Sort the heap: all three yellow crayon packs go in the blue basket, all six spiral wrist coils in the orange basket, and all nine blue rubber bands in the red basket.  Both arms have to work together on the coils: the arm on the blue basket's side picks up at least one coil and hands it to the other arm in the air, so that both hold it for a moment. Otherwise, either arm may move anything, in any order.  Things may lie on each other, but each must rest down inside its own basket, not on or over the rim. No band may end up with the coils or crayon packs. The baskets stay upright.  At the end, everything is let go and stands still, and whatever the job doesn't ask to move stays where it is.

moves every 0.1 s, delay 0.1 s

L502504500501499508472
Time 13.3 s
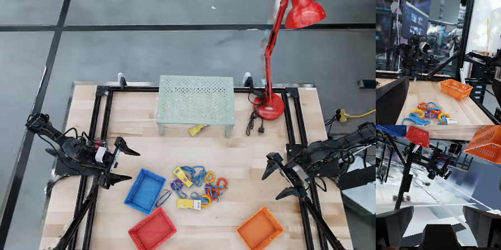C567 R569714282420504440558532425079 L455701301597484480478488403079

L504508500502497515472
L506510500503495524482
L508513501504493531500
L508515501505491534500
L508516501506489535500
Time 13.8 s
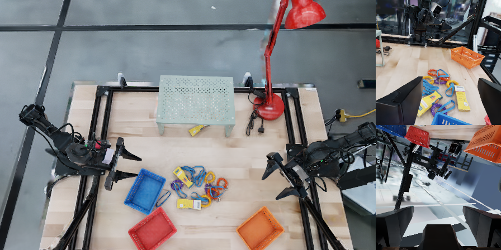C567 R569714282420504440558532425079 L458708301595528490493488401052

L508515500506488533500
L509515500506487532500
L507512500506490524500
L505507500504493518500
L502502500502496509500
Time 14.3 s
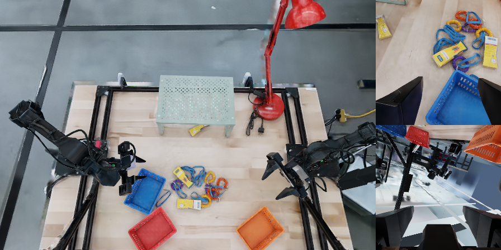C567 R569714282420504440558532425079 L461717302569571512514502401052

L502498499
L501498499
L501497500
L501497499
L501497500
hold
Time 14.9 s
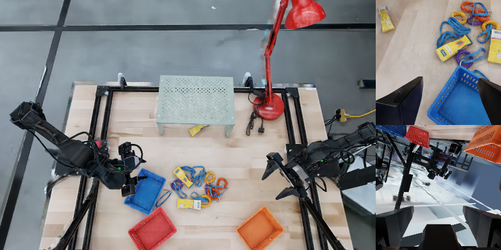C567 R569714282420504440558532425079 L462717302567573513517502401052

hold
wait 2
L511506492500502505500
L523513485500503511500
L537522475500505519500
L546527469501506524500
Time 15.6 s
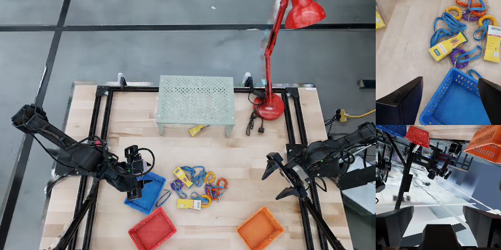C567 R569714282420504440558532425079 L470722297556582511513504401052

L551529466500507526500
L552529466499508527500
L551529467498508527500
L550528467498508526500
L539522474498506520500
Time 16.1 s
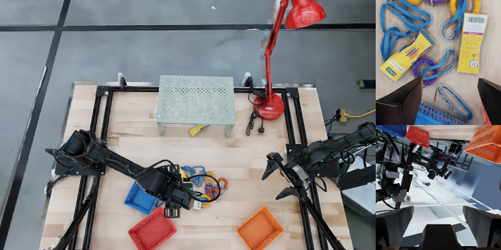C567 R569714282420504440558532425079 L493736282519598505500505400052

L528517481498505515500
L514509490499502507500
L504503496
hold
hold
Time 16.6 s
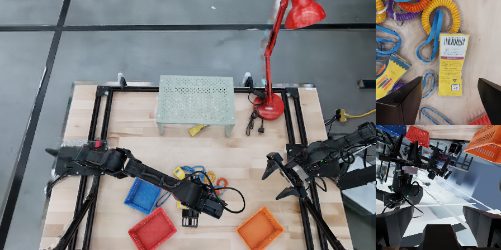C567 R569714282420504440558532425079 L502742276501600502494502400052

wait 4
L499513498
L498526496
L498532497
L499530499
L499517499
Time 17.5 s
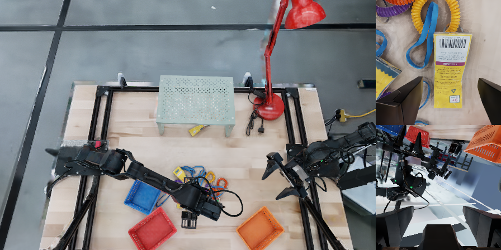C567 R569714282420504440558532425079 L502752275501600502494502400052

L499505500
hold
hold
hold
L500500499499500500460
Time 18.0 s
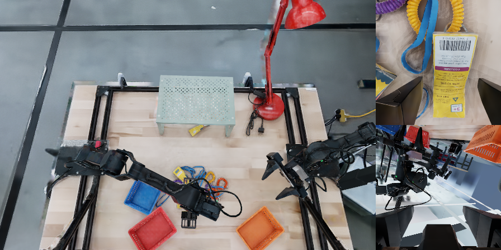C567 R569714282420504440558532425079 L501755275501600502494502400052

L500500500499500500460
L500500500500500500460
L500499500500500500479
L501499500500500500494
hold
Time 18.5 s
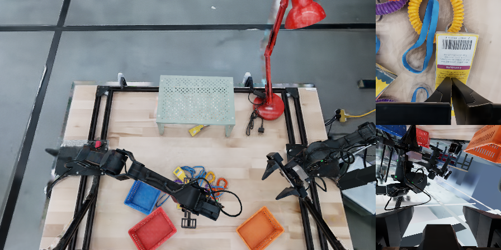C567 R569714282420504440558532425079 L501754275501600502494502400000

L500490500
L500480500
L501469500
L500461500
L500466500
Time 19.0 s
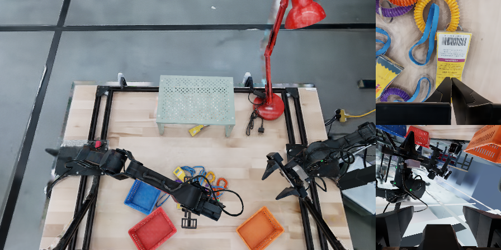C567 R569714282420504440558532425079 L502744274501600502494502400000

L500475500
L500488500
L500496500
hold
hold
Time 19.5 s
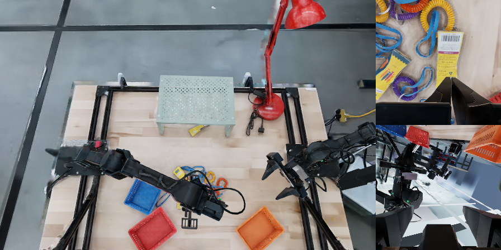C567 R569714282420504440558532425079 L502737274501600502494502400000

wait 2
L500500500500500500540
L500500500500500500540
L500508500500500500537
L500517500500500500518
L500524500500500500505
L500524500
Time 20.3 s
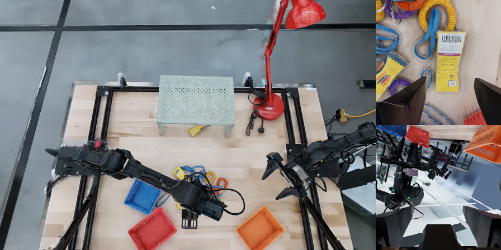C567 R569714282420504440558532425079 L502743274501600502494502400045

L501524500
L501524500
L501523500
L500521500
L500512500
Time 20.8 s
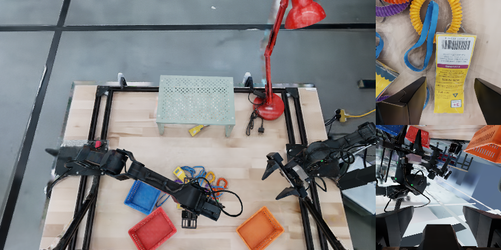C567 R569714282420504440558532425079 L502753275501600502494502400045

L500504500
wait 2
L500502500
L500504500
L500503500
L500504500
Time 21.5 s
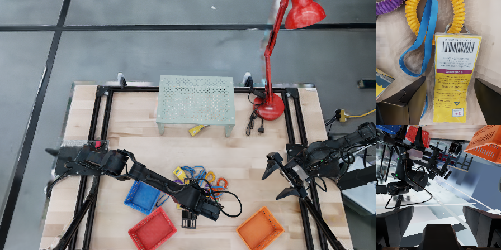C567 R569714282420504440558532425079 L502756275501600502494502400045

L500504500
L500504500
L500504500
L500505500
L500505501
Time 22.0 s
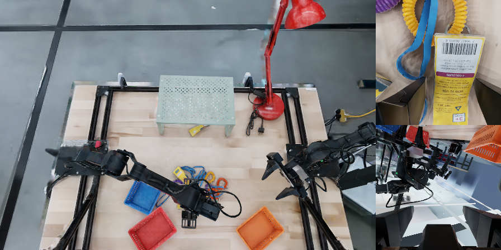C567 R569714282420504440558532425079 L501758275501600502494502400045

L500503500
L500500500
L500500500
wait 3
L500500500500500500460
L500499500500500500460
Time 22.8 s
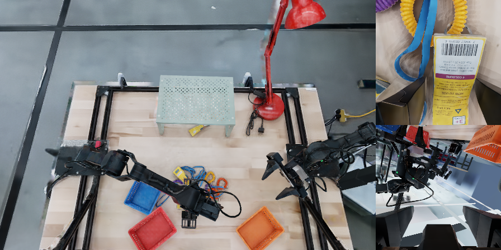C567 R569714282420504440558532425079 L502759274501600501494501400039

L500499500500500500467
L500500500500500500479
L500489500500500500479
L500480500500500500479
L501467499
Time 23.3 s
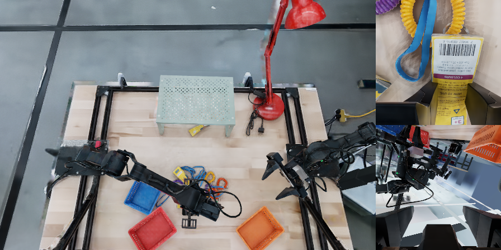C567 R569714282420504440558532425079 L502756275501600502494502400022

L501461500
L500465500
L500474500
L500487500
L501495500
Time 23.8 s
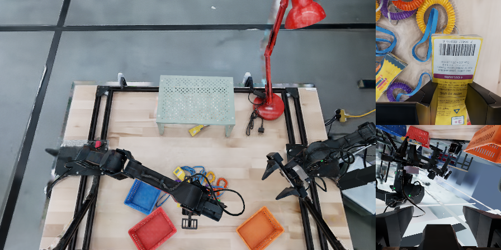C567 R569714282420504440558532425079 L502742274501600502494502400022

hold
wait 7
L489500503499492500490
L478500506499484501490
L464502511499472502490
L455503513499466502490
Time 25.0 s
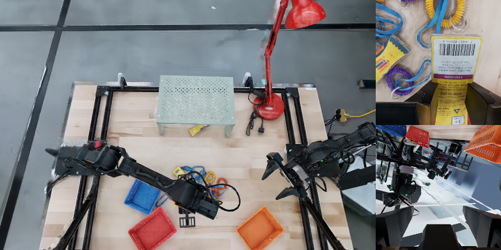C567 R569714282420504440558532425079 L494741277500600502514502401021

L449504514499462502490
L449503515499461502490
L448503515499461502490
L449503515499461502490
L456505513500462502490
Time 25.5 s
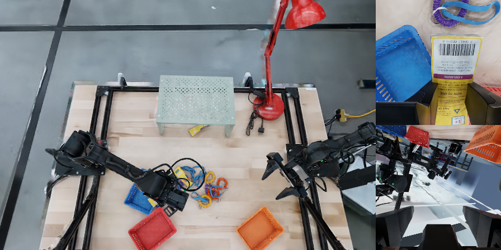C567 R569714282420504440558532425079 L468742283498600501573502432021

L463505510500463502490
L473515508500478501490
L479525506500490500490
L489530503
L496529501
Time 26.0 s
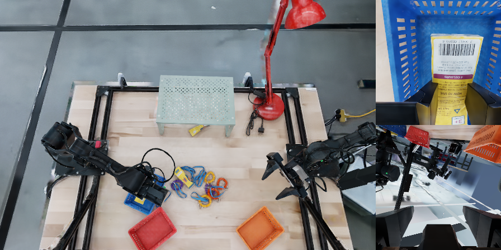C567 R569714282420504440558532425079 L455750287497600501592503461021

L500517501
L499507501
hold
hold
hold
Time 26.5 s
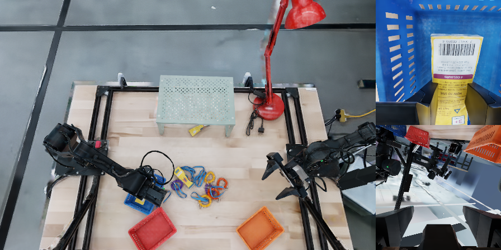C567 R569714282420504440558532425079 L455754287497600501592503461021

hold
L500500500500501500516
L500500500500501500516
L500485500500500500514
L500471500
L508464503500507500500
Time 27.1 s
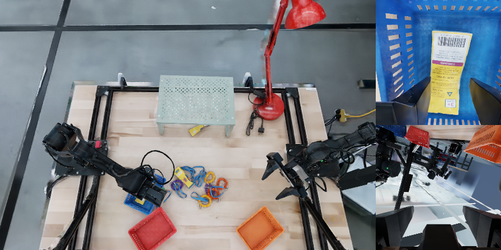C567 R569714282420504440558532425079 L455749287497600501592503460036

L516467505500515500500
L522480506500528500500
L523494507500536500500
L527502508500540500500
L530502509500540500500
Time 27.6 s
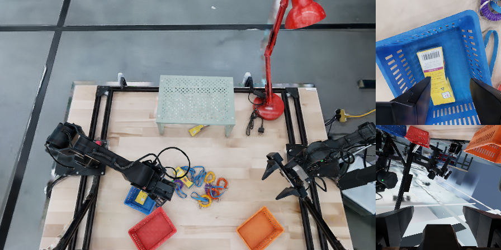C567 R569714282420504440558532425079 L465741290497600501563503423036

L531502509500541500500
L531503509500541500500
L530503510500540500500
L530503509500540500500
L530503509500540500500
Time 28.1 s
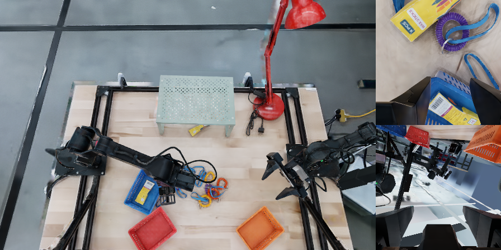C567 R569714282420504440558532425079 L481743295496600501499501400036

L530503509500540500500
L530502510500539500500
L530503509500539500500
L523502507500530500500
L517502505500522500500
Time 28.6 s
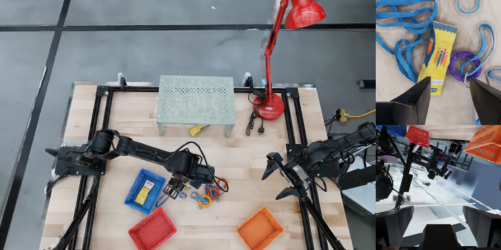C567 R569714282420504440558532425079 L495745299496600501438498421036

L508501503500511501500
L503500501500504500500
hold
hold
hold
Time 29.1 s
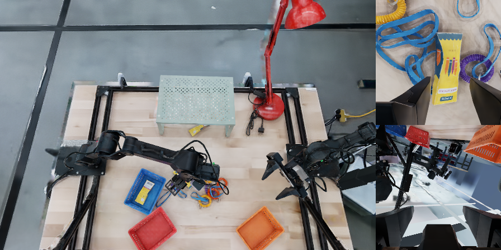C567 R569714282420504440558532425079 L497745299495600501431498427036

hold
L500500500500500500515
L500499500500500500515
L496511504500503500510
L492524508500506500500
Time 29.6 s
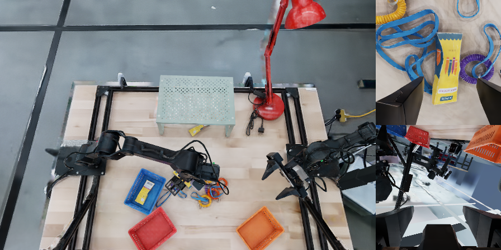C567 R569714282420504440558532425079 L497746300496600501431498428051

L493531507500505501500
L497528504
L500515501
L500506500
hold
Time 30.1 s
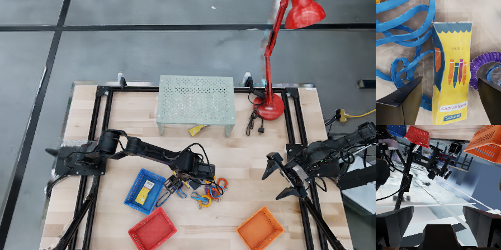C567 R569714282420504440558532425079 L495756302495600501427497431051

hold
L499500500500500500460
L500500500500500500460
L500499500500500500460
L500498500500500499478
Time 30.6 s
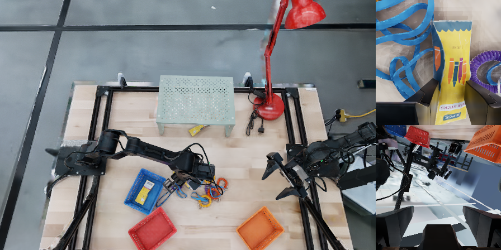C567 R569714282420504440558532425079 L495756302495600501427497431022

L499500500500500500479
L500500500500500500479
L500489500
L500479500
L501469500
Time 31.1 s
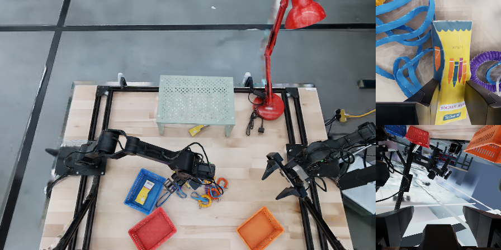C567 R569714282420504440558532425079 L495752302496600501427498431022

L500463500
L500467500
L500474500
L500488500
L500496500
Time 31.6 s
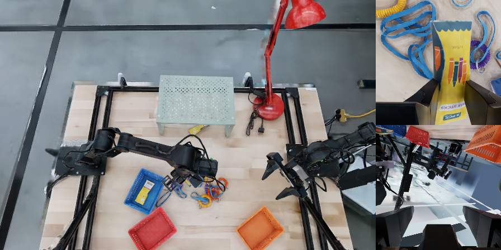C567 R569714282420504440558532425079 L495739302495600501427497431022

hold
hold
L492500496500509500490
L483501491500518500490
L473502485500530500490
L466502481500537500490
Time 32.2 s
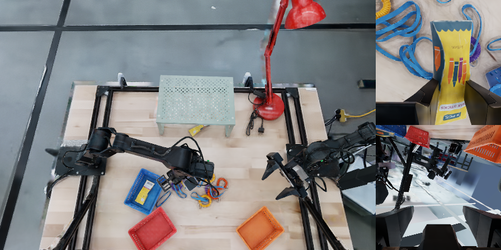C567 R569714282420504440558532425079 L489739299495600502414497448022

L462503480500541500490
L462503480500541500490
L464503481500541500490
L465503481500542500490
L472507485499534500490
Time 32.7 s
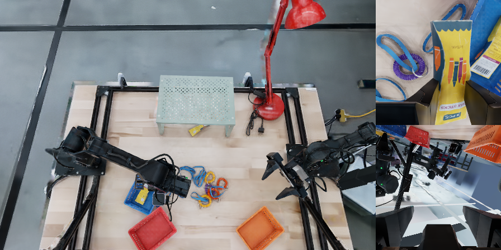C567 R569714282420504440558532425079 L471740288496600503402495518022

L479511489499526500490
L488520494500512500490
L492527496500504500490
L497518498
L499506500
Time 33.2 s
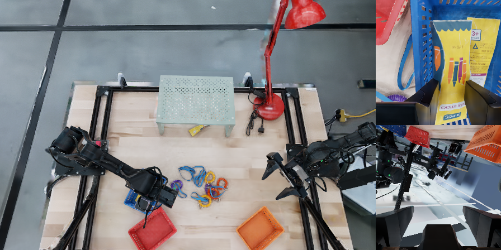C567 R569714282420504440558532425079 L465749284497600502408496540022

hold
hold
hold
hold
L500500500500500499516
L500499500500500500516
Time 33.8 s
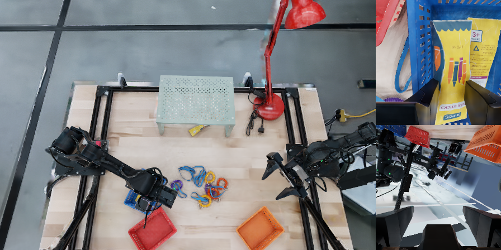C567 R569714282420504440558532425079 L464749285496600503408495540023

L504485502500500500513
L508470504
L515476509500485500500
L520489512500470500500
L529500517500460500500
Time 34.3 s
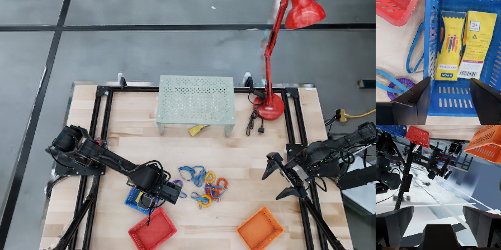C567 R569714282420504440558532425079 L470741288496600502402496521036

L533505521500458500500
L536507523500457500500
L536507522500457500500
L536506522500457500500
L536506522500457500500
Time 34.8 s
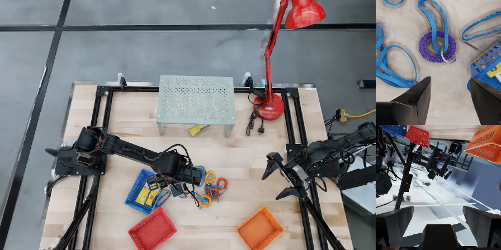C567 R569714282420504440558532425079 L487744299496600501413497450036

L536507522500458500500
L535506521500458500500
L528505517500467500500
L521504513500475500500
L510502506500488500500
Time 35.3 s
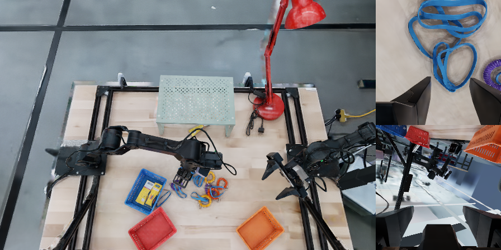C567 R569714282420504440558532425079 L502747309496600501458499409036

L503501501500496500500
hold
hold
hold
hold
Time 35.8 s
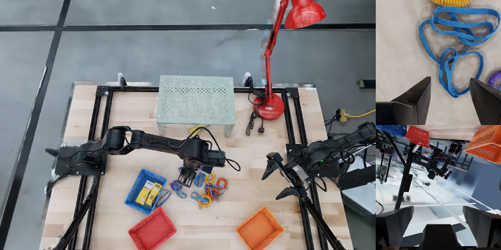C567 R569714282420504440558532425079 L503747310496600501463499407036

L493512503
L486523505
L488528503
L495524501
L499515500
L500509500
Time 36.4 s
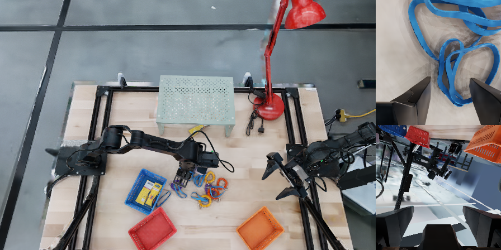C567 R569714282420504440558532425079 L498758311496600501463499407036

L500503500
hold
hold
hold
L499500500500500500464
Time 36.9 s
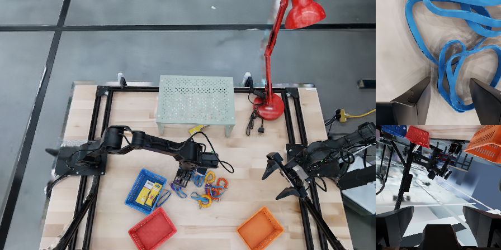C567 R569714282420504440558532425079 L498759311496600501463499407036

L500500500500501500464
L500499500500500500476
L500499500500500500492
L500490500500500500493
L500480500500500500493
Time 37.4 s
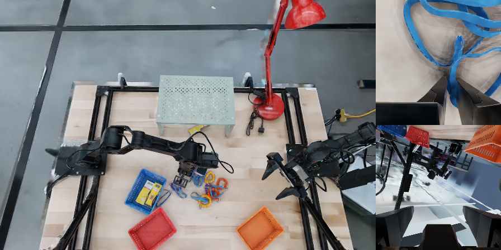C567 R569714282420504440558532425079 L499758311496600500462498408007

L501468500
L501461500
L501466500
L500474500
L500487500
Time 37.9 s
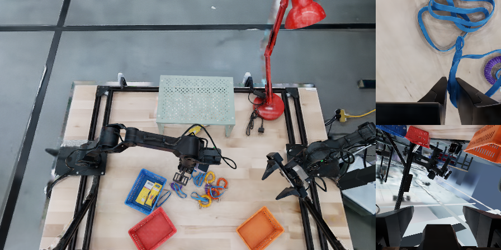C567 R569714282420504440558532425079 L499743311495600500462498408007

L500495500
hold
hold
L493494489500501500494
L486489478501502500494
L477486461500503500494
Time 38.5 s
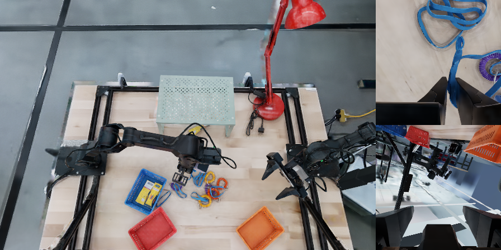C567 R569714282420504440558532425079 L497739307495600501461499408007

L471487452500504500494
L467492445500504500494
L466497445500504500494
L466500444500504500494
L467500444500505500494
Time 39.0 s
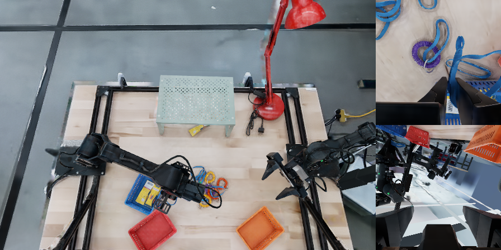C567 R569714282420504440558532425079 L482736280496600502454500411007

L467499444500505500494
L466499444500504500494
L468501447500504500494
L471504451500504500494
L480516466
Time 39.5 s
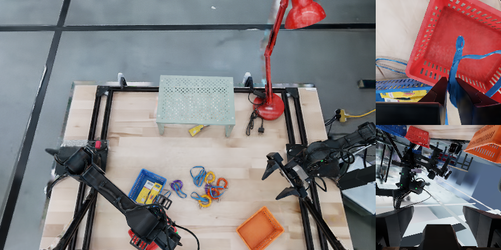C567 R569714282420504440558532425079 L466736253497600503448501415007

L487527479
L495536493
L499538498
L500534500
L500530500
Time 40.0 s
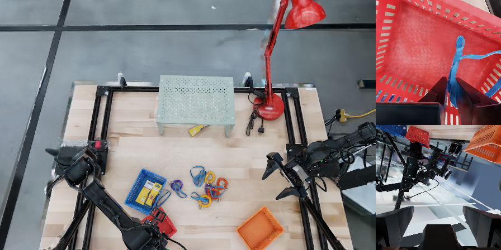C567 R569714282420504440558532425079 L463753249497600504447501415007

L500517500
L499506500
hold
hold
hold
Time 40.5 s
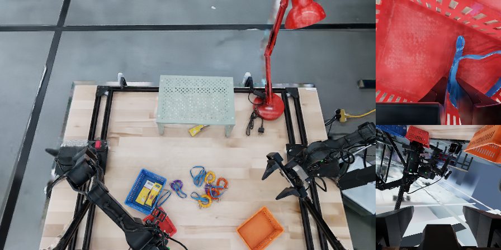C567 R569714282420504440558532425079 L463757249497600504447501415007

hold
L500500500500500500534
L500499500500500500534
L500486499500500500527
L501472499499500500508
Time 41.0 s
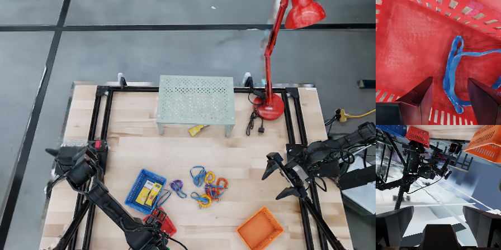C567 R569714282420504440558532425079 L463755248497600503447501415039

L507460505499498499500
L512455512500496500500
L525473526500483499500
L536493535500471499500
L543506543500465499500
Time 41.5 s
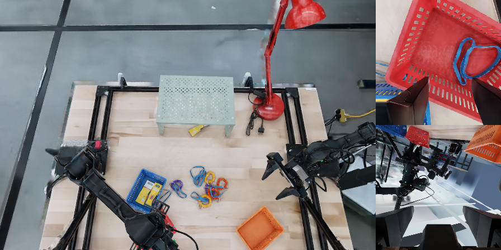C567 R569714282420504440558532425079 L472741258498600502466501406039

L545506544499467499500
L545506545499468499500
L546506545499467498500
L545507545499467499500
L545507545499467499500
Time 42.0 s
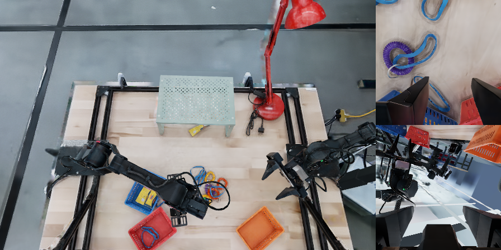C567 R569714282420504440558532425079 L494744280499600501523501403039

L544506544499468499500
L543506543498469499500
L533505533499476499500
L525503524499482499500
L512502510499491500500
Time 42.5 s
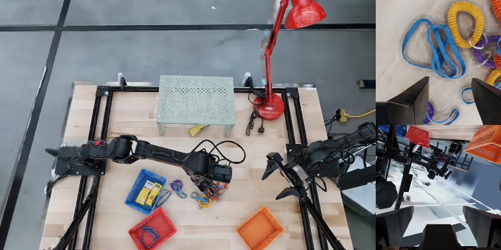C567 R569714282420504440558532425079 L511747299501600500565499424039

L504500503
hold
hold
hold
hold
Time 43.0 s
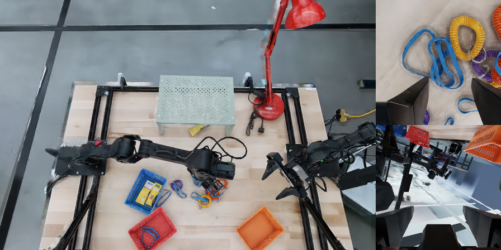C567 R569714282420504440558532425079 L512747300501600499567499426039

hold
L500514501500500500507
L500526500500500500507
L500528500500500501505
L500522499
L500513499
L500508500
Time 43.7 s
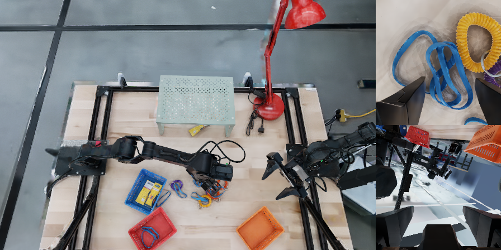C567 R569714282420504440558532425079 L512758300500600499567499426046

L500504500
hold
hold
hold
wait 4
L500500500500500499460
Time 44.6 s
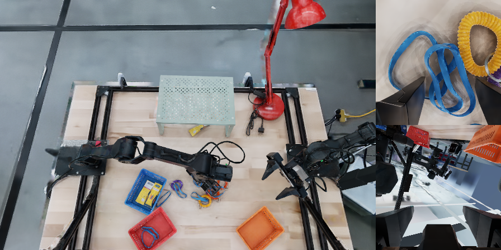C567 R569714282420504440558532425079 L512759300500600499567499426046

L500499500500500500460
L500499500500500500465
L500500500500500500482
L500500500500500500487
L500499500500500500488
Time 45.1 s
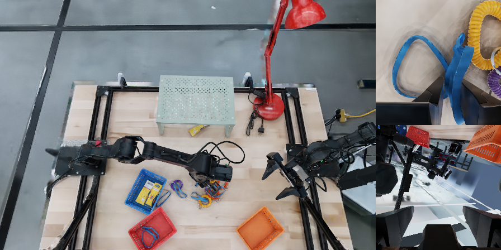C567 R569714282420504440558532425079 L512758300501600499567499426013

L500489500500500500488
L500480500
L501467500
L501461500
L500466500
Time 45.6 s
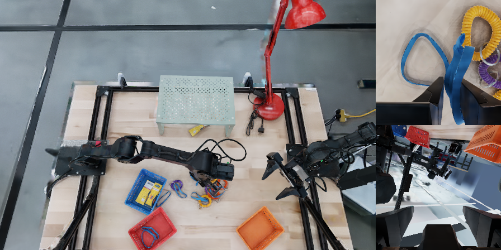C567 R569714282420504440558532425079 L512748300500600499567499425013

L500474500
L500487500
L500495500
hold
hold
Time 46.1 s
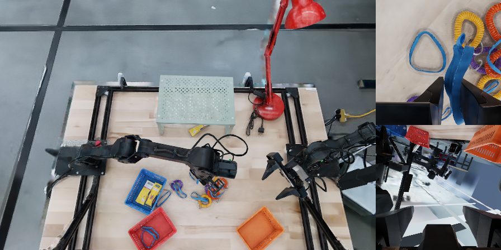C567 R569714282420504440558532425079 L512741300501600499567499425013

hold
L491493490
L483488480501501500490
L470486464501502501490
L462488455
L457493449500502501490
L457497449500502501490
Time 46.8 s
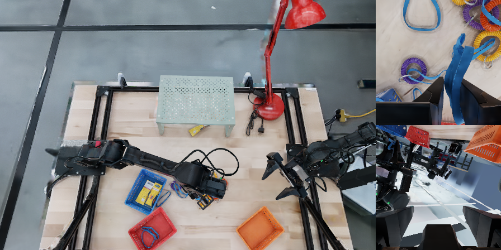C567 R569714282420504440558532425079 L498736282499600501564501424013

L456500449500502502490
L456499449
L457499449500502501490
L458499449500502501490
L467510462
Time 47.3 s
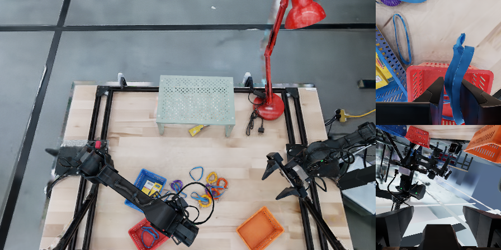C567 R569714282420504440558532425079 L477736256498600502561503421013

L476520473
L489531488
L497536495
L500536500
L500533500
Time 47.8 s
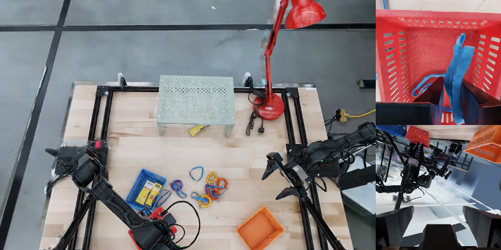C567 R569714282420504440558532425079 L471750250498600503562503421013

L500518500
L500505500
hold
hold
hold
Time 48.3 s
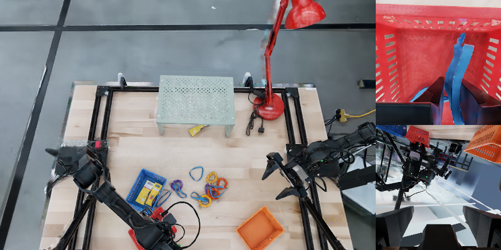C567 R569714282420504440558532425079 L471754249498600502562503421012

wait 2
L499501500500501501536
L499500500500500501536
L500483500500500500529
L501466499500500500510
L507462508500510500500
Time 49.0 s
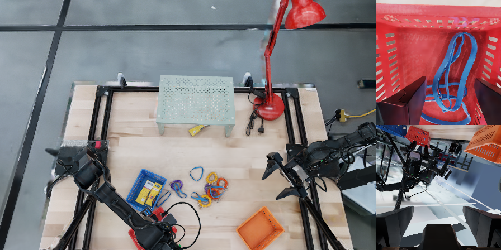C567 R569714282420504440558532425079 L471749249497600502561504421046

L511468516500520500500
L515484522499532499500
L516496524499539500500
L517504527500543500500
L519505528500543500500
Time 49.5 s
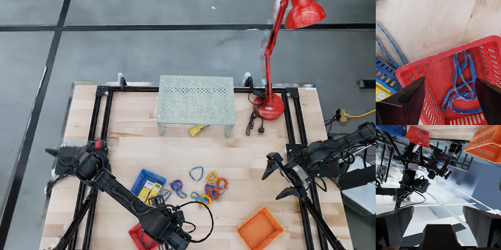C567 R569714282420504440558532425079 L478742260496600502512503401046

L519506529500543500500
L520506529500544500500
L519506529500544500500
L519506529500543500500
L519505529499542500500
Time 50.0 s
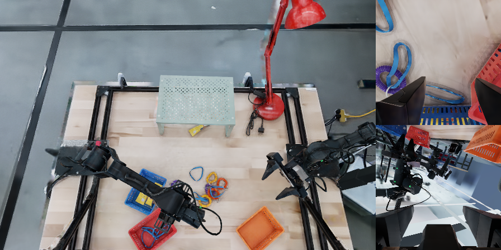C567 R569714282420504440558532425079 L487745274495600502441499419046

L519505529500542500500
L515504522500533499500
L511503516500525500500
L506501507499512500500
L503499503499504500500
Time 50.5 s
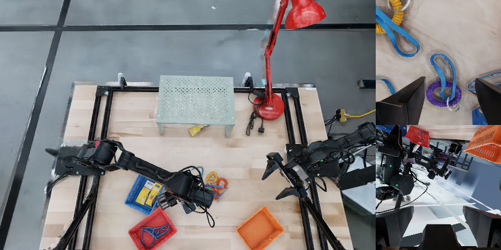C567 R569714282420504440558532425079 L493748284495600502409497459046

hold
hold
hold
L500502499500493499493
L500504499500485499493
L500509500500475500500
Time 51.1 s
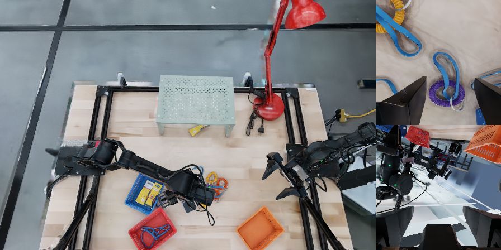C567 R569714282420504440558532425079 L493749284496600502414497449041

L500511500500468500500
L500515500500470500500
L500517501500476501500
L499517501500488501500
L500516500500495500500
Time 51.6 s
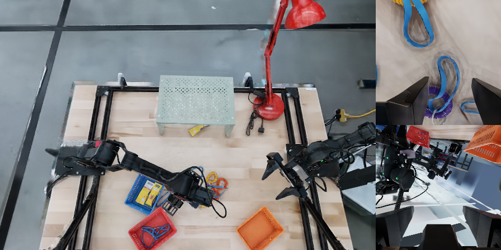C567 R569714282420504440558532425079 L493754284496600502441499419040

L500512500
L500507500
L499503500
hold
hold
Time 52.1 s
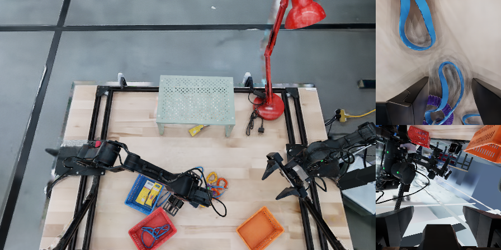C567 R569714282420504440558532425079 L493759284496600502443499418040

hold
L500500500500501501460
L500500501500500501460
L500499500500500500473
L500500500500500500491
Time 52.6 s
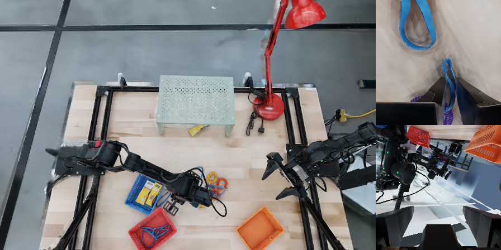C567 R569714282420504440558532425079 L493759284495600502443499418008

L499490500500500500494
L500480500500500500494
L501467500500500499494
L501461500
L501466500
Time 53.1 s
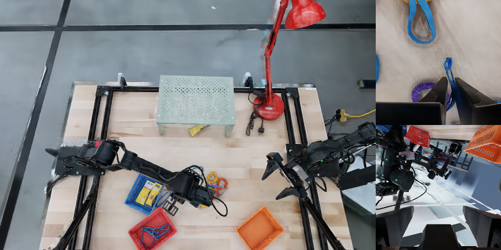C567 R569714282420504440558532425079 L493750284495600502442499418006

L501474500
L500487501
L500494500
hold
hold
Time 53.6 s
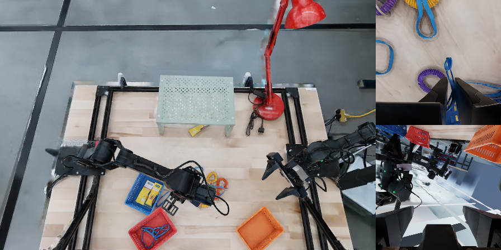C567 R569714282420504440558532425079 L493742284496600502442499418006

L495493494500491500495
L491486488500481500495
L485485479500469500495
L480488475500462500495
L477494470500459500495
L476497468500458500495
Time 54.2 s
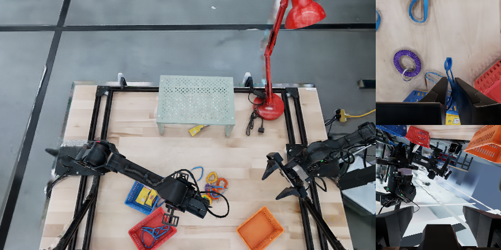C567 R569714282420504440558532425079 L487736275496600502484501401006

L474500467500458500495
L474499466500457500495
L479503472500461500495
L483506478500464500495
L489520486500480500495
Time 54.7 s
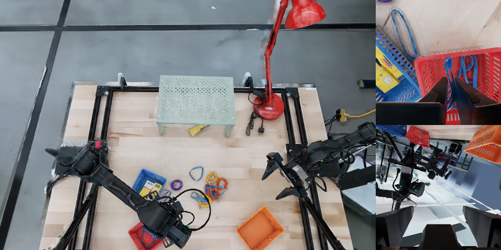C567 R569714282420504440558532425079 L474737259496600502556504417006

L493533490500494500495
L497536495
L499533499
L500518500
L501506500
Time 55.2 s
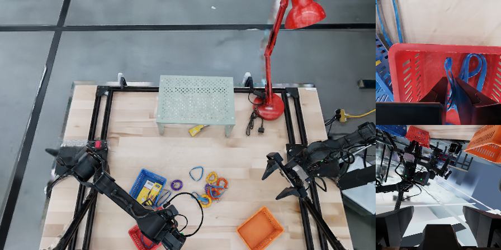C567 R569714282420504440558532425079 L472752256497600502561504421006

hold
hold
hold
hold
L500500500500500500535
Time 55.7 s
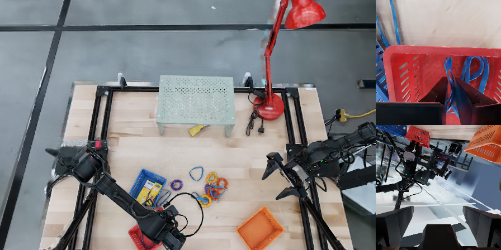C567 R569714282420504440558532425079 L472752257497600502561504421006

L499500500500500500535
L500484501500500500527
L501469502500499500508
L518470512500511499500
L533481524500523498500
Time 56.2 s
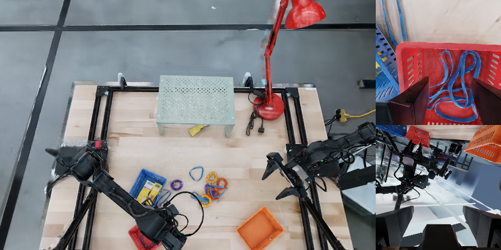C567 R569714282420504440558532425079 L474743258497600502559504419039

L548496535500533498500
L553506539500536498500
L555511540500538497500
L554511540501538497500
L544508532501530498500
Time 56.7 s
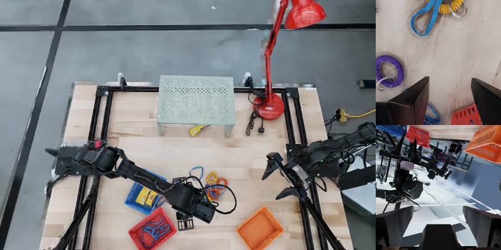C567 R569714282420504440558532425079 L500746277500600500500500400039

L532506524501522499500
L515503511500510499500
L504501503500503500500
hold
hold
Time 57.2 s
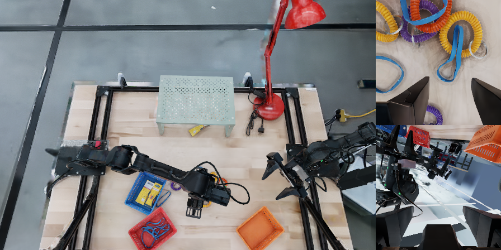C567 R569714282420504440558532425079 L508747283501600500481501402039

hold
hold
L500505501500507500507
L500511501500515500506
L500518500500519500500
L500522500500520500500
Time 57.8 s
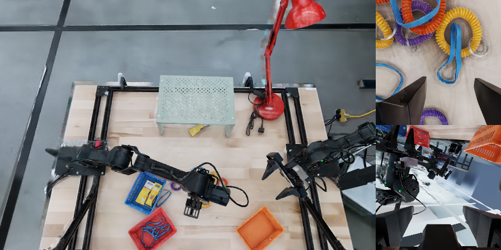C567 R569714282420504440558532425079 L508751283500600500466500406045

L500520500500512500500
L500517500500504500500
L500511499
L500507500
L500503500
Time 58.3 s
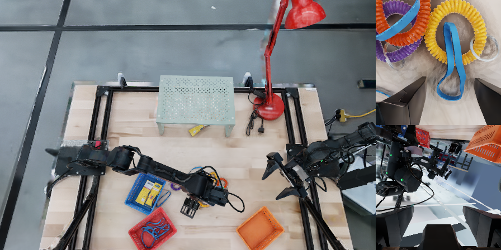C567 R569714282420504440558532425079 L508758283500600499456499410045

hold
hold
hold
L500500500500500500460
L500500500500500500460
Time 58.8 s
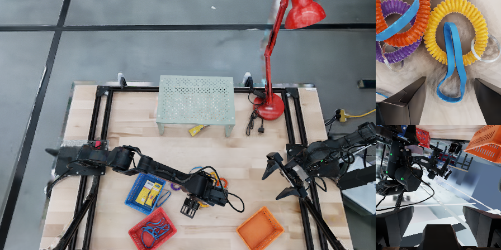C567 R569714282420504440558532425079 L508759283500600499456500410033

L500499500500500500467
L500499500500500500486
L500489500500500500494
L500480500500500500494
L501468500500500500494
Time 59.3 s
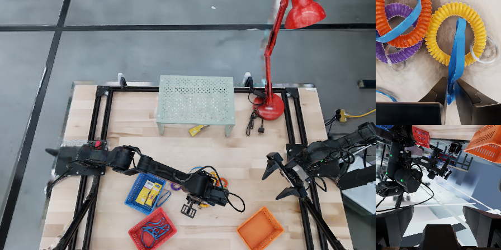C567 R569714282420504440558532425079 L508756283501600499456500410006

L500462500
L500466500
L499475500
L499487500
L500495500
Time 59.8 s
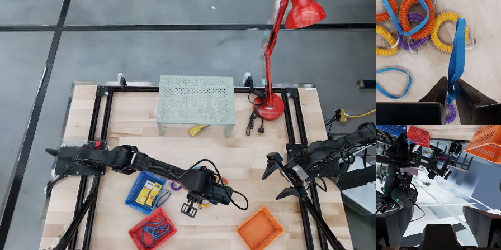C567 R569714282420504440558532425079 L508741283500600499456499410006

hold
hold
hold
L490493491500495500494
L480487483500490501494
L465486469500482501494
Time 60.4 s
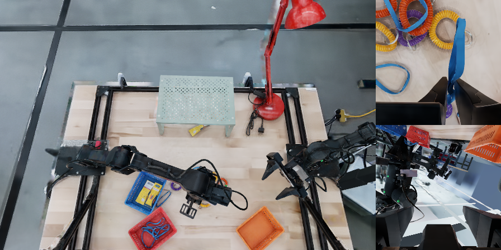C567 R569714282420504440558532425079 L505739279500600499462499407006

L456488462500477502494
L450494456500474502494
L449497456500475502494
L448500455500475502494
L448500455500475501494
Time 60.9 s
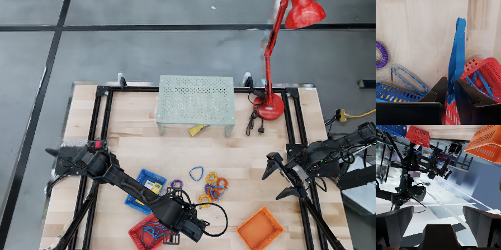C567 R569714282420504440558532425079 L481736258498600501503502400006

L454503460501477501494
L461507466501478501494
L476521480500487501494
L487533490500495500494
L496536498
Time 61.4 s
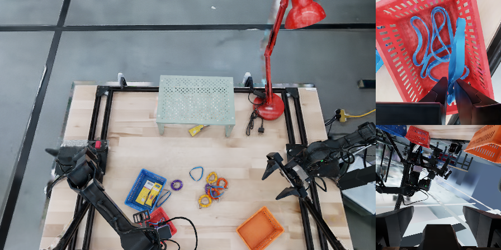C567 R569714282420504440558532425079 L465743244497600503531503405006

L499533499
L500518500
L501506501
hold
hold
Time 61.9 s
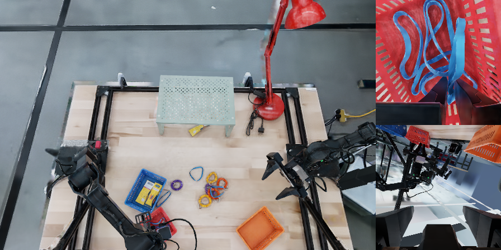C567 R569714282420504440558532425079 L465751244497600503531503405006

hold
hold
L500500500500500500540
L500499500500500500540
L500485500500500500532
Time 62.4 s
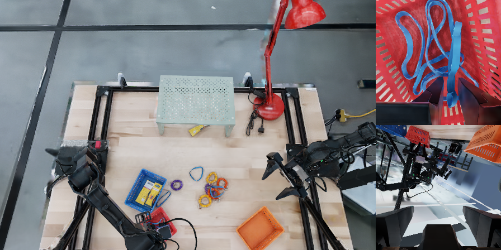C567 R569714282420504440558532425079 L465751244497600503531504405033

L501472501500500500513
L513472519500502500500
L525480537500503500500
L534493550500504500500
L535501553500504501500
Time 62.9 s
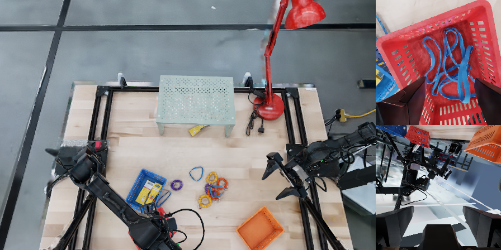C567 R569714282420504440558532425079 L473741256497600502529503404045

L537506553500504501500
L537506553500504500500
L537507553500504500500
L537507554500504500500
L537506554500504500500
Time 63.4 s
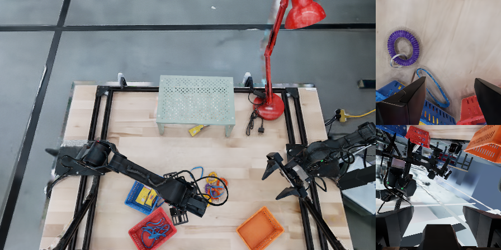C567 R569714282420504440558532425079 L489743280496600501522502403045

L537506554500504500500
L536506552500504500500
L534507551500504501500
L527505540500503501500
L520503530500502500500
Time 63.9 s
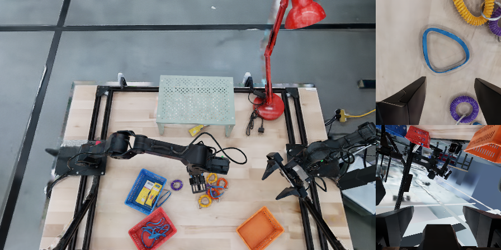C567 R569714282420504440558532425079 L508747308496600500515501401045

L509502514
L503501504
hold
hold
hold
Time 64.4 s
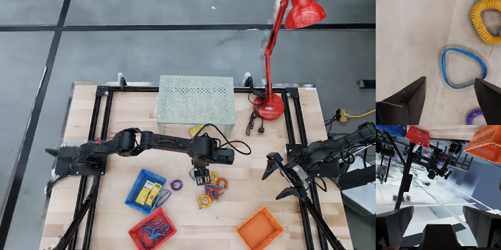C567 R569714282420504440558532425079 L510747311496600500514501401045

hold
L499514500500500501482
L500527500500500501482
L500528500500500500488
L500522500
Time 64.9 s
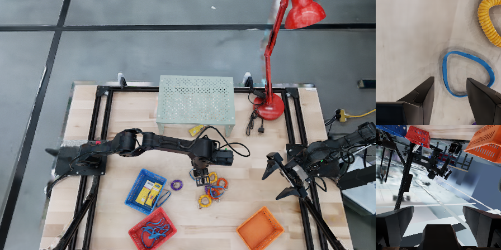C567 R569714282420504440558532425079 L510755311495600500514501401028

L500513500
L499508501
L500503500
hold
hold
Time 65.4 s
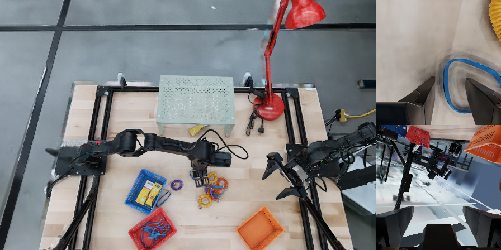C567 R569714282420504440558532425079 L510759311496600500514501401028

hold
L500500500500500500472
L500500500500500500472
L500499500500500500484
L500499500500500500495
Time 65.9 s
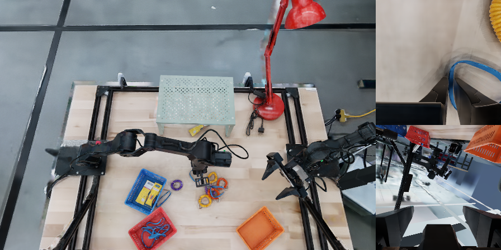C567 R569714282420504440558532425079 L510759312496600501514501401005

L500490500500500500495
L500480500500500500495
L501467500
L500461500
L500466500
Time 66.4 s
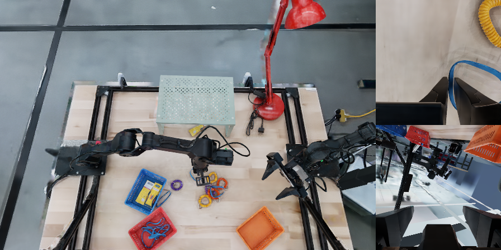C567 R569714282420504440558532425079 L510748312495600501514501401005

L500474500
L500487500
L500496501
hold
hold
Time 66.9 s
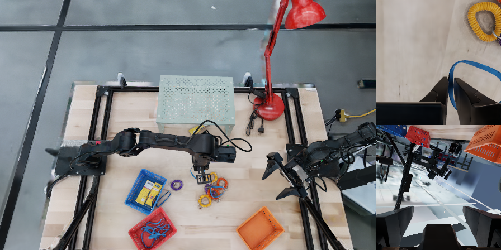C567 R569714282420504440558532425079 L510741312496600501514501401005

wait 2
L491494488
L481490477500499501495
L469488460500497500495
L461488452500496499495
L456494445500495500495
L456497445500495500495
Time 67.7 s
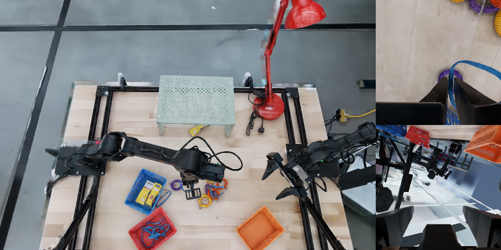C567 R569714282420504440558532425079 L495736292496600501519502402005

L456499445500495500495
L456499445500495499495
L455499445500496500495
L455499445499496500495
L459501449499496500495
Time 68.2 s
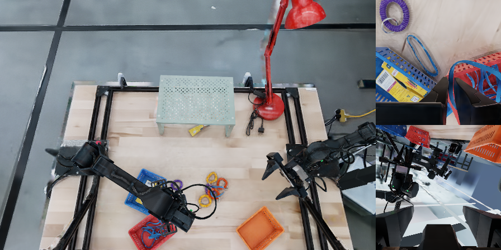C567 R569714282420504440558532425079 L473736265496600503526504404005

L462504453500495500495
L475517469500497500495
L485529482
L495535494
L498532497
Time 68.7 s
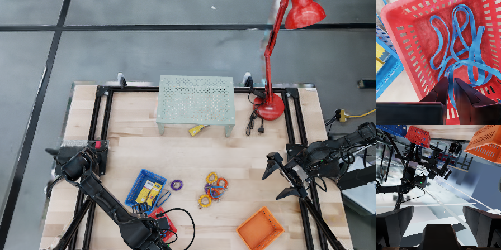C567 R569714282420504440558532425079 L462746250497600503530504405005

L500519499
L500507500
hold
hold
L500500500500500500523
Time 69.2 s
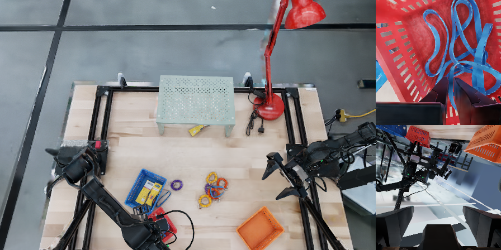C567 R569714282420504440558532425079 L462750250497600502530503405005

L500500501500500500523
L501487501500500500518
L502472500
L522471508502498495500
L541478518505496490500
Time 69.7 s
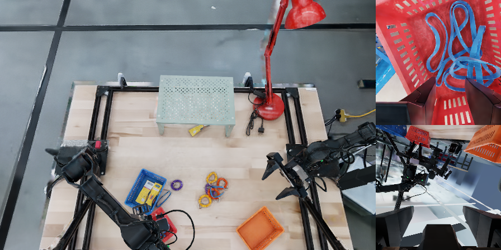C567 R569714282420504440558532425079 L464743251498600504531504405027

L556489525507495486500
L558498527507495486500
L560503527507496486500
L561502527506496486500
L560501527506495485500
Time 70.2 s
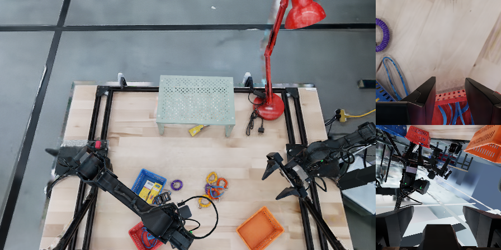C567 R569714282420504440558532425079 L490742264518597515539507408027

L560501527506495485500
L560501526506496485500
L560501526506496485500
L559501526505496485500
L557501526505496486500
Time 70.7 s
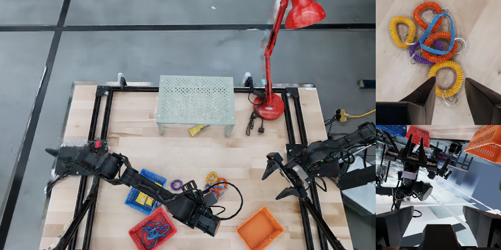C567 R569714282420504440558532425079 L523744279542586528548505412027

L545501520504497489500
L533500515503498492500
L516499506501499496500
L506498502
hold
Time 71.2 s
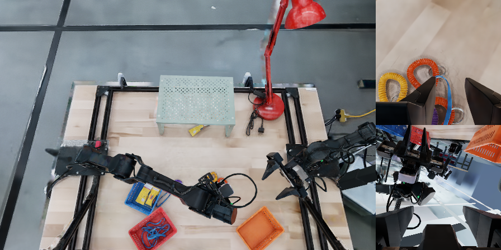C567 R569714282420504440558532425079 L537746286550580533551504414027

hold
hold
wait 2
L500510500500500500493
L499521500500500500493
L499526500500501500495
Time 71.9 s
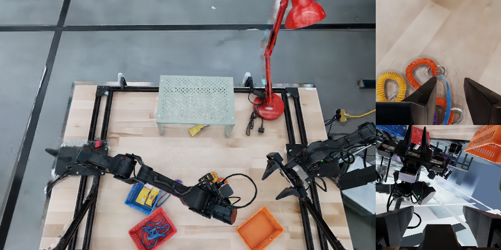C567 R569714282420504440558532425079 L536749286550580533551504414021

L499526499
L500516499
L500505500
hold
hold
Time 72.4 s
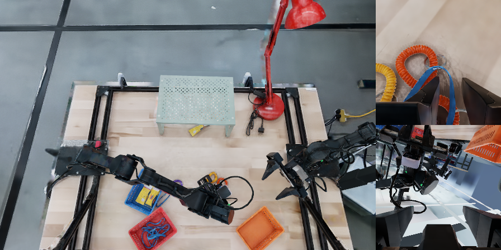C567 R569714282420504440558532425079 L536756286551580533551503414020

hold
L500500500500500500479
L500499500500500500479
L500490500500500500490
L500480500
L501467500
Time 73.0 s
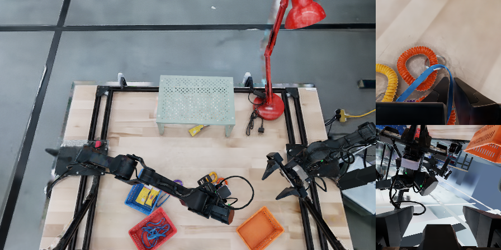C567 R569714282420504440558532425079 L536752285550580533550504414004

L501460500
L500466501
L500474500
L500488500
L500496500
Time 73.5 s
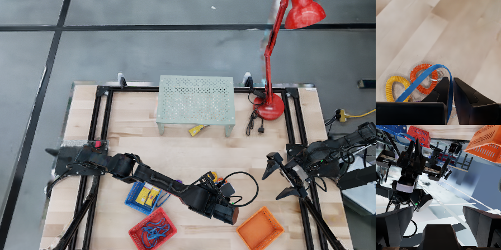C567 R569714282420504440558532425079 L537738285551580533550503414004

hold
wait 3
L488500494500503501497
L477500487500506502497
L460501477500511503497
L450499473499513503497
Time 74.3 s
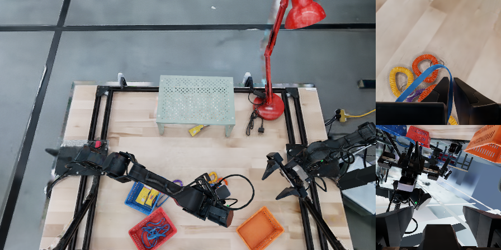C567 R569714282420504440558532425079 L528738281551581529544505410004

L443500470499515503497
L443499469499516502497
L442499470499516502497
L442499470499516502497
L443498470499515501497
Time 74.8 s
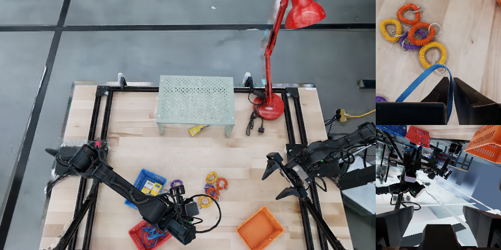C567 R569714282420504440558532425079 L500736265553584513518504402004

L443499470500515501497
L451503474500514500497
L459509479500513500497
L476522487499507500497
L487532493
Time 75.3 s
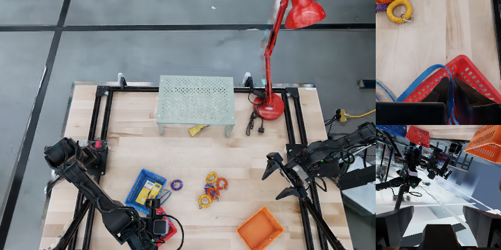C567 R569714282420504440558532425079 L478739253555584500496503400004

L496533499
L499529500
L501516500
L500506500
hold
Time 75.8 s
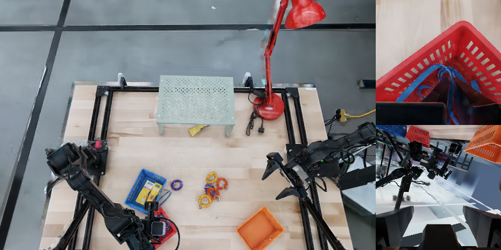C567 R569714282420504439558532425079 L477750253555584500496503400004

hold
hold
hold
L500500500500500500517
L500499500500500500517
L500487501501500500513
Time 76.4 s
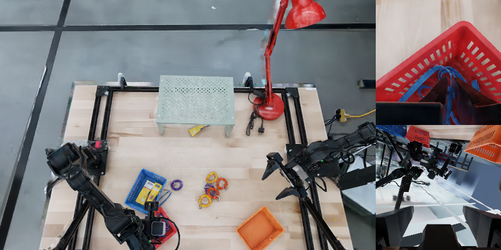C567 R569714282420504440558532425079 L477750253555584500496503400017

L501474501
L505473512498498508500
L509479523497496518500
L513494538497493528500
L515506545497491533500
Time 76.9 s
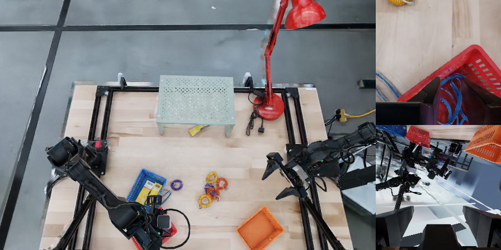C567 R569714282420504440558532425079 L480741261535594501502500400019

L516512547498490535500
L515511545499490534500
L511508535500493526500
L508505526500495519500
L504502512500498510500
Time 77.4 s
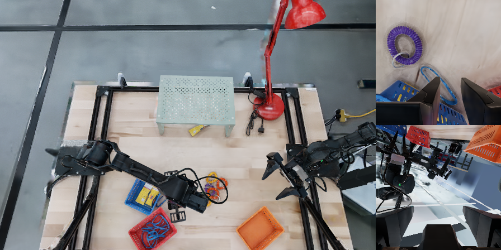C567 R569714282420504439558532425079 L486746281486599500518502402019

L501501504500499504500
hold
hold
hold
hold
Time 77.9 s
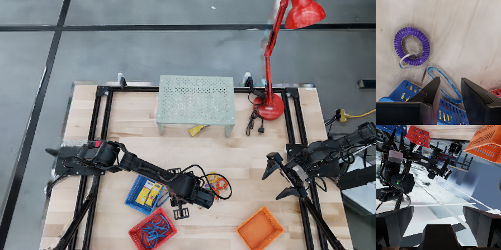C567 R569714282420504439558532425079 L486746282482598499518503402019

L495508502500500506518
L490516503499500512518
L486523504498500518511
L484526504497500521500
L488520502498500513500
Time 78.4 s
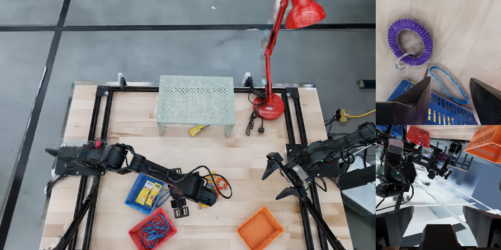C567 R569714282420504439558532425079 L481754283462592496518504402036

L492514502499500504500
L496508500
L498505501
L499502501
hold
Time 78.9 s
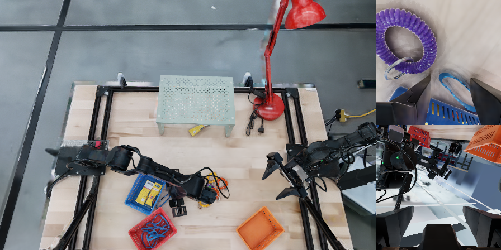C567 R569714282420504439558532425079 L479758283458591495518503402036

hold
hold
L500500500500500500463
L500499500500500500463
L500499500500500500475
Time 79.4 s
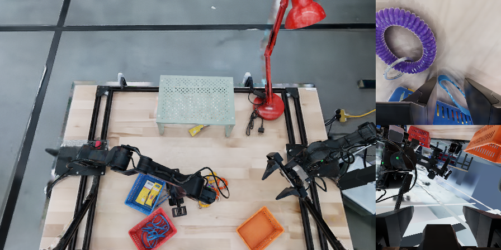C567 R569714282420504439558532425079 L479758283458591495518503402017

L500499500500500500491
L507488498501500494492
L513477496502500488493
L517459495502500479493
L517449496503500474493
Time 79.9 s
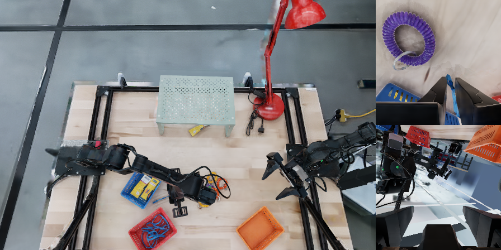C567 R569714282420504439558532425079 L483750282471596498518503402007

L513455497503500478493
L509466497502500484493
L504483499501500492493
L502494500500500497493
hold
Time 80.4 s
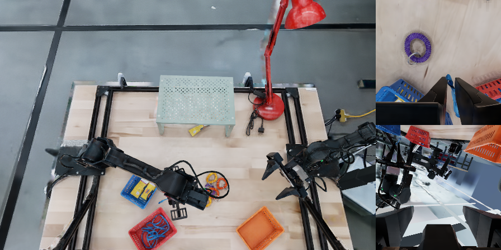C567 R569714282420504439558532425079 L487736281496600501518502402007

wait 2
L496487495500498500494
L493474490500497500494
L480469474500495500494
L470470461500493500494
L464483454500493499494
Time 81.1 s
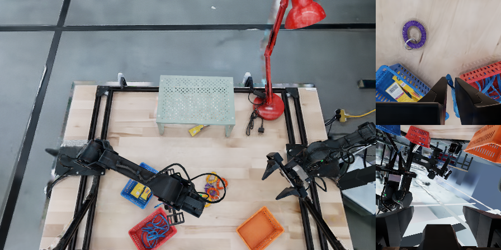C567 R569714282420504439558532425079 L481725272496600502524503403007

L463496453500493500494
L474516467500496500494
L485528481
L496537495
L499538498
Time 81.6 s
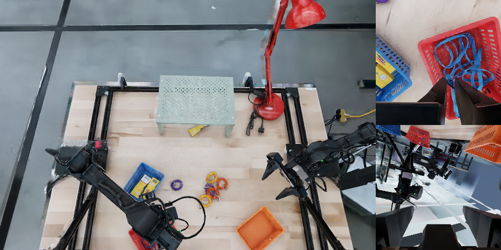C567 R569714282420504439558532425079 L470733258497600502529503405007

L500535500
L499531500
L499518500
L500506501
L501500500
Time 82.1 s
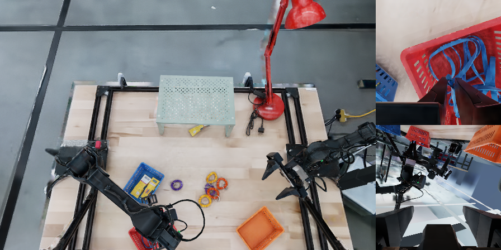C567 R569714282420504439558532425079 L470745258497600502530503405007

hold
hold
hold
L500500500500499500526
L499499500500499500526
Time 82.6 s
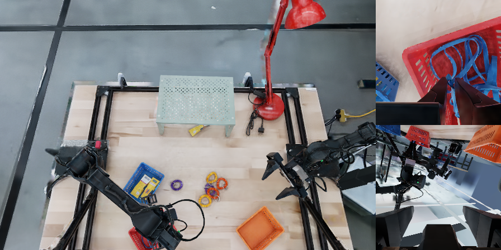C567 R569714282420504439558532425079 L470745258497600502530503405011

L496490504499497500520
L493480509497494501500
L483484522492480503500
L475493533487468504500
L471498539484462506500
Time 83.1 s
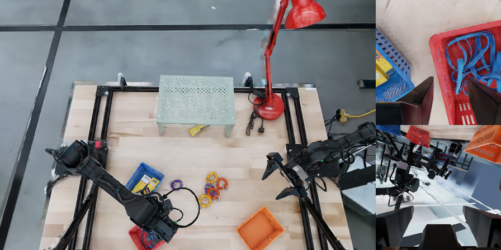C567 R569714282420504439558532425079 L465739264496600495547497412031

L470498540483462508500
L476513530487469508500
L482528519491477506500
L491534505496489503500
L498532497498496501500
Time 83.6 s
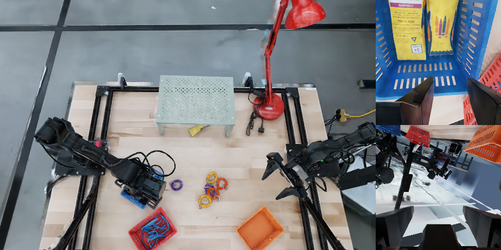C567 R569714282420504439558532425079 L452746279496596471587489451031

L503520490
L505510489500498500500
L507502488500495500500
L508501490501493501500
L509501490500493500500
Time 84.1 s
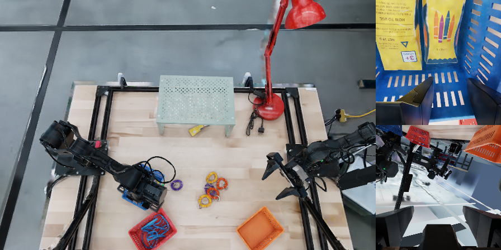C567 R569714282420504439558532425079 L455752273497596471589489455031

L509500490500493500500
L505500494500496500500
L501500498
hold
hold
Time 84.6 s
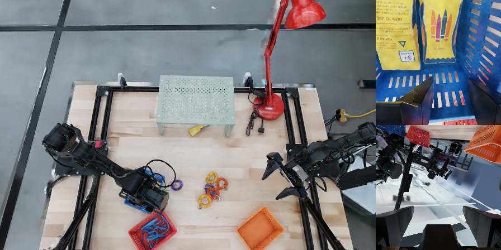C567 R569714282420504439558532425079 L457752271499596471591489461031

L498492505
L497484510
L500467512
L503454512
L509466510503515496500
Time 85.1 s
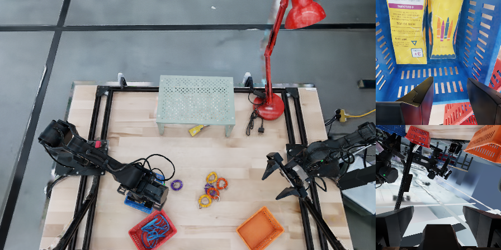C567 R569714282420504439558532425079 L458740275499596471591489461031

L513486509507530492500
L518498510509538490500
L520499512509537491500
L522500512509537493500
L522500512509537494500
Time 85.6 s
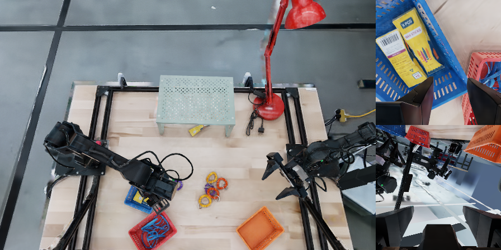C567 R569714282420504439558532425079 L466737280498599484552487416031

L521501512508537495500
L520502511508538496500
L518503510509538497500
L516504510509538498500
L524512515506528500500
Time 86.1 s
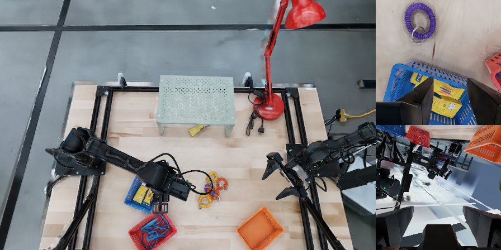C567 R569714282420504439558532425079 L476738286497600498488498401031

L532519520504517500500
L529522519502506500500
L522521515
L510512507
L503504502
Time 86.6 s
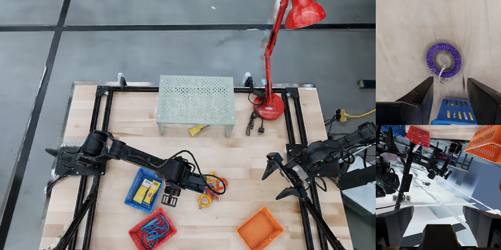C567 R569714282420504439558532425079 L488747294496600502474501403031

hold
hold
hold
hold
L500500500500500500531
L500500500500500500531
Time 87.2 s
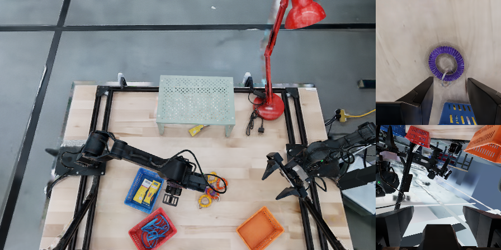C567 R569714282420504439558532425079 L488747293496600502473501404041

L499512501500493500520
L497524501500485500500
L497528501500488500500
L499525500500496500500
L500515500
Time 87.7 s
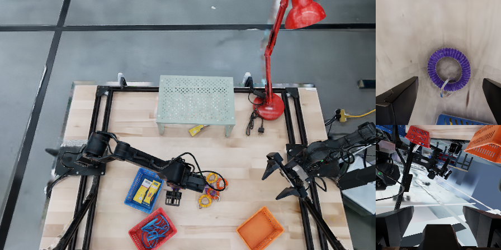C567 R569714282420504439558532425079 L487756294496600502486501401061

L500509500
L500503499
hold
hold
hold
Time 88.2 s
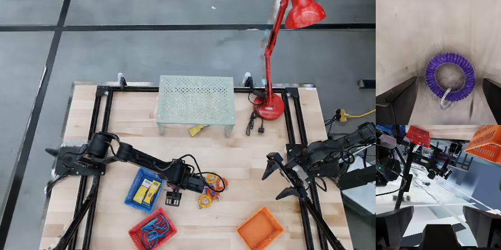C567 R569714282420504439558532425079 L487758294496600502486501401061

R499487500500500500466 L499500500500500500460
R498474500500500500466 L499500500500500500460
R485466502500501497478 L500499500500500500465
R473467504500502494495 L501499500500500500484
R462484506499510484500 L501499500500500500494
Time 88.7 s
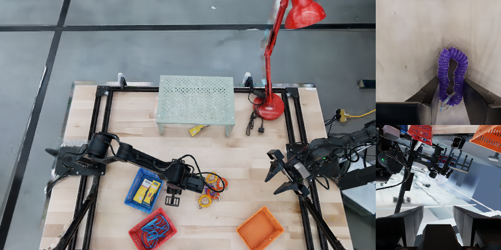C567 R564702283420507440559530425046 L486758294496600502486501401016

R458503507498516475500
R450519509498521473500 L501486500499499492500
R445523509498522476500 L502473501499498484500
R442525509498524479500 L513460499498496473500
R442525510498526481500 L523454499497494466500
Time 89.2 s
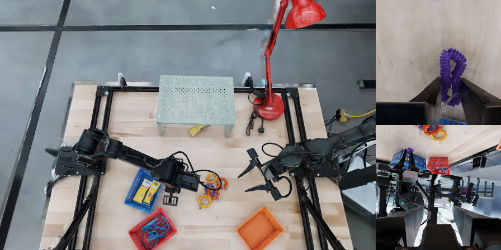C567 R539711287415542468537506407046 L488749294516599500488502401016

R444525510498526485500 L537457498496495463500
R446523510499527488500 L547463498496495463500
R458518507499521492500 L540473499497496471500
R469513505499516496500 L530480499497497479500
R485507503500508498500 L516490499498499490500
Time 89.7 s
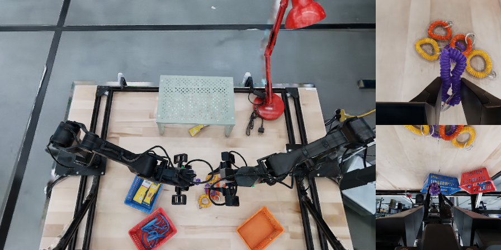C567 R517722291418558499501500400046 L506734293563578499497501400016

R495503502501503499500 L506497500500500497500
hold
hold
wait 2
R499510501
R498519503
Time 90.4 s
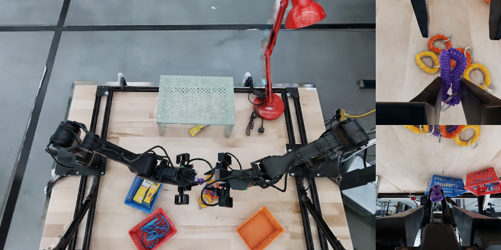C567 R514724291419559503496500400046 L509732293567574499497501400016

R494521503
R490516502
R493509501
R498503500
hold
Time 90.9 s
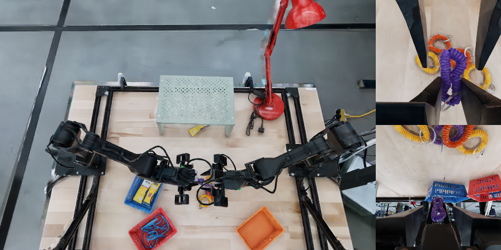C567 R511731292419559503496500400046 L509732293567574499497501400016

hold
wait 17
R500500501500500500465
R500501501500500500466
R500500500500500500477
R500500500500500500494
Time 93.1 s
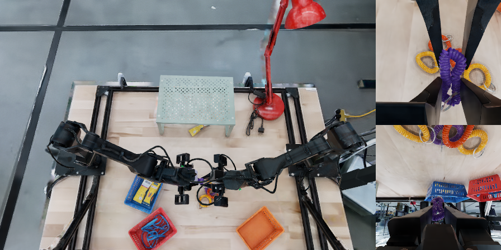C567 R511731292419559503496500400018 L509732293567574499497501400016

R500500500500500500494
R500500500500500500494
R500500499500500500504
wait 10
R500499500 L500500500500499500524
L499499499500500500524
L486497501500500500516
L472493501
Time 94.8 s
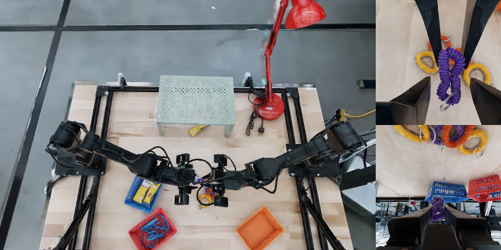C567 R512731292419559503496501400018 L507731293567574499497501400039

R513493497501497497500 L455486508499504496500
R527487494502494494500 L446478514498509492500
R542493480504489489500 L444475517498511490500
R550502467506485485500 L445474517499512489500
R555508459506482485500 L457479515499509490500
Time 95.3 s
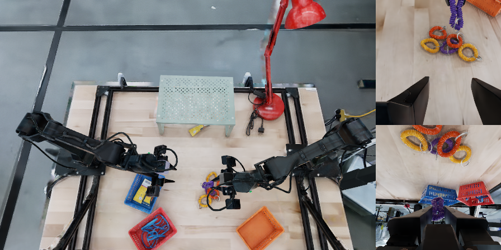C567 R526728285428569496510505401018 L483720299575564487484499401039

R555508457505482486500 L468485511500507493500
R555509456504481487500 L484493505499503497500
R556509455503481487500 L494498502
R555509456502481488500
R556508456501480488500
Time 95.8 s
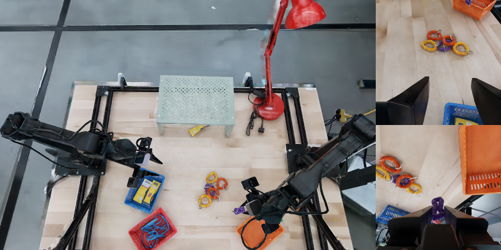C567 R554732262449584481544506410018 L475716301578560482478500403039

R548511462500482490500
R540514468500484492500
R524526482500491495500
R511536492500497498500
R503538499
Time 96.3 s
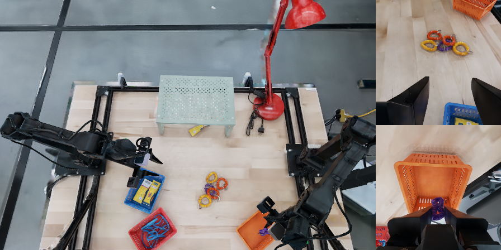C567 R571740250464589471562500422018 L475716301578560482478500402039

R501534500
R500519501
R500506500
hold
hold
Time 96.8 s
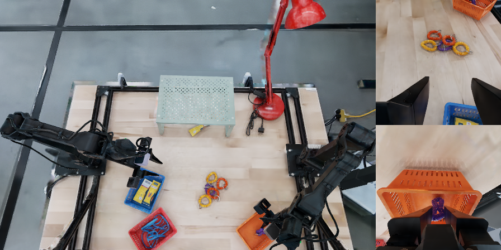C567 R571750249464589471562500421018 L475716301578560482478500402039

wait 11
R500500501500500500535
R500500500500500500535
R497487501500500500525
R495475502500500500506
R475479511503502495500
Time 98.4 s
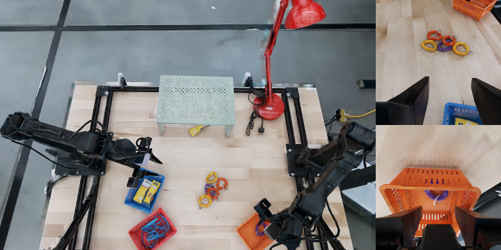C567 R570746250464589472561500421052 L475716301578560482478500402039

R458490520506504489500
R446500525508505486500
R446505525508505486500
R444507525508505487500
R444507525508505487500
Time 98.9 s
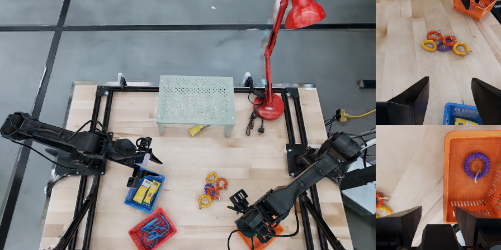C567 R545746261483598486554498416052 L475716301578560482478500402039

R445507525509505487500
R447507525509505488500
R459506519507503491500
R470503514505502494500
R485501507502501497500
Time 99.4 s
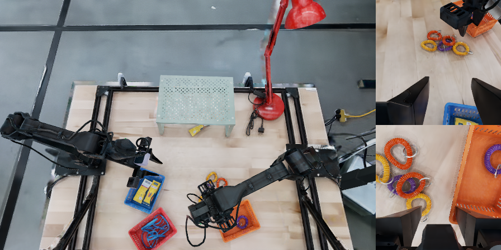C567 R523749271501600500548499412052 L475716301578560482478500402039

R495500503
hold
hold
hold
hold
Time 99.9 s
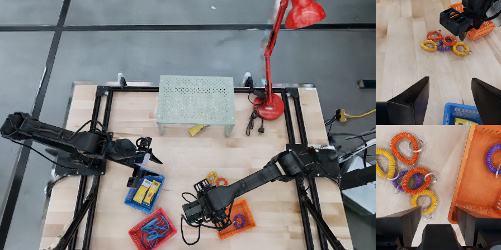C567 R522750272502600500548499412052 L475716301578560482478500402039

hold
R501486499
R502472499
R507465495499492499500
R513467492498485499500
R520482487495473499500
R524493485493465498500
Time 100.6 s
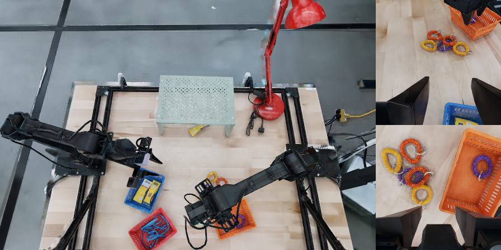C567 R527736269503600497563496423052 L475716301578560482478500402039

R526500484492461498500
R526499484492461500500
R526500484491462501500
R526500484491462501500
R526500484491462502500
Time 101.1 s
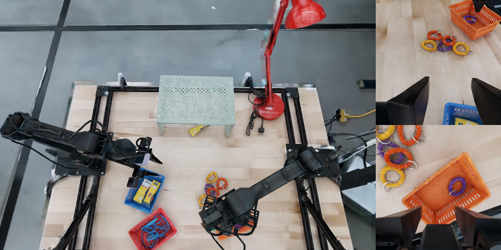C567 R539736261510599486597488481052 L475716301578560482478500402039

R525500484490463503500
R521504487491468503500
R518508489492473503500
R513521493496486502500
R510532495499496500500
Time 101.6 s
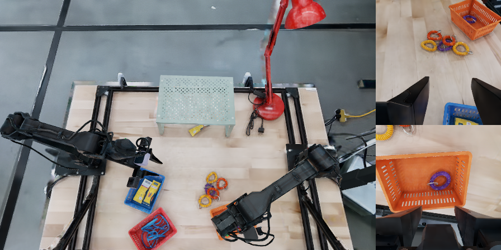C567 R550739255514597478594493533052 L475716301578560482478500402039

R506533497
R505529497
R508519496
R511511494
R507504496
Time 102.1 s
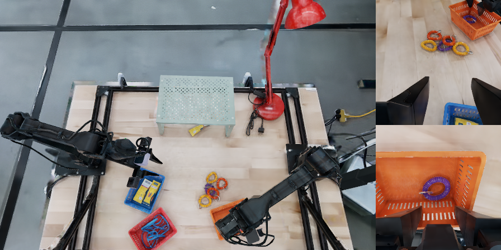C567 R554751253515597479595492532052 L475716301578560482478500402039

R502501498
hold
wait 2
R510500498500497500500
R520501495500493500500
R526501494500491500500
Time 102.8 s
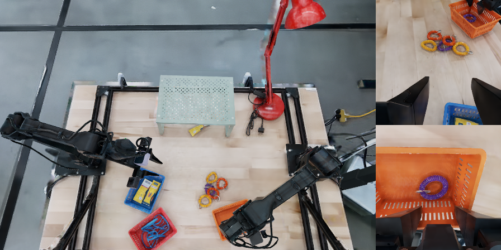C567 R557752252515597479594492534052 L475716301578560482478500402039

R527501493500492501500
R527500493500492500500
R528501493500492500500
R527501494500491500500
R527501494500491500500
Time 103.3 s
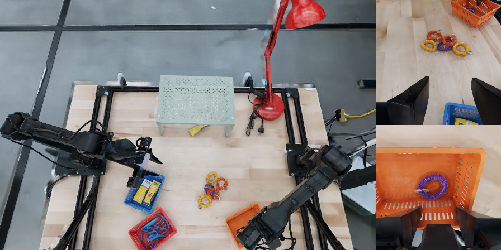C567 R571752249518597482587493548052 L475716301578560482478500402039

R526500494500492500500
R525500494500493500500
R515501496500496500500
R505501499
hold
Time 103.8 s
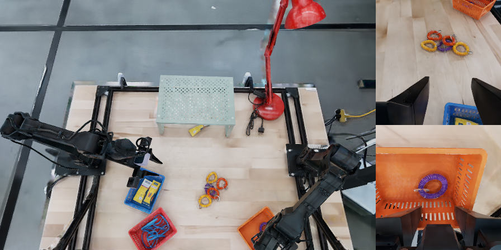C567 R580752246520597483582493557052 L475716301578560482478500402039

hold
hold
R494490501500500499474
R488482503500500499474
R484462503500500500484
R484448505
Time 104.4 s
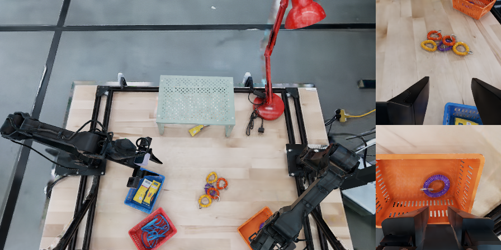C567 R576745247520597483582493556027 L475716301578560482478500402039

R478459506503514500500
R474480510508528498500
R468495512510538498500
R465498514510540499500
R466500516510541499500
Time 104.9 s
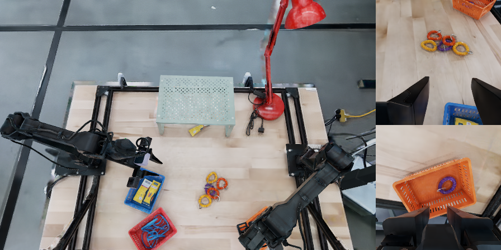C567 R563733252515598487598487514027 L475716301578560482478500402039

R465500515509541500500
R465500515509541501500
R465500514508541502500
R467500514507541502500
R468501514506542502500
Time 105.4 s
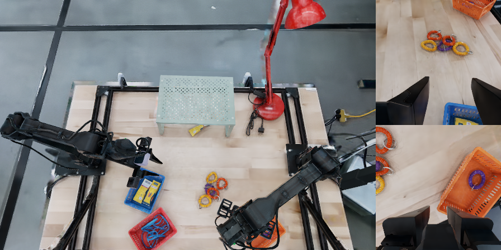C567 R547734259507600494586491450027 L475716301578560482478500402039

R469504514506540503500
R469507515505537503500
R462520521503521502500
R454531527501507501500
R462531524
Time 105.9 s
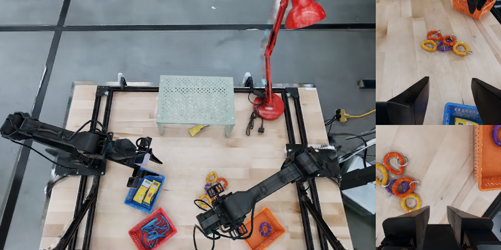C567 R530739267502600500547499412027 L475716301578560482478500402039

R473524517
R488513507
R496505502
hold
hold
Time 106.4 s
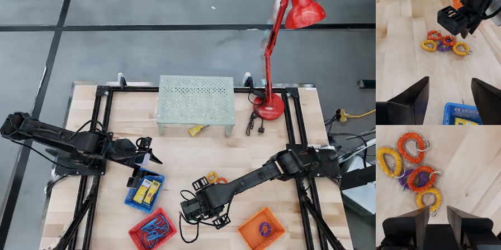C567 R521748273502600500548500412027 L475716301578560482478500402039

hold
hold
R500509500
R500519500
R501525500
R502525500
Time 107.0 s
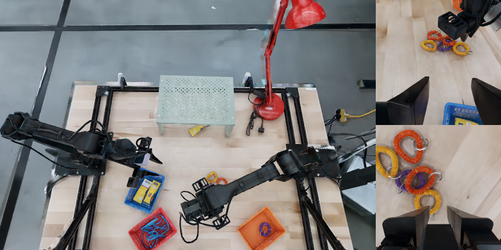C567 R521754274501600500548500412027 L475716301578560482478500402039

R502514500
R501505500
hold
hold
hold
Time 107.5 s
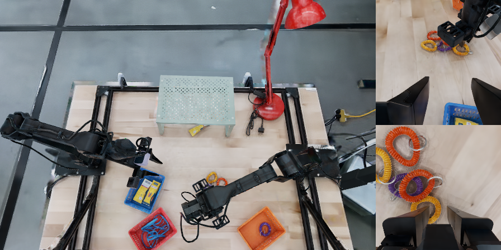C567 R521757274502600500548500412027 L475716301578560482478500402039

R500502499
R500504499
R500504500
R501504500
R501505500
R501504500
R500504500
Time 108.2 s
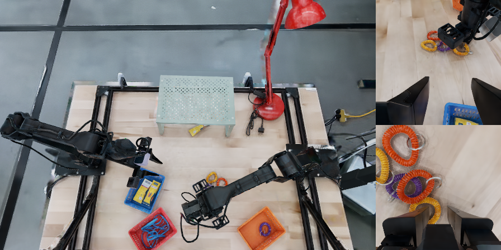C567 R521759274501600500548500412027 L475716301578560482478500402039

R500500500
R500500500
hold
hold
hold
R500501500500500500474
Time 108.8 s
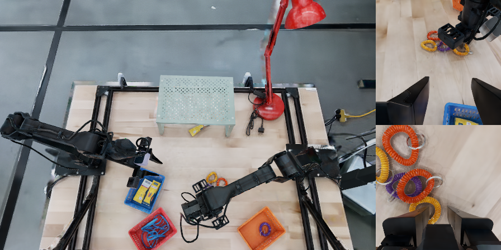C567 R521759273501600500548500412027 L475716301578560482478500402039

R500500500500500500474
R500500500500500500486
hold
R501486501
R501471500
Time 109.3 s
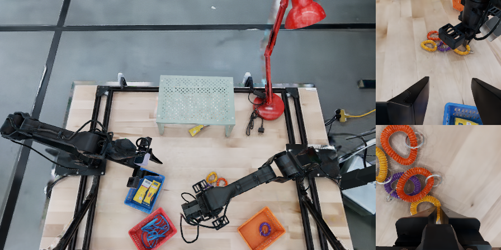C567 R521759273501600500548499412004 L475716301578560482478500402039

R506453496
R512443493
R514451492
R512464493
R506482496
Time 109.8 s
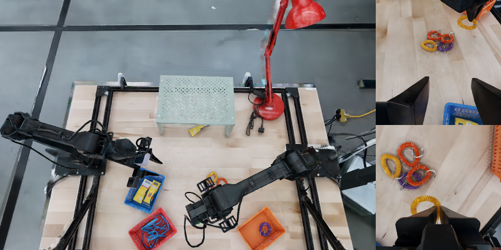C567 R526736271502600500548499412004 L475716301578560482478500402039

R502493498
hold
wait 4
R511499492
R522501485500498500498
R538502474500497500498
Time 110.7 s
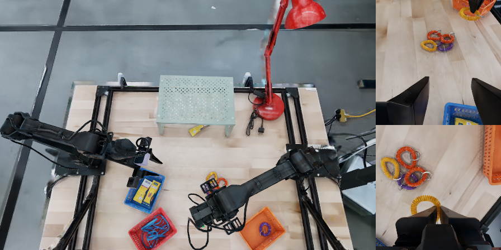C567 R530734268501600500549500413004 L475716301578560482478500402039

R547502467500496500498
R552502464500496500498
R552502464500496500498
R551503464500496500498
R550504465500496500498
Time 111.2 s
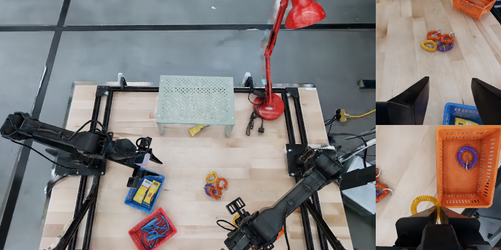C567 R555735250501600501555500417004 L475716301578560482478500402039

R537513475500497500498
R525523483
R511532493
R504536497
R500535501
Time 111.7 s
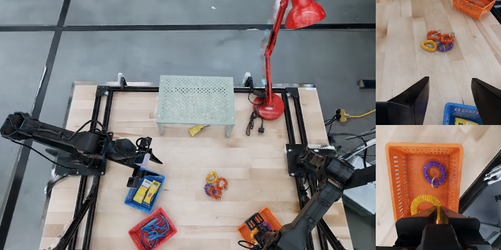C567 R567747243501600501557500418004 L475716301578560482478500402039

R500530501
R500517500
R500505500
hold
hold
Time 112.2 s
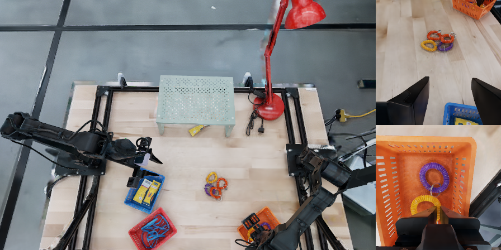C567 R567755243501600501557500418004 L475716301578560482478500402039

hold
hold
R500500500500499500522
R500499499500499500522
R500485500500499500516
R500470500
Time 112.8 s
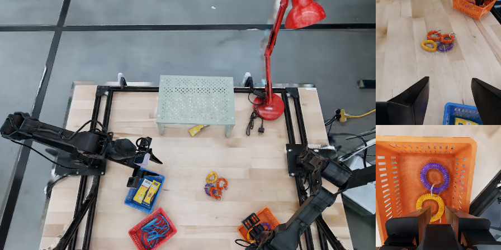C567 R567753242501600500557500418024 L475716301578560482478500402039

R493457510500497500500
R486451520500494500500
R475469539500488500500
R468490552500484500500
R464504559500481499500
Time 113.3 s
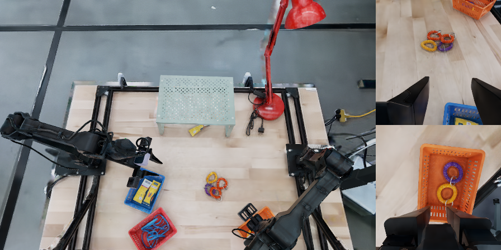C567 R558737257501600501569500427024 L475716301578560482478500402039

R463504559500480500500
R464507558500484500500
R465512558500488500500
R466518555500494500500
R467521553
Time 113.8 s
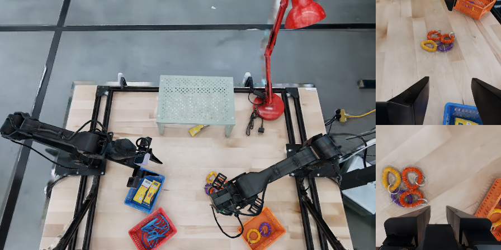C567 R539741286501600500584499446024 L475716301578560482478500402039

R475519541
R481515531
R490507514
R496502504
hold
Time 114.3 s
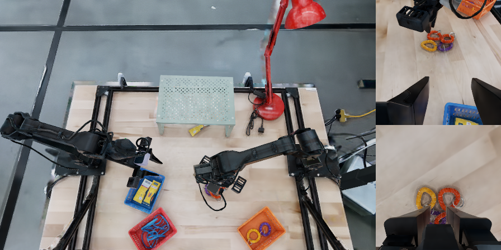C567 R531747299501600500584499446024 L475716301578560482478500402039

hold
hold
hold
R500512500500500500512
R499525500500500500512
R500528499500500499508
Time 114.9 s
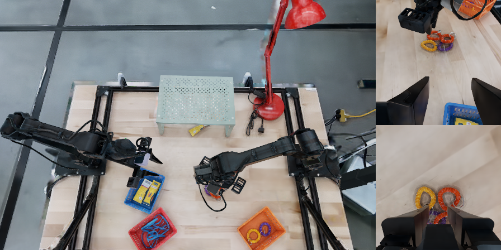C567 R531752298501600500584499446035 L475716301578560482478500402039

R500523499
R500514499
R501508499
R501503500
hold
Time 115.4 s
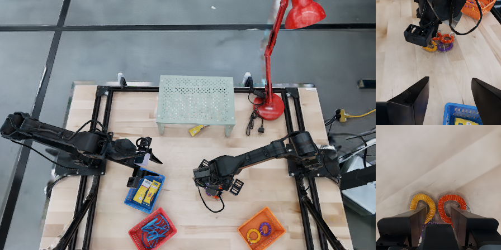C567 R531759298502600500584498446036 L475716301578560482478500402039

hold
hold
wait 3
R500500500500500501473
R500500500500499501473
R500500500500500500484
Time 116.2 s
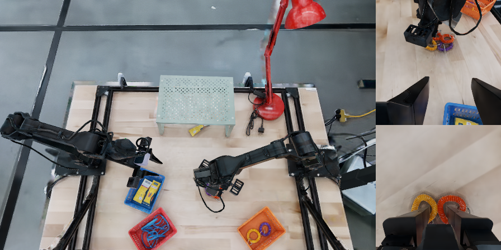C567 R532759298502600500584499446013 L475716301578560482478500402039

R500499499
R499484500
R500471500
R504453494
R508445489
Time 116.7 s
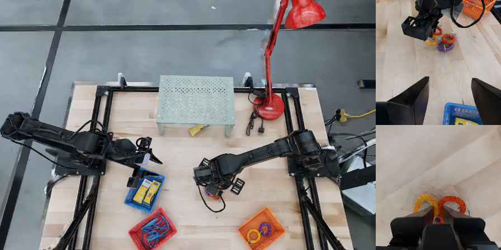C567 R532749298502600500584498446013 L475716301578560482478500402039

R510453487
R509465489
R504483494
R501494498
hold
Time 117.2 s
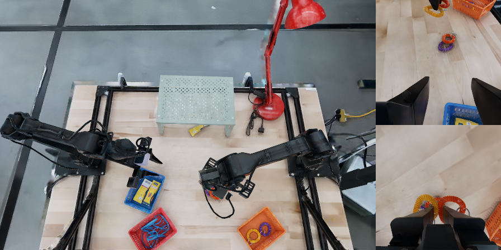C567 R535734293501600500584499446013 L475716301578560482478500402039

hold
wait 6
R509500489500491500500
R519501477500481500500
R531501460500468500500
R537501452500461500500
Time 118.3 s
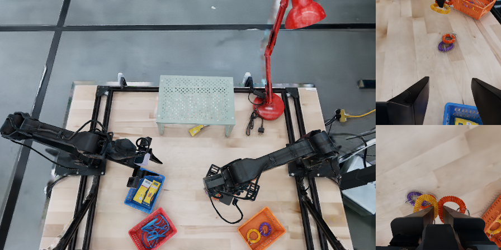C567 R541734285502600500594498467012 L475716301578560482478500402039

R542501446500458500500
R542501447500458500500
R542501447500458500500
R542502448499458500500
R531508460499467500500
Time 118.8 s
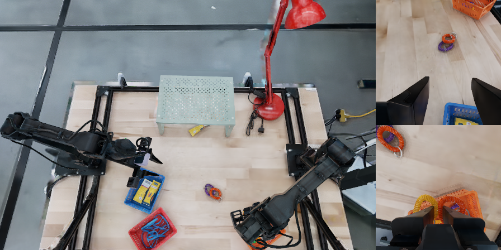C567 R563735258502600501592498539012 L475716301578560482478500402039

R521515472500476500500
R511528486500489500500
R505536493500496501500
R501538499
R500533499
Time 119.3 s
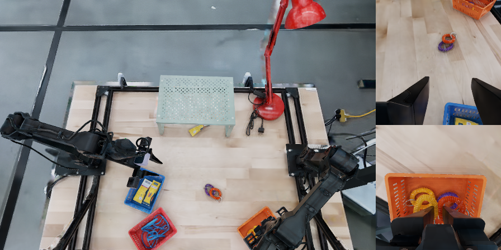C567 R569748251501600501582498558012 L475716301578560482478500402039

R500519499
R500506500
hold
hold
hold
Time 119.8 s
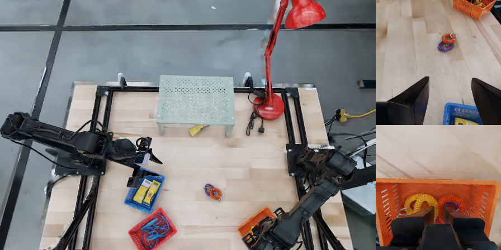C567 R569753251501600501582498558012 L475716301578560482478500402039

hold
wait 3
R500500500500500500522
R500500499500500500522
R500484500500500500515
R500468499
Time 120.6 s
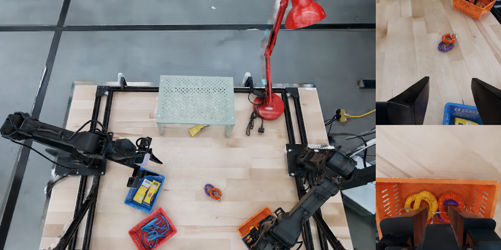C567 R568752250501600500582499558033 L475716301578560482478500402039

R487458511500502500500
R474457521500504500500
R458475535500507500500
R451494542500509500500
R446507546500510499500
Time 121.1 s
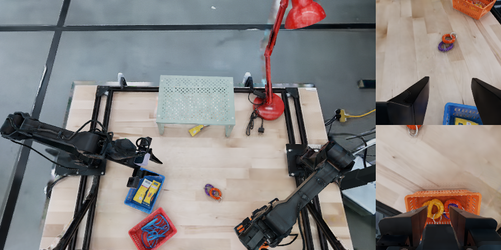C567 R554737263501600501587498550034 L475716301578560482478500402039

R447510545500509500500
R449516544500505500500
R450520542
R461519532
R472516523
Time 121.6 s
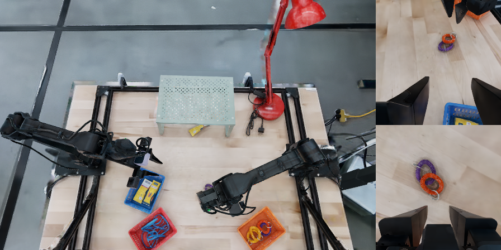C567 R531744282502600500590498543034 L475716301578560482478500402039

R486509511
R495503504
hold
hold
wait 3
R500499500500500500534
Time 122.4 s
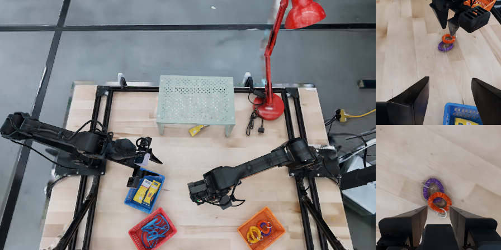C567 R526747287502600500590498543034 L475716301578560482478500402039

R500499500500500500534
R500513500500500500523
R499526500500500500505
R500528500
R499522500
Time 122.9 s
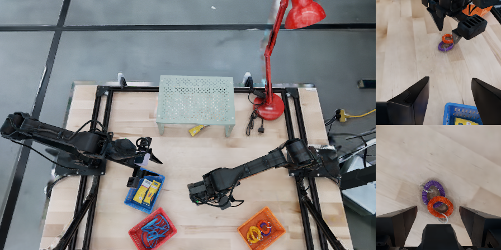C567 R526755287502600500590498543068 L475716301578560482478500402039

R500514500
R500508500
R500504500
hold
hold
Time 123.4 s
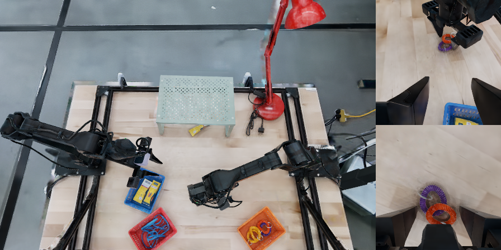C567 R525759287502600500590498543068 L475716301578560482478500402039

hold
hold
R501500500500500500460
R501499500500500500460
R500499500500500500460
R500499500500500500476
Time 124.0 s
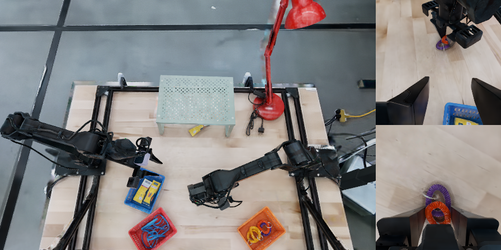C567 R526759287502600500590498543031 L475716301578560482478500402039

R500499500500500500487
R500499500500500500495
R500499500500500500495
R500499500500500500495
R500485500500500500505
R500471499
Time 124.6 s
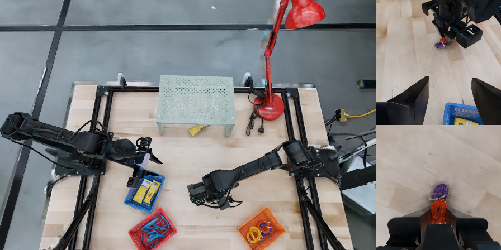C567 R525757287501600500590499543018 L475716301578560482478500402039

R505454495
R511445491
R512453489
R511466491
R506484495
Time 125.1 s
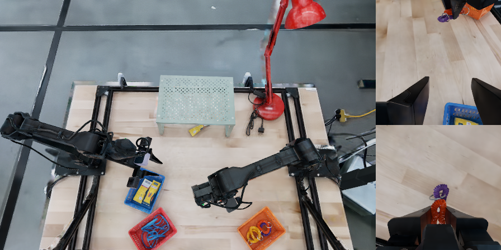C567 R529735283502600500590498543018 L475716301578560482478500402039

R502494499
hold
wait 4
R511501491500508500500
R522502483500516500500
R537503472500527500500
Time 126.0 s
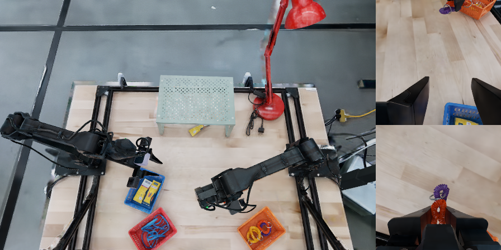C567 R534734279502600500594498534018 L475716301578560482478500402039

R546502466500534500500
R553502462500538500500
R553503462500538500500
R552503462500538500500
R552503462500538500500
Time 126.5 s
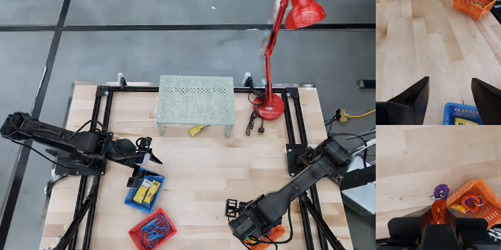C567 R559735261501600501596499472017 L475716301578560482478500402039

R540508471500530500500
R528514480500522500500
R513526491500510500500
R507534496
R503535499
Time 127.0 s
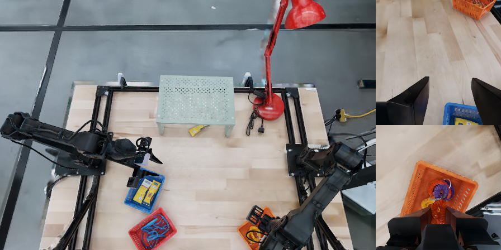C567 R572744252501600501582499443017 L475716301578560482478500402039

R501530500
R500517500
R500506500
hold
hold
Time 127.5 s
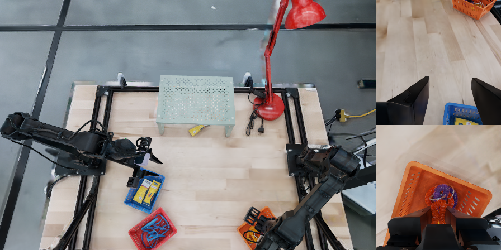C567 R573752252501600501582499443017 L475716301578560482478500402039

hold
hold
R500499500500500500540 L507507509501493503530
R500500500500500500540 L514514518501486506530
R500499500500500500530 L524523532501474508519
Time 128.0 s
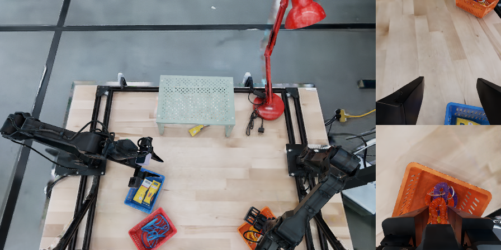C567 R573752252501600501582499443048 L477719305577563489486500401066

R500499500500500500511 L529529539502467509500
R500485500 L532533545503462505500
R500471500 L532532545504462501500
R497458511499505503500 L532533545505462497500
R495454524499509505500 L532532545506462493500
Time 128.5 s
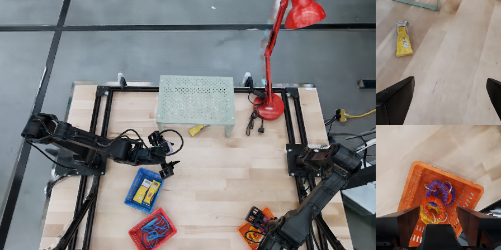C567 R573742253500600500581500442058 L491735326564567539546507412068

R491463543496518510500 L531531544508465489500
R489474556494524514500 L531530542510468486500
R488481563492527515500 L524524532509476487500
R488479563491526514500 L517517524507483489500
R488480562490524513500 L508508513503491494500
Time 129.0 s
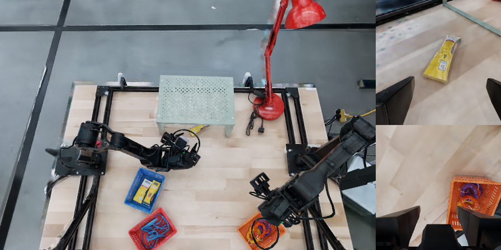C567 R567727280478597494552506415058 L503748345548546575583504444068

R489481560489524513500 L503502505501497498500
R491485547491518511500
R494488535493513508500
R497494516496506503500
R499498505498502501500
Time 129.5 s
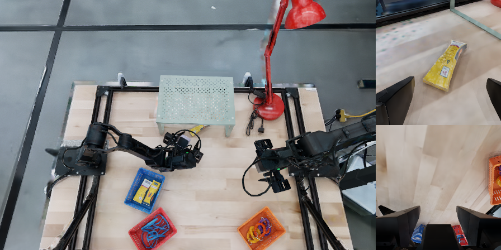C567 R562720301460591490525500403058 L504749346547544577585503447068

hold
hold
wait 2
L502507509
L505513518500498500500
L509514522
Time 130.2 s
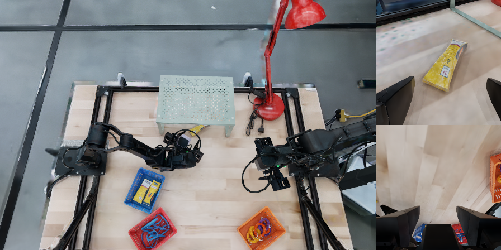C567 R562720300460591489525499403058 L504751349546544577585504447068

L512513520
L511509515
L508506511
L505502505
L502500501
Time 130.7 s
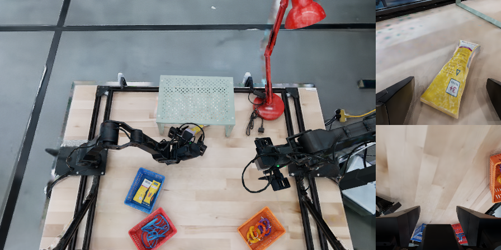C567 R562720300460591489525499403058 L508756356545545577586503448068

hold
hold
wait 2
L500500501500500500460
L500499500500500500460
L500499500500500500460
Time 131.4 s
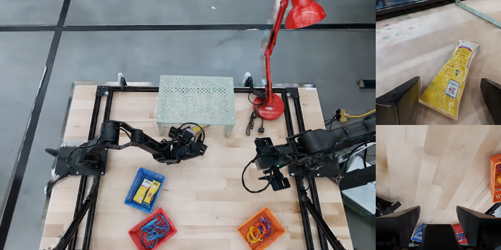C567 R562720300460591489525499403058 L508756356545545577585503448038

L501499500500500500462
L500499501500499500464
L500499500500500500464
L500500500500500500464
L500500500
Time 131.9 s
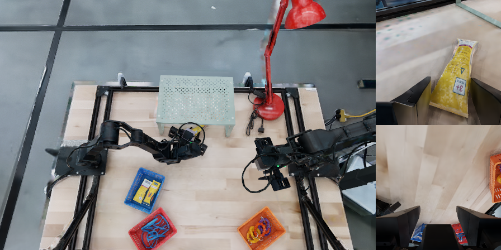C567 R562720300460591489525499403058 L508755356545545577585504448036

L500493489
L499487478
L499472469
L498461466
L498463473
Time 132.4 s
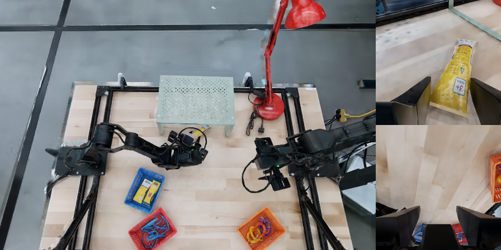C567 R562720300460591489525499403058 L508746345545544578585504448036

L499471482
L499486493
L500494497
hold
hold
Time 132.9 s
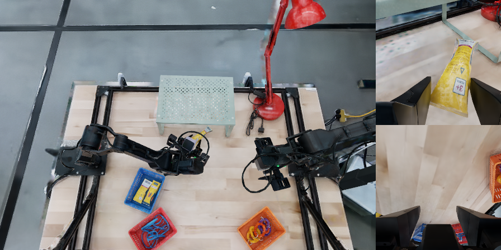C567 R562720300460591489525499403058 L508738340545544578585504448036

hold
L491496490497500501490
L482493481494499503490
L470489467491499505490
L462486459489498507490
L457488454489497506490
L456492454489497506490
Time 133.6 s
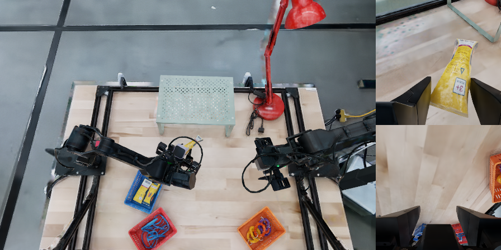C567 R562720300460591489525499403058 L494733324538558572587504451036

L455496454491496505490
L455498453491496504490
L454499454492496504490
L455501454492495504490
L455500454493495504490
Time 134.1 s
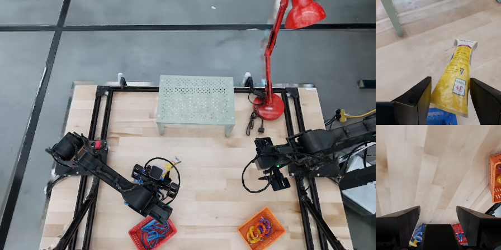C567 R562720300460591489525499403058 L472731300530570565590502456035

L455500454493495504490
L463505463495495503490
L471510471497495502490
L484521485504494500490
L492529493508493498490
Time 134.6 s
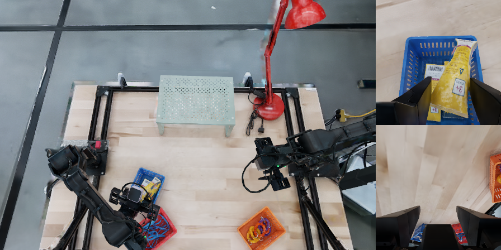C567 R562720300460591489525499403058 L456735283522575563593503464035

L498530500509493497490
L499528501508495497490
L500516501505497498490
L499505500
hold
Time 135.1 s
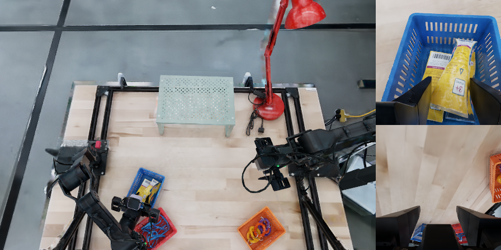C567 R562720300460591489525499403058 L455745283520566572596502472035

hold
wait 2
L500500500499500500518
L501500500500500500518
L500499500500500500516
hold
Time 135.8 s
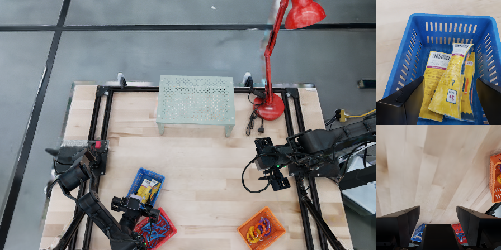C567 R562720300460591489525499403058 L455745283520566572596502472051

L500487500495503502500
L500474499491505503500
L502464507487512507500
L503461516485517509500
L505466530487526510500
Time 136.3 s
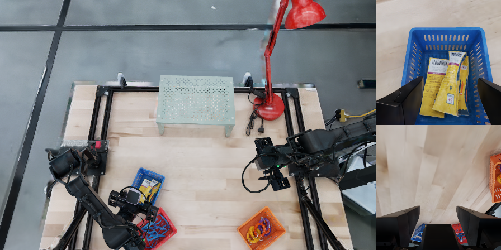C567 R562720300460591489525499403058 L456732285522579557590505458051

L506473540489532510500
L507477544492535509500
L508477541492535506500
L506482533494527503500
L504487524496520501500
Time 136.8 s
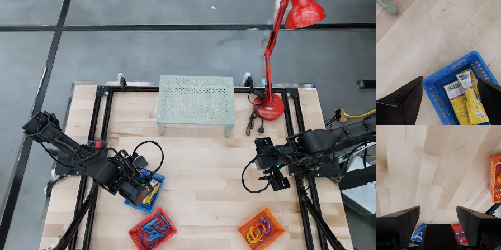C567 R562720300460591489525499403058 L459720305532591526554505416051

L501494511498510500500
L500498503499503500500
hold
hold
hold
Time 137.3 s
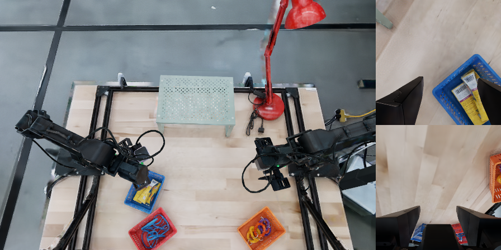C567 R562720300460591489525499403058 L460719307534592521548503412051

hold
hold
hold
hold
hold
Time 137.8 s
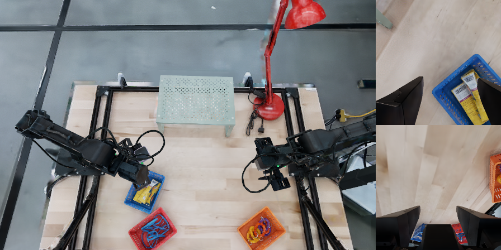C567 R562720300460591489525499403058 L460719307534592521548503412051

hold
hold
hold
hold
hold
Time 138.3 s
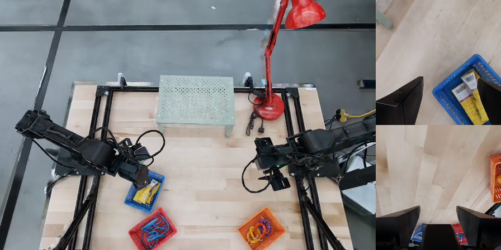C567 R562720300460591489525499403058 L460719307534592521548503412051

done
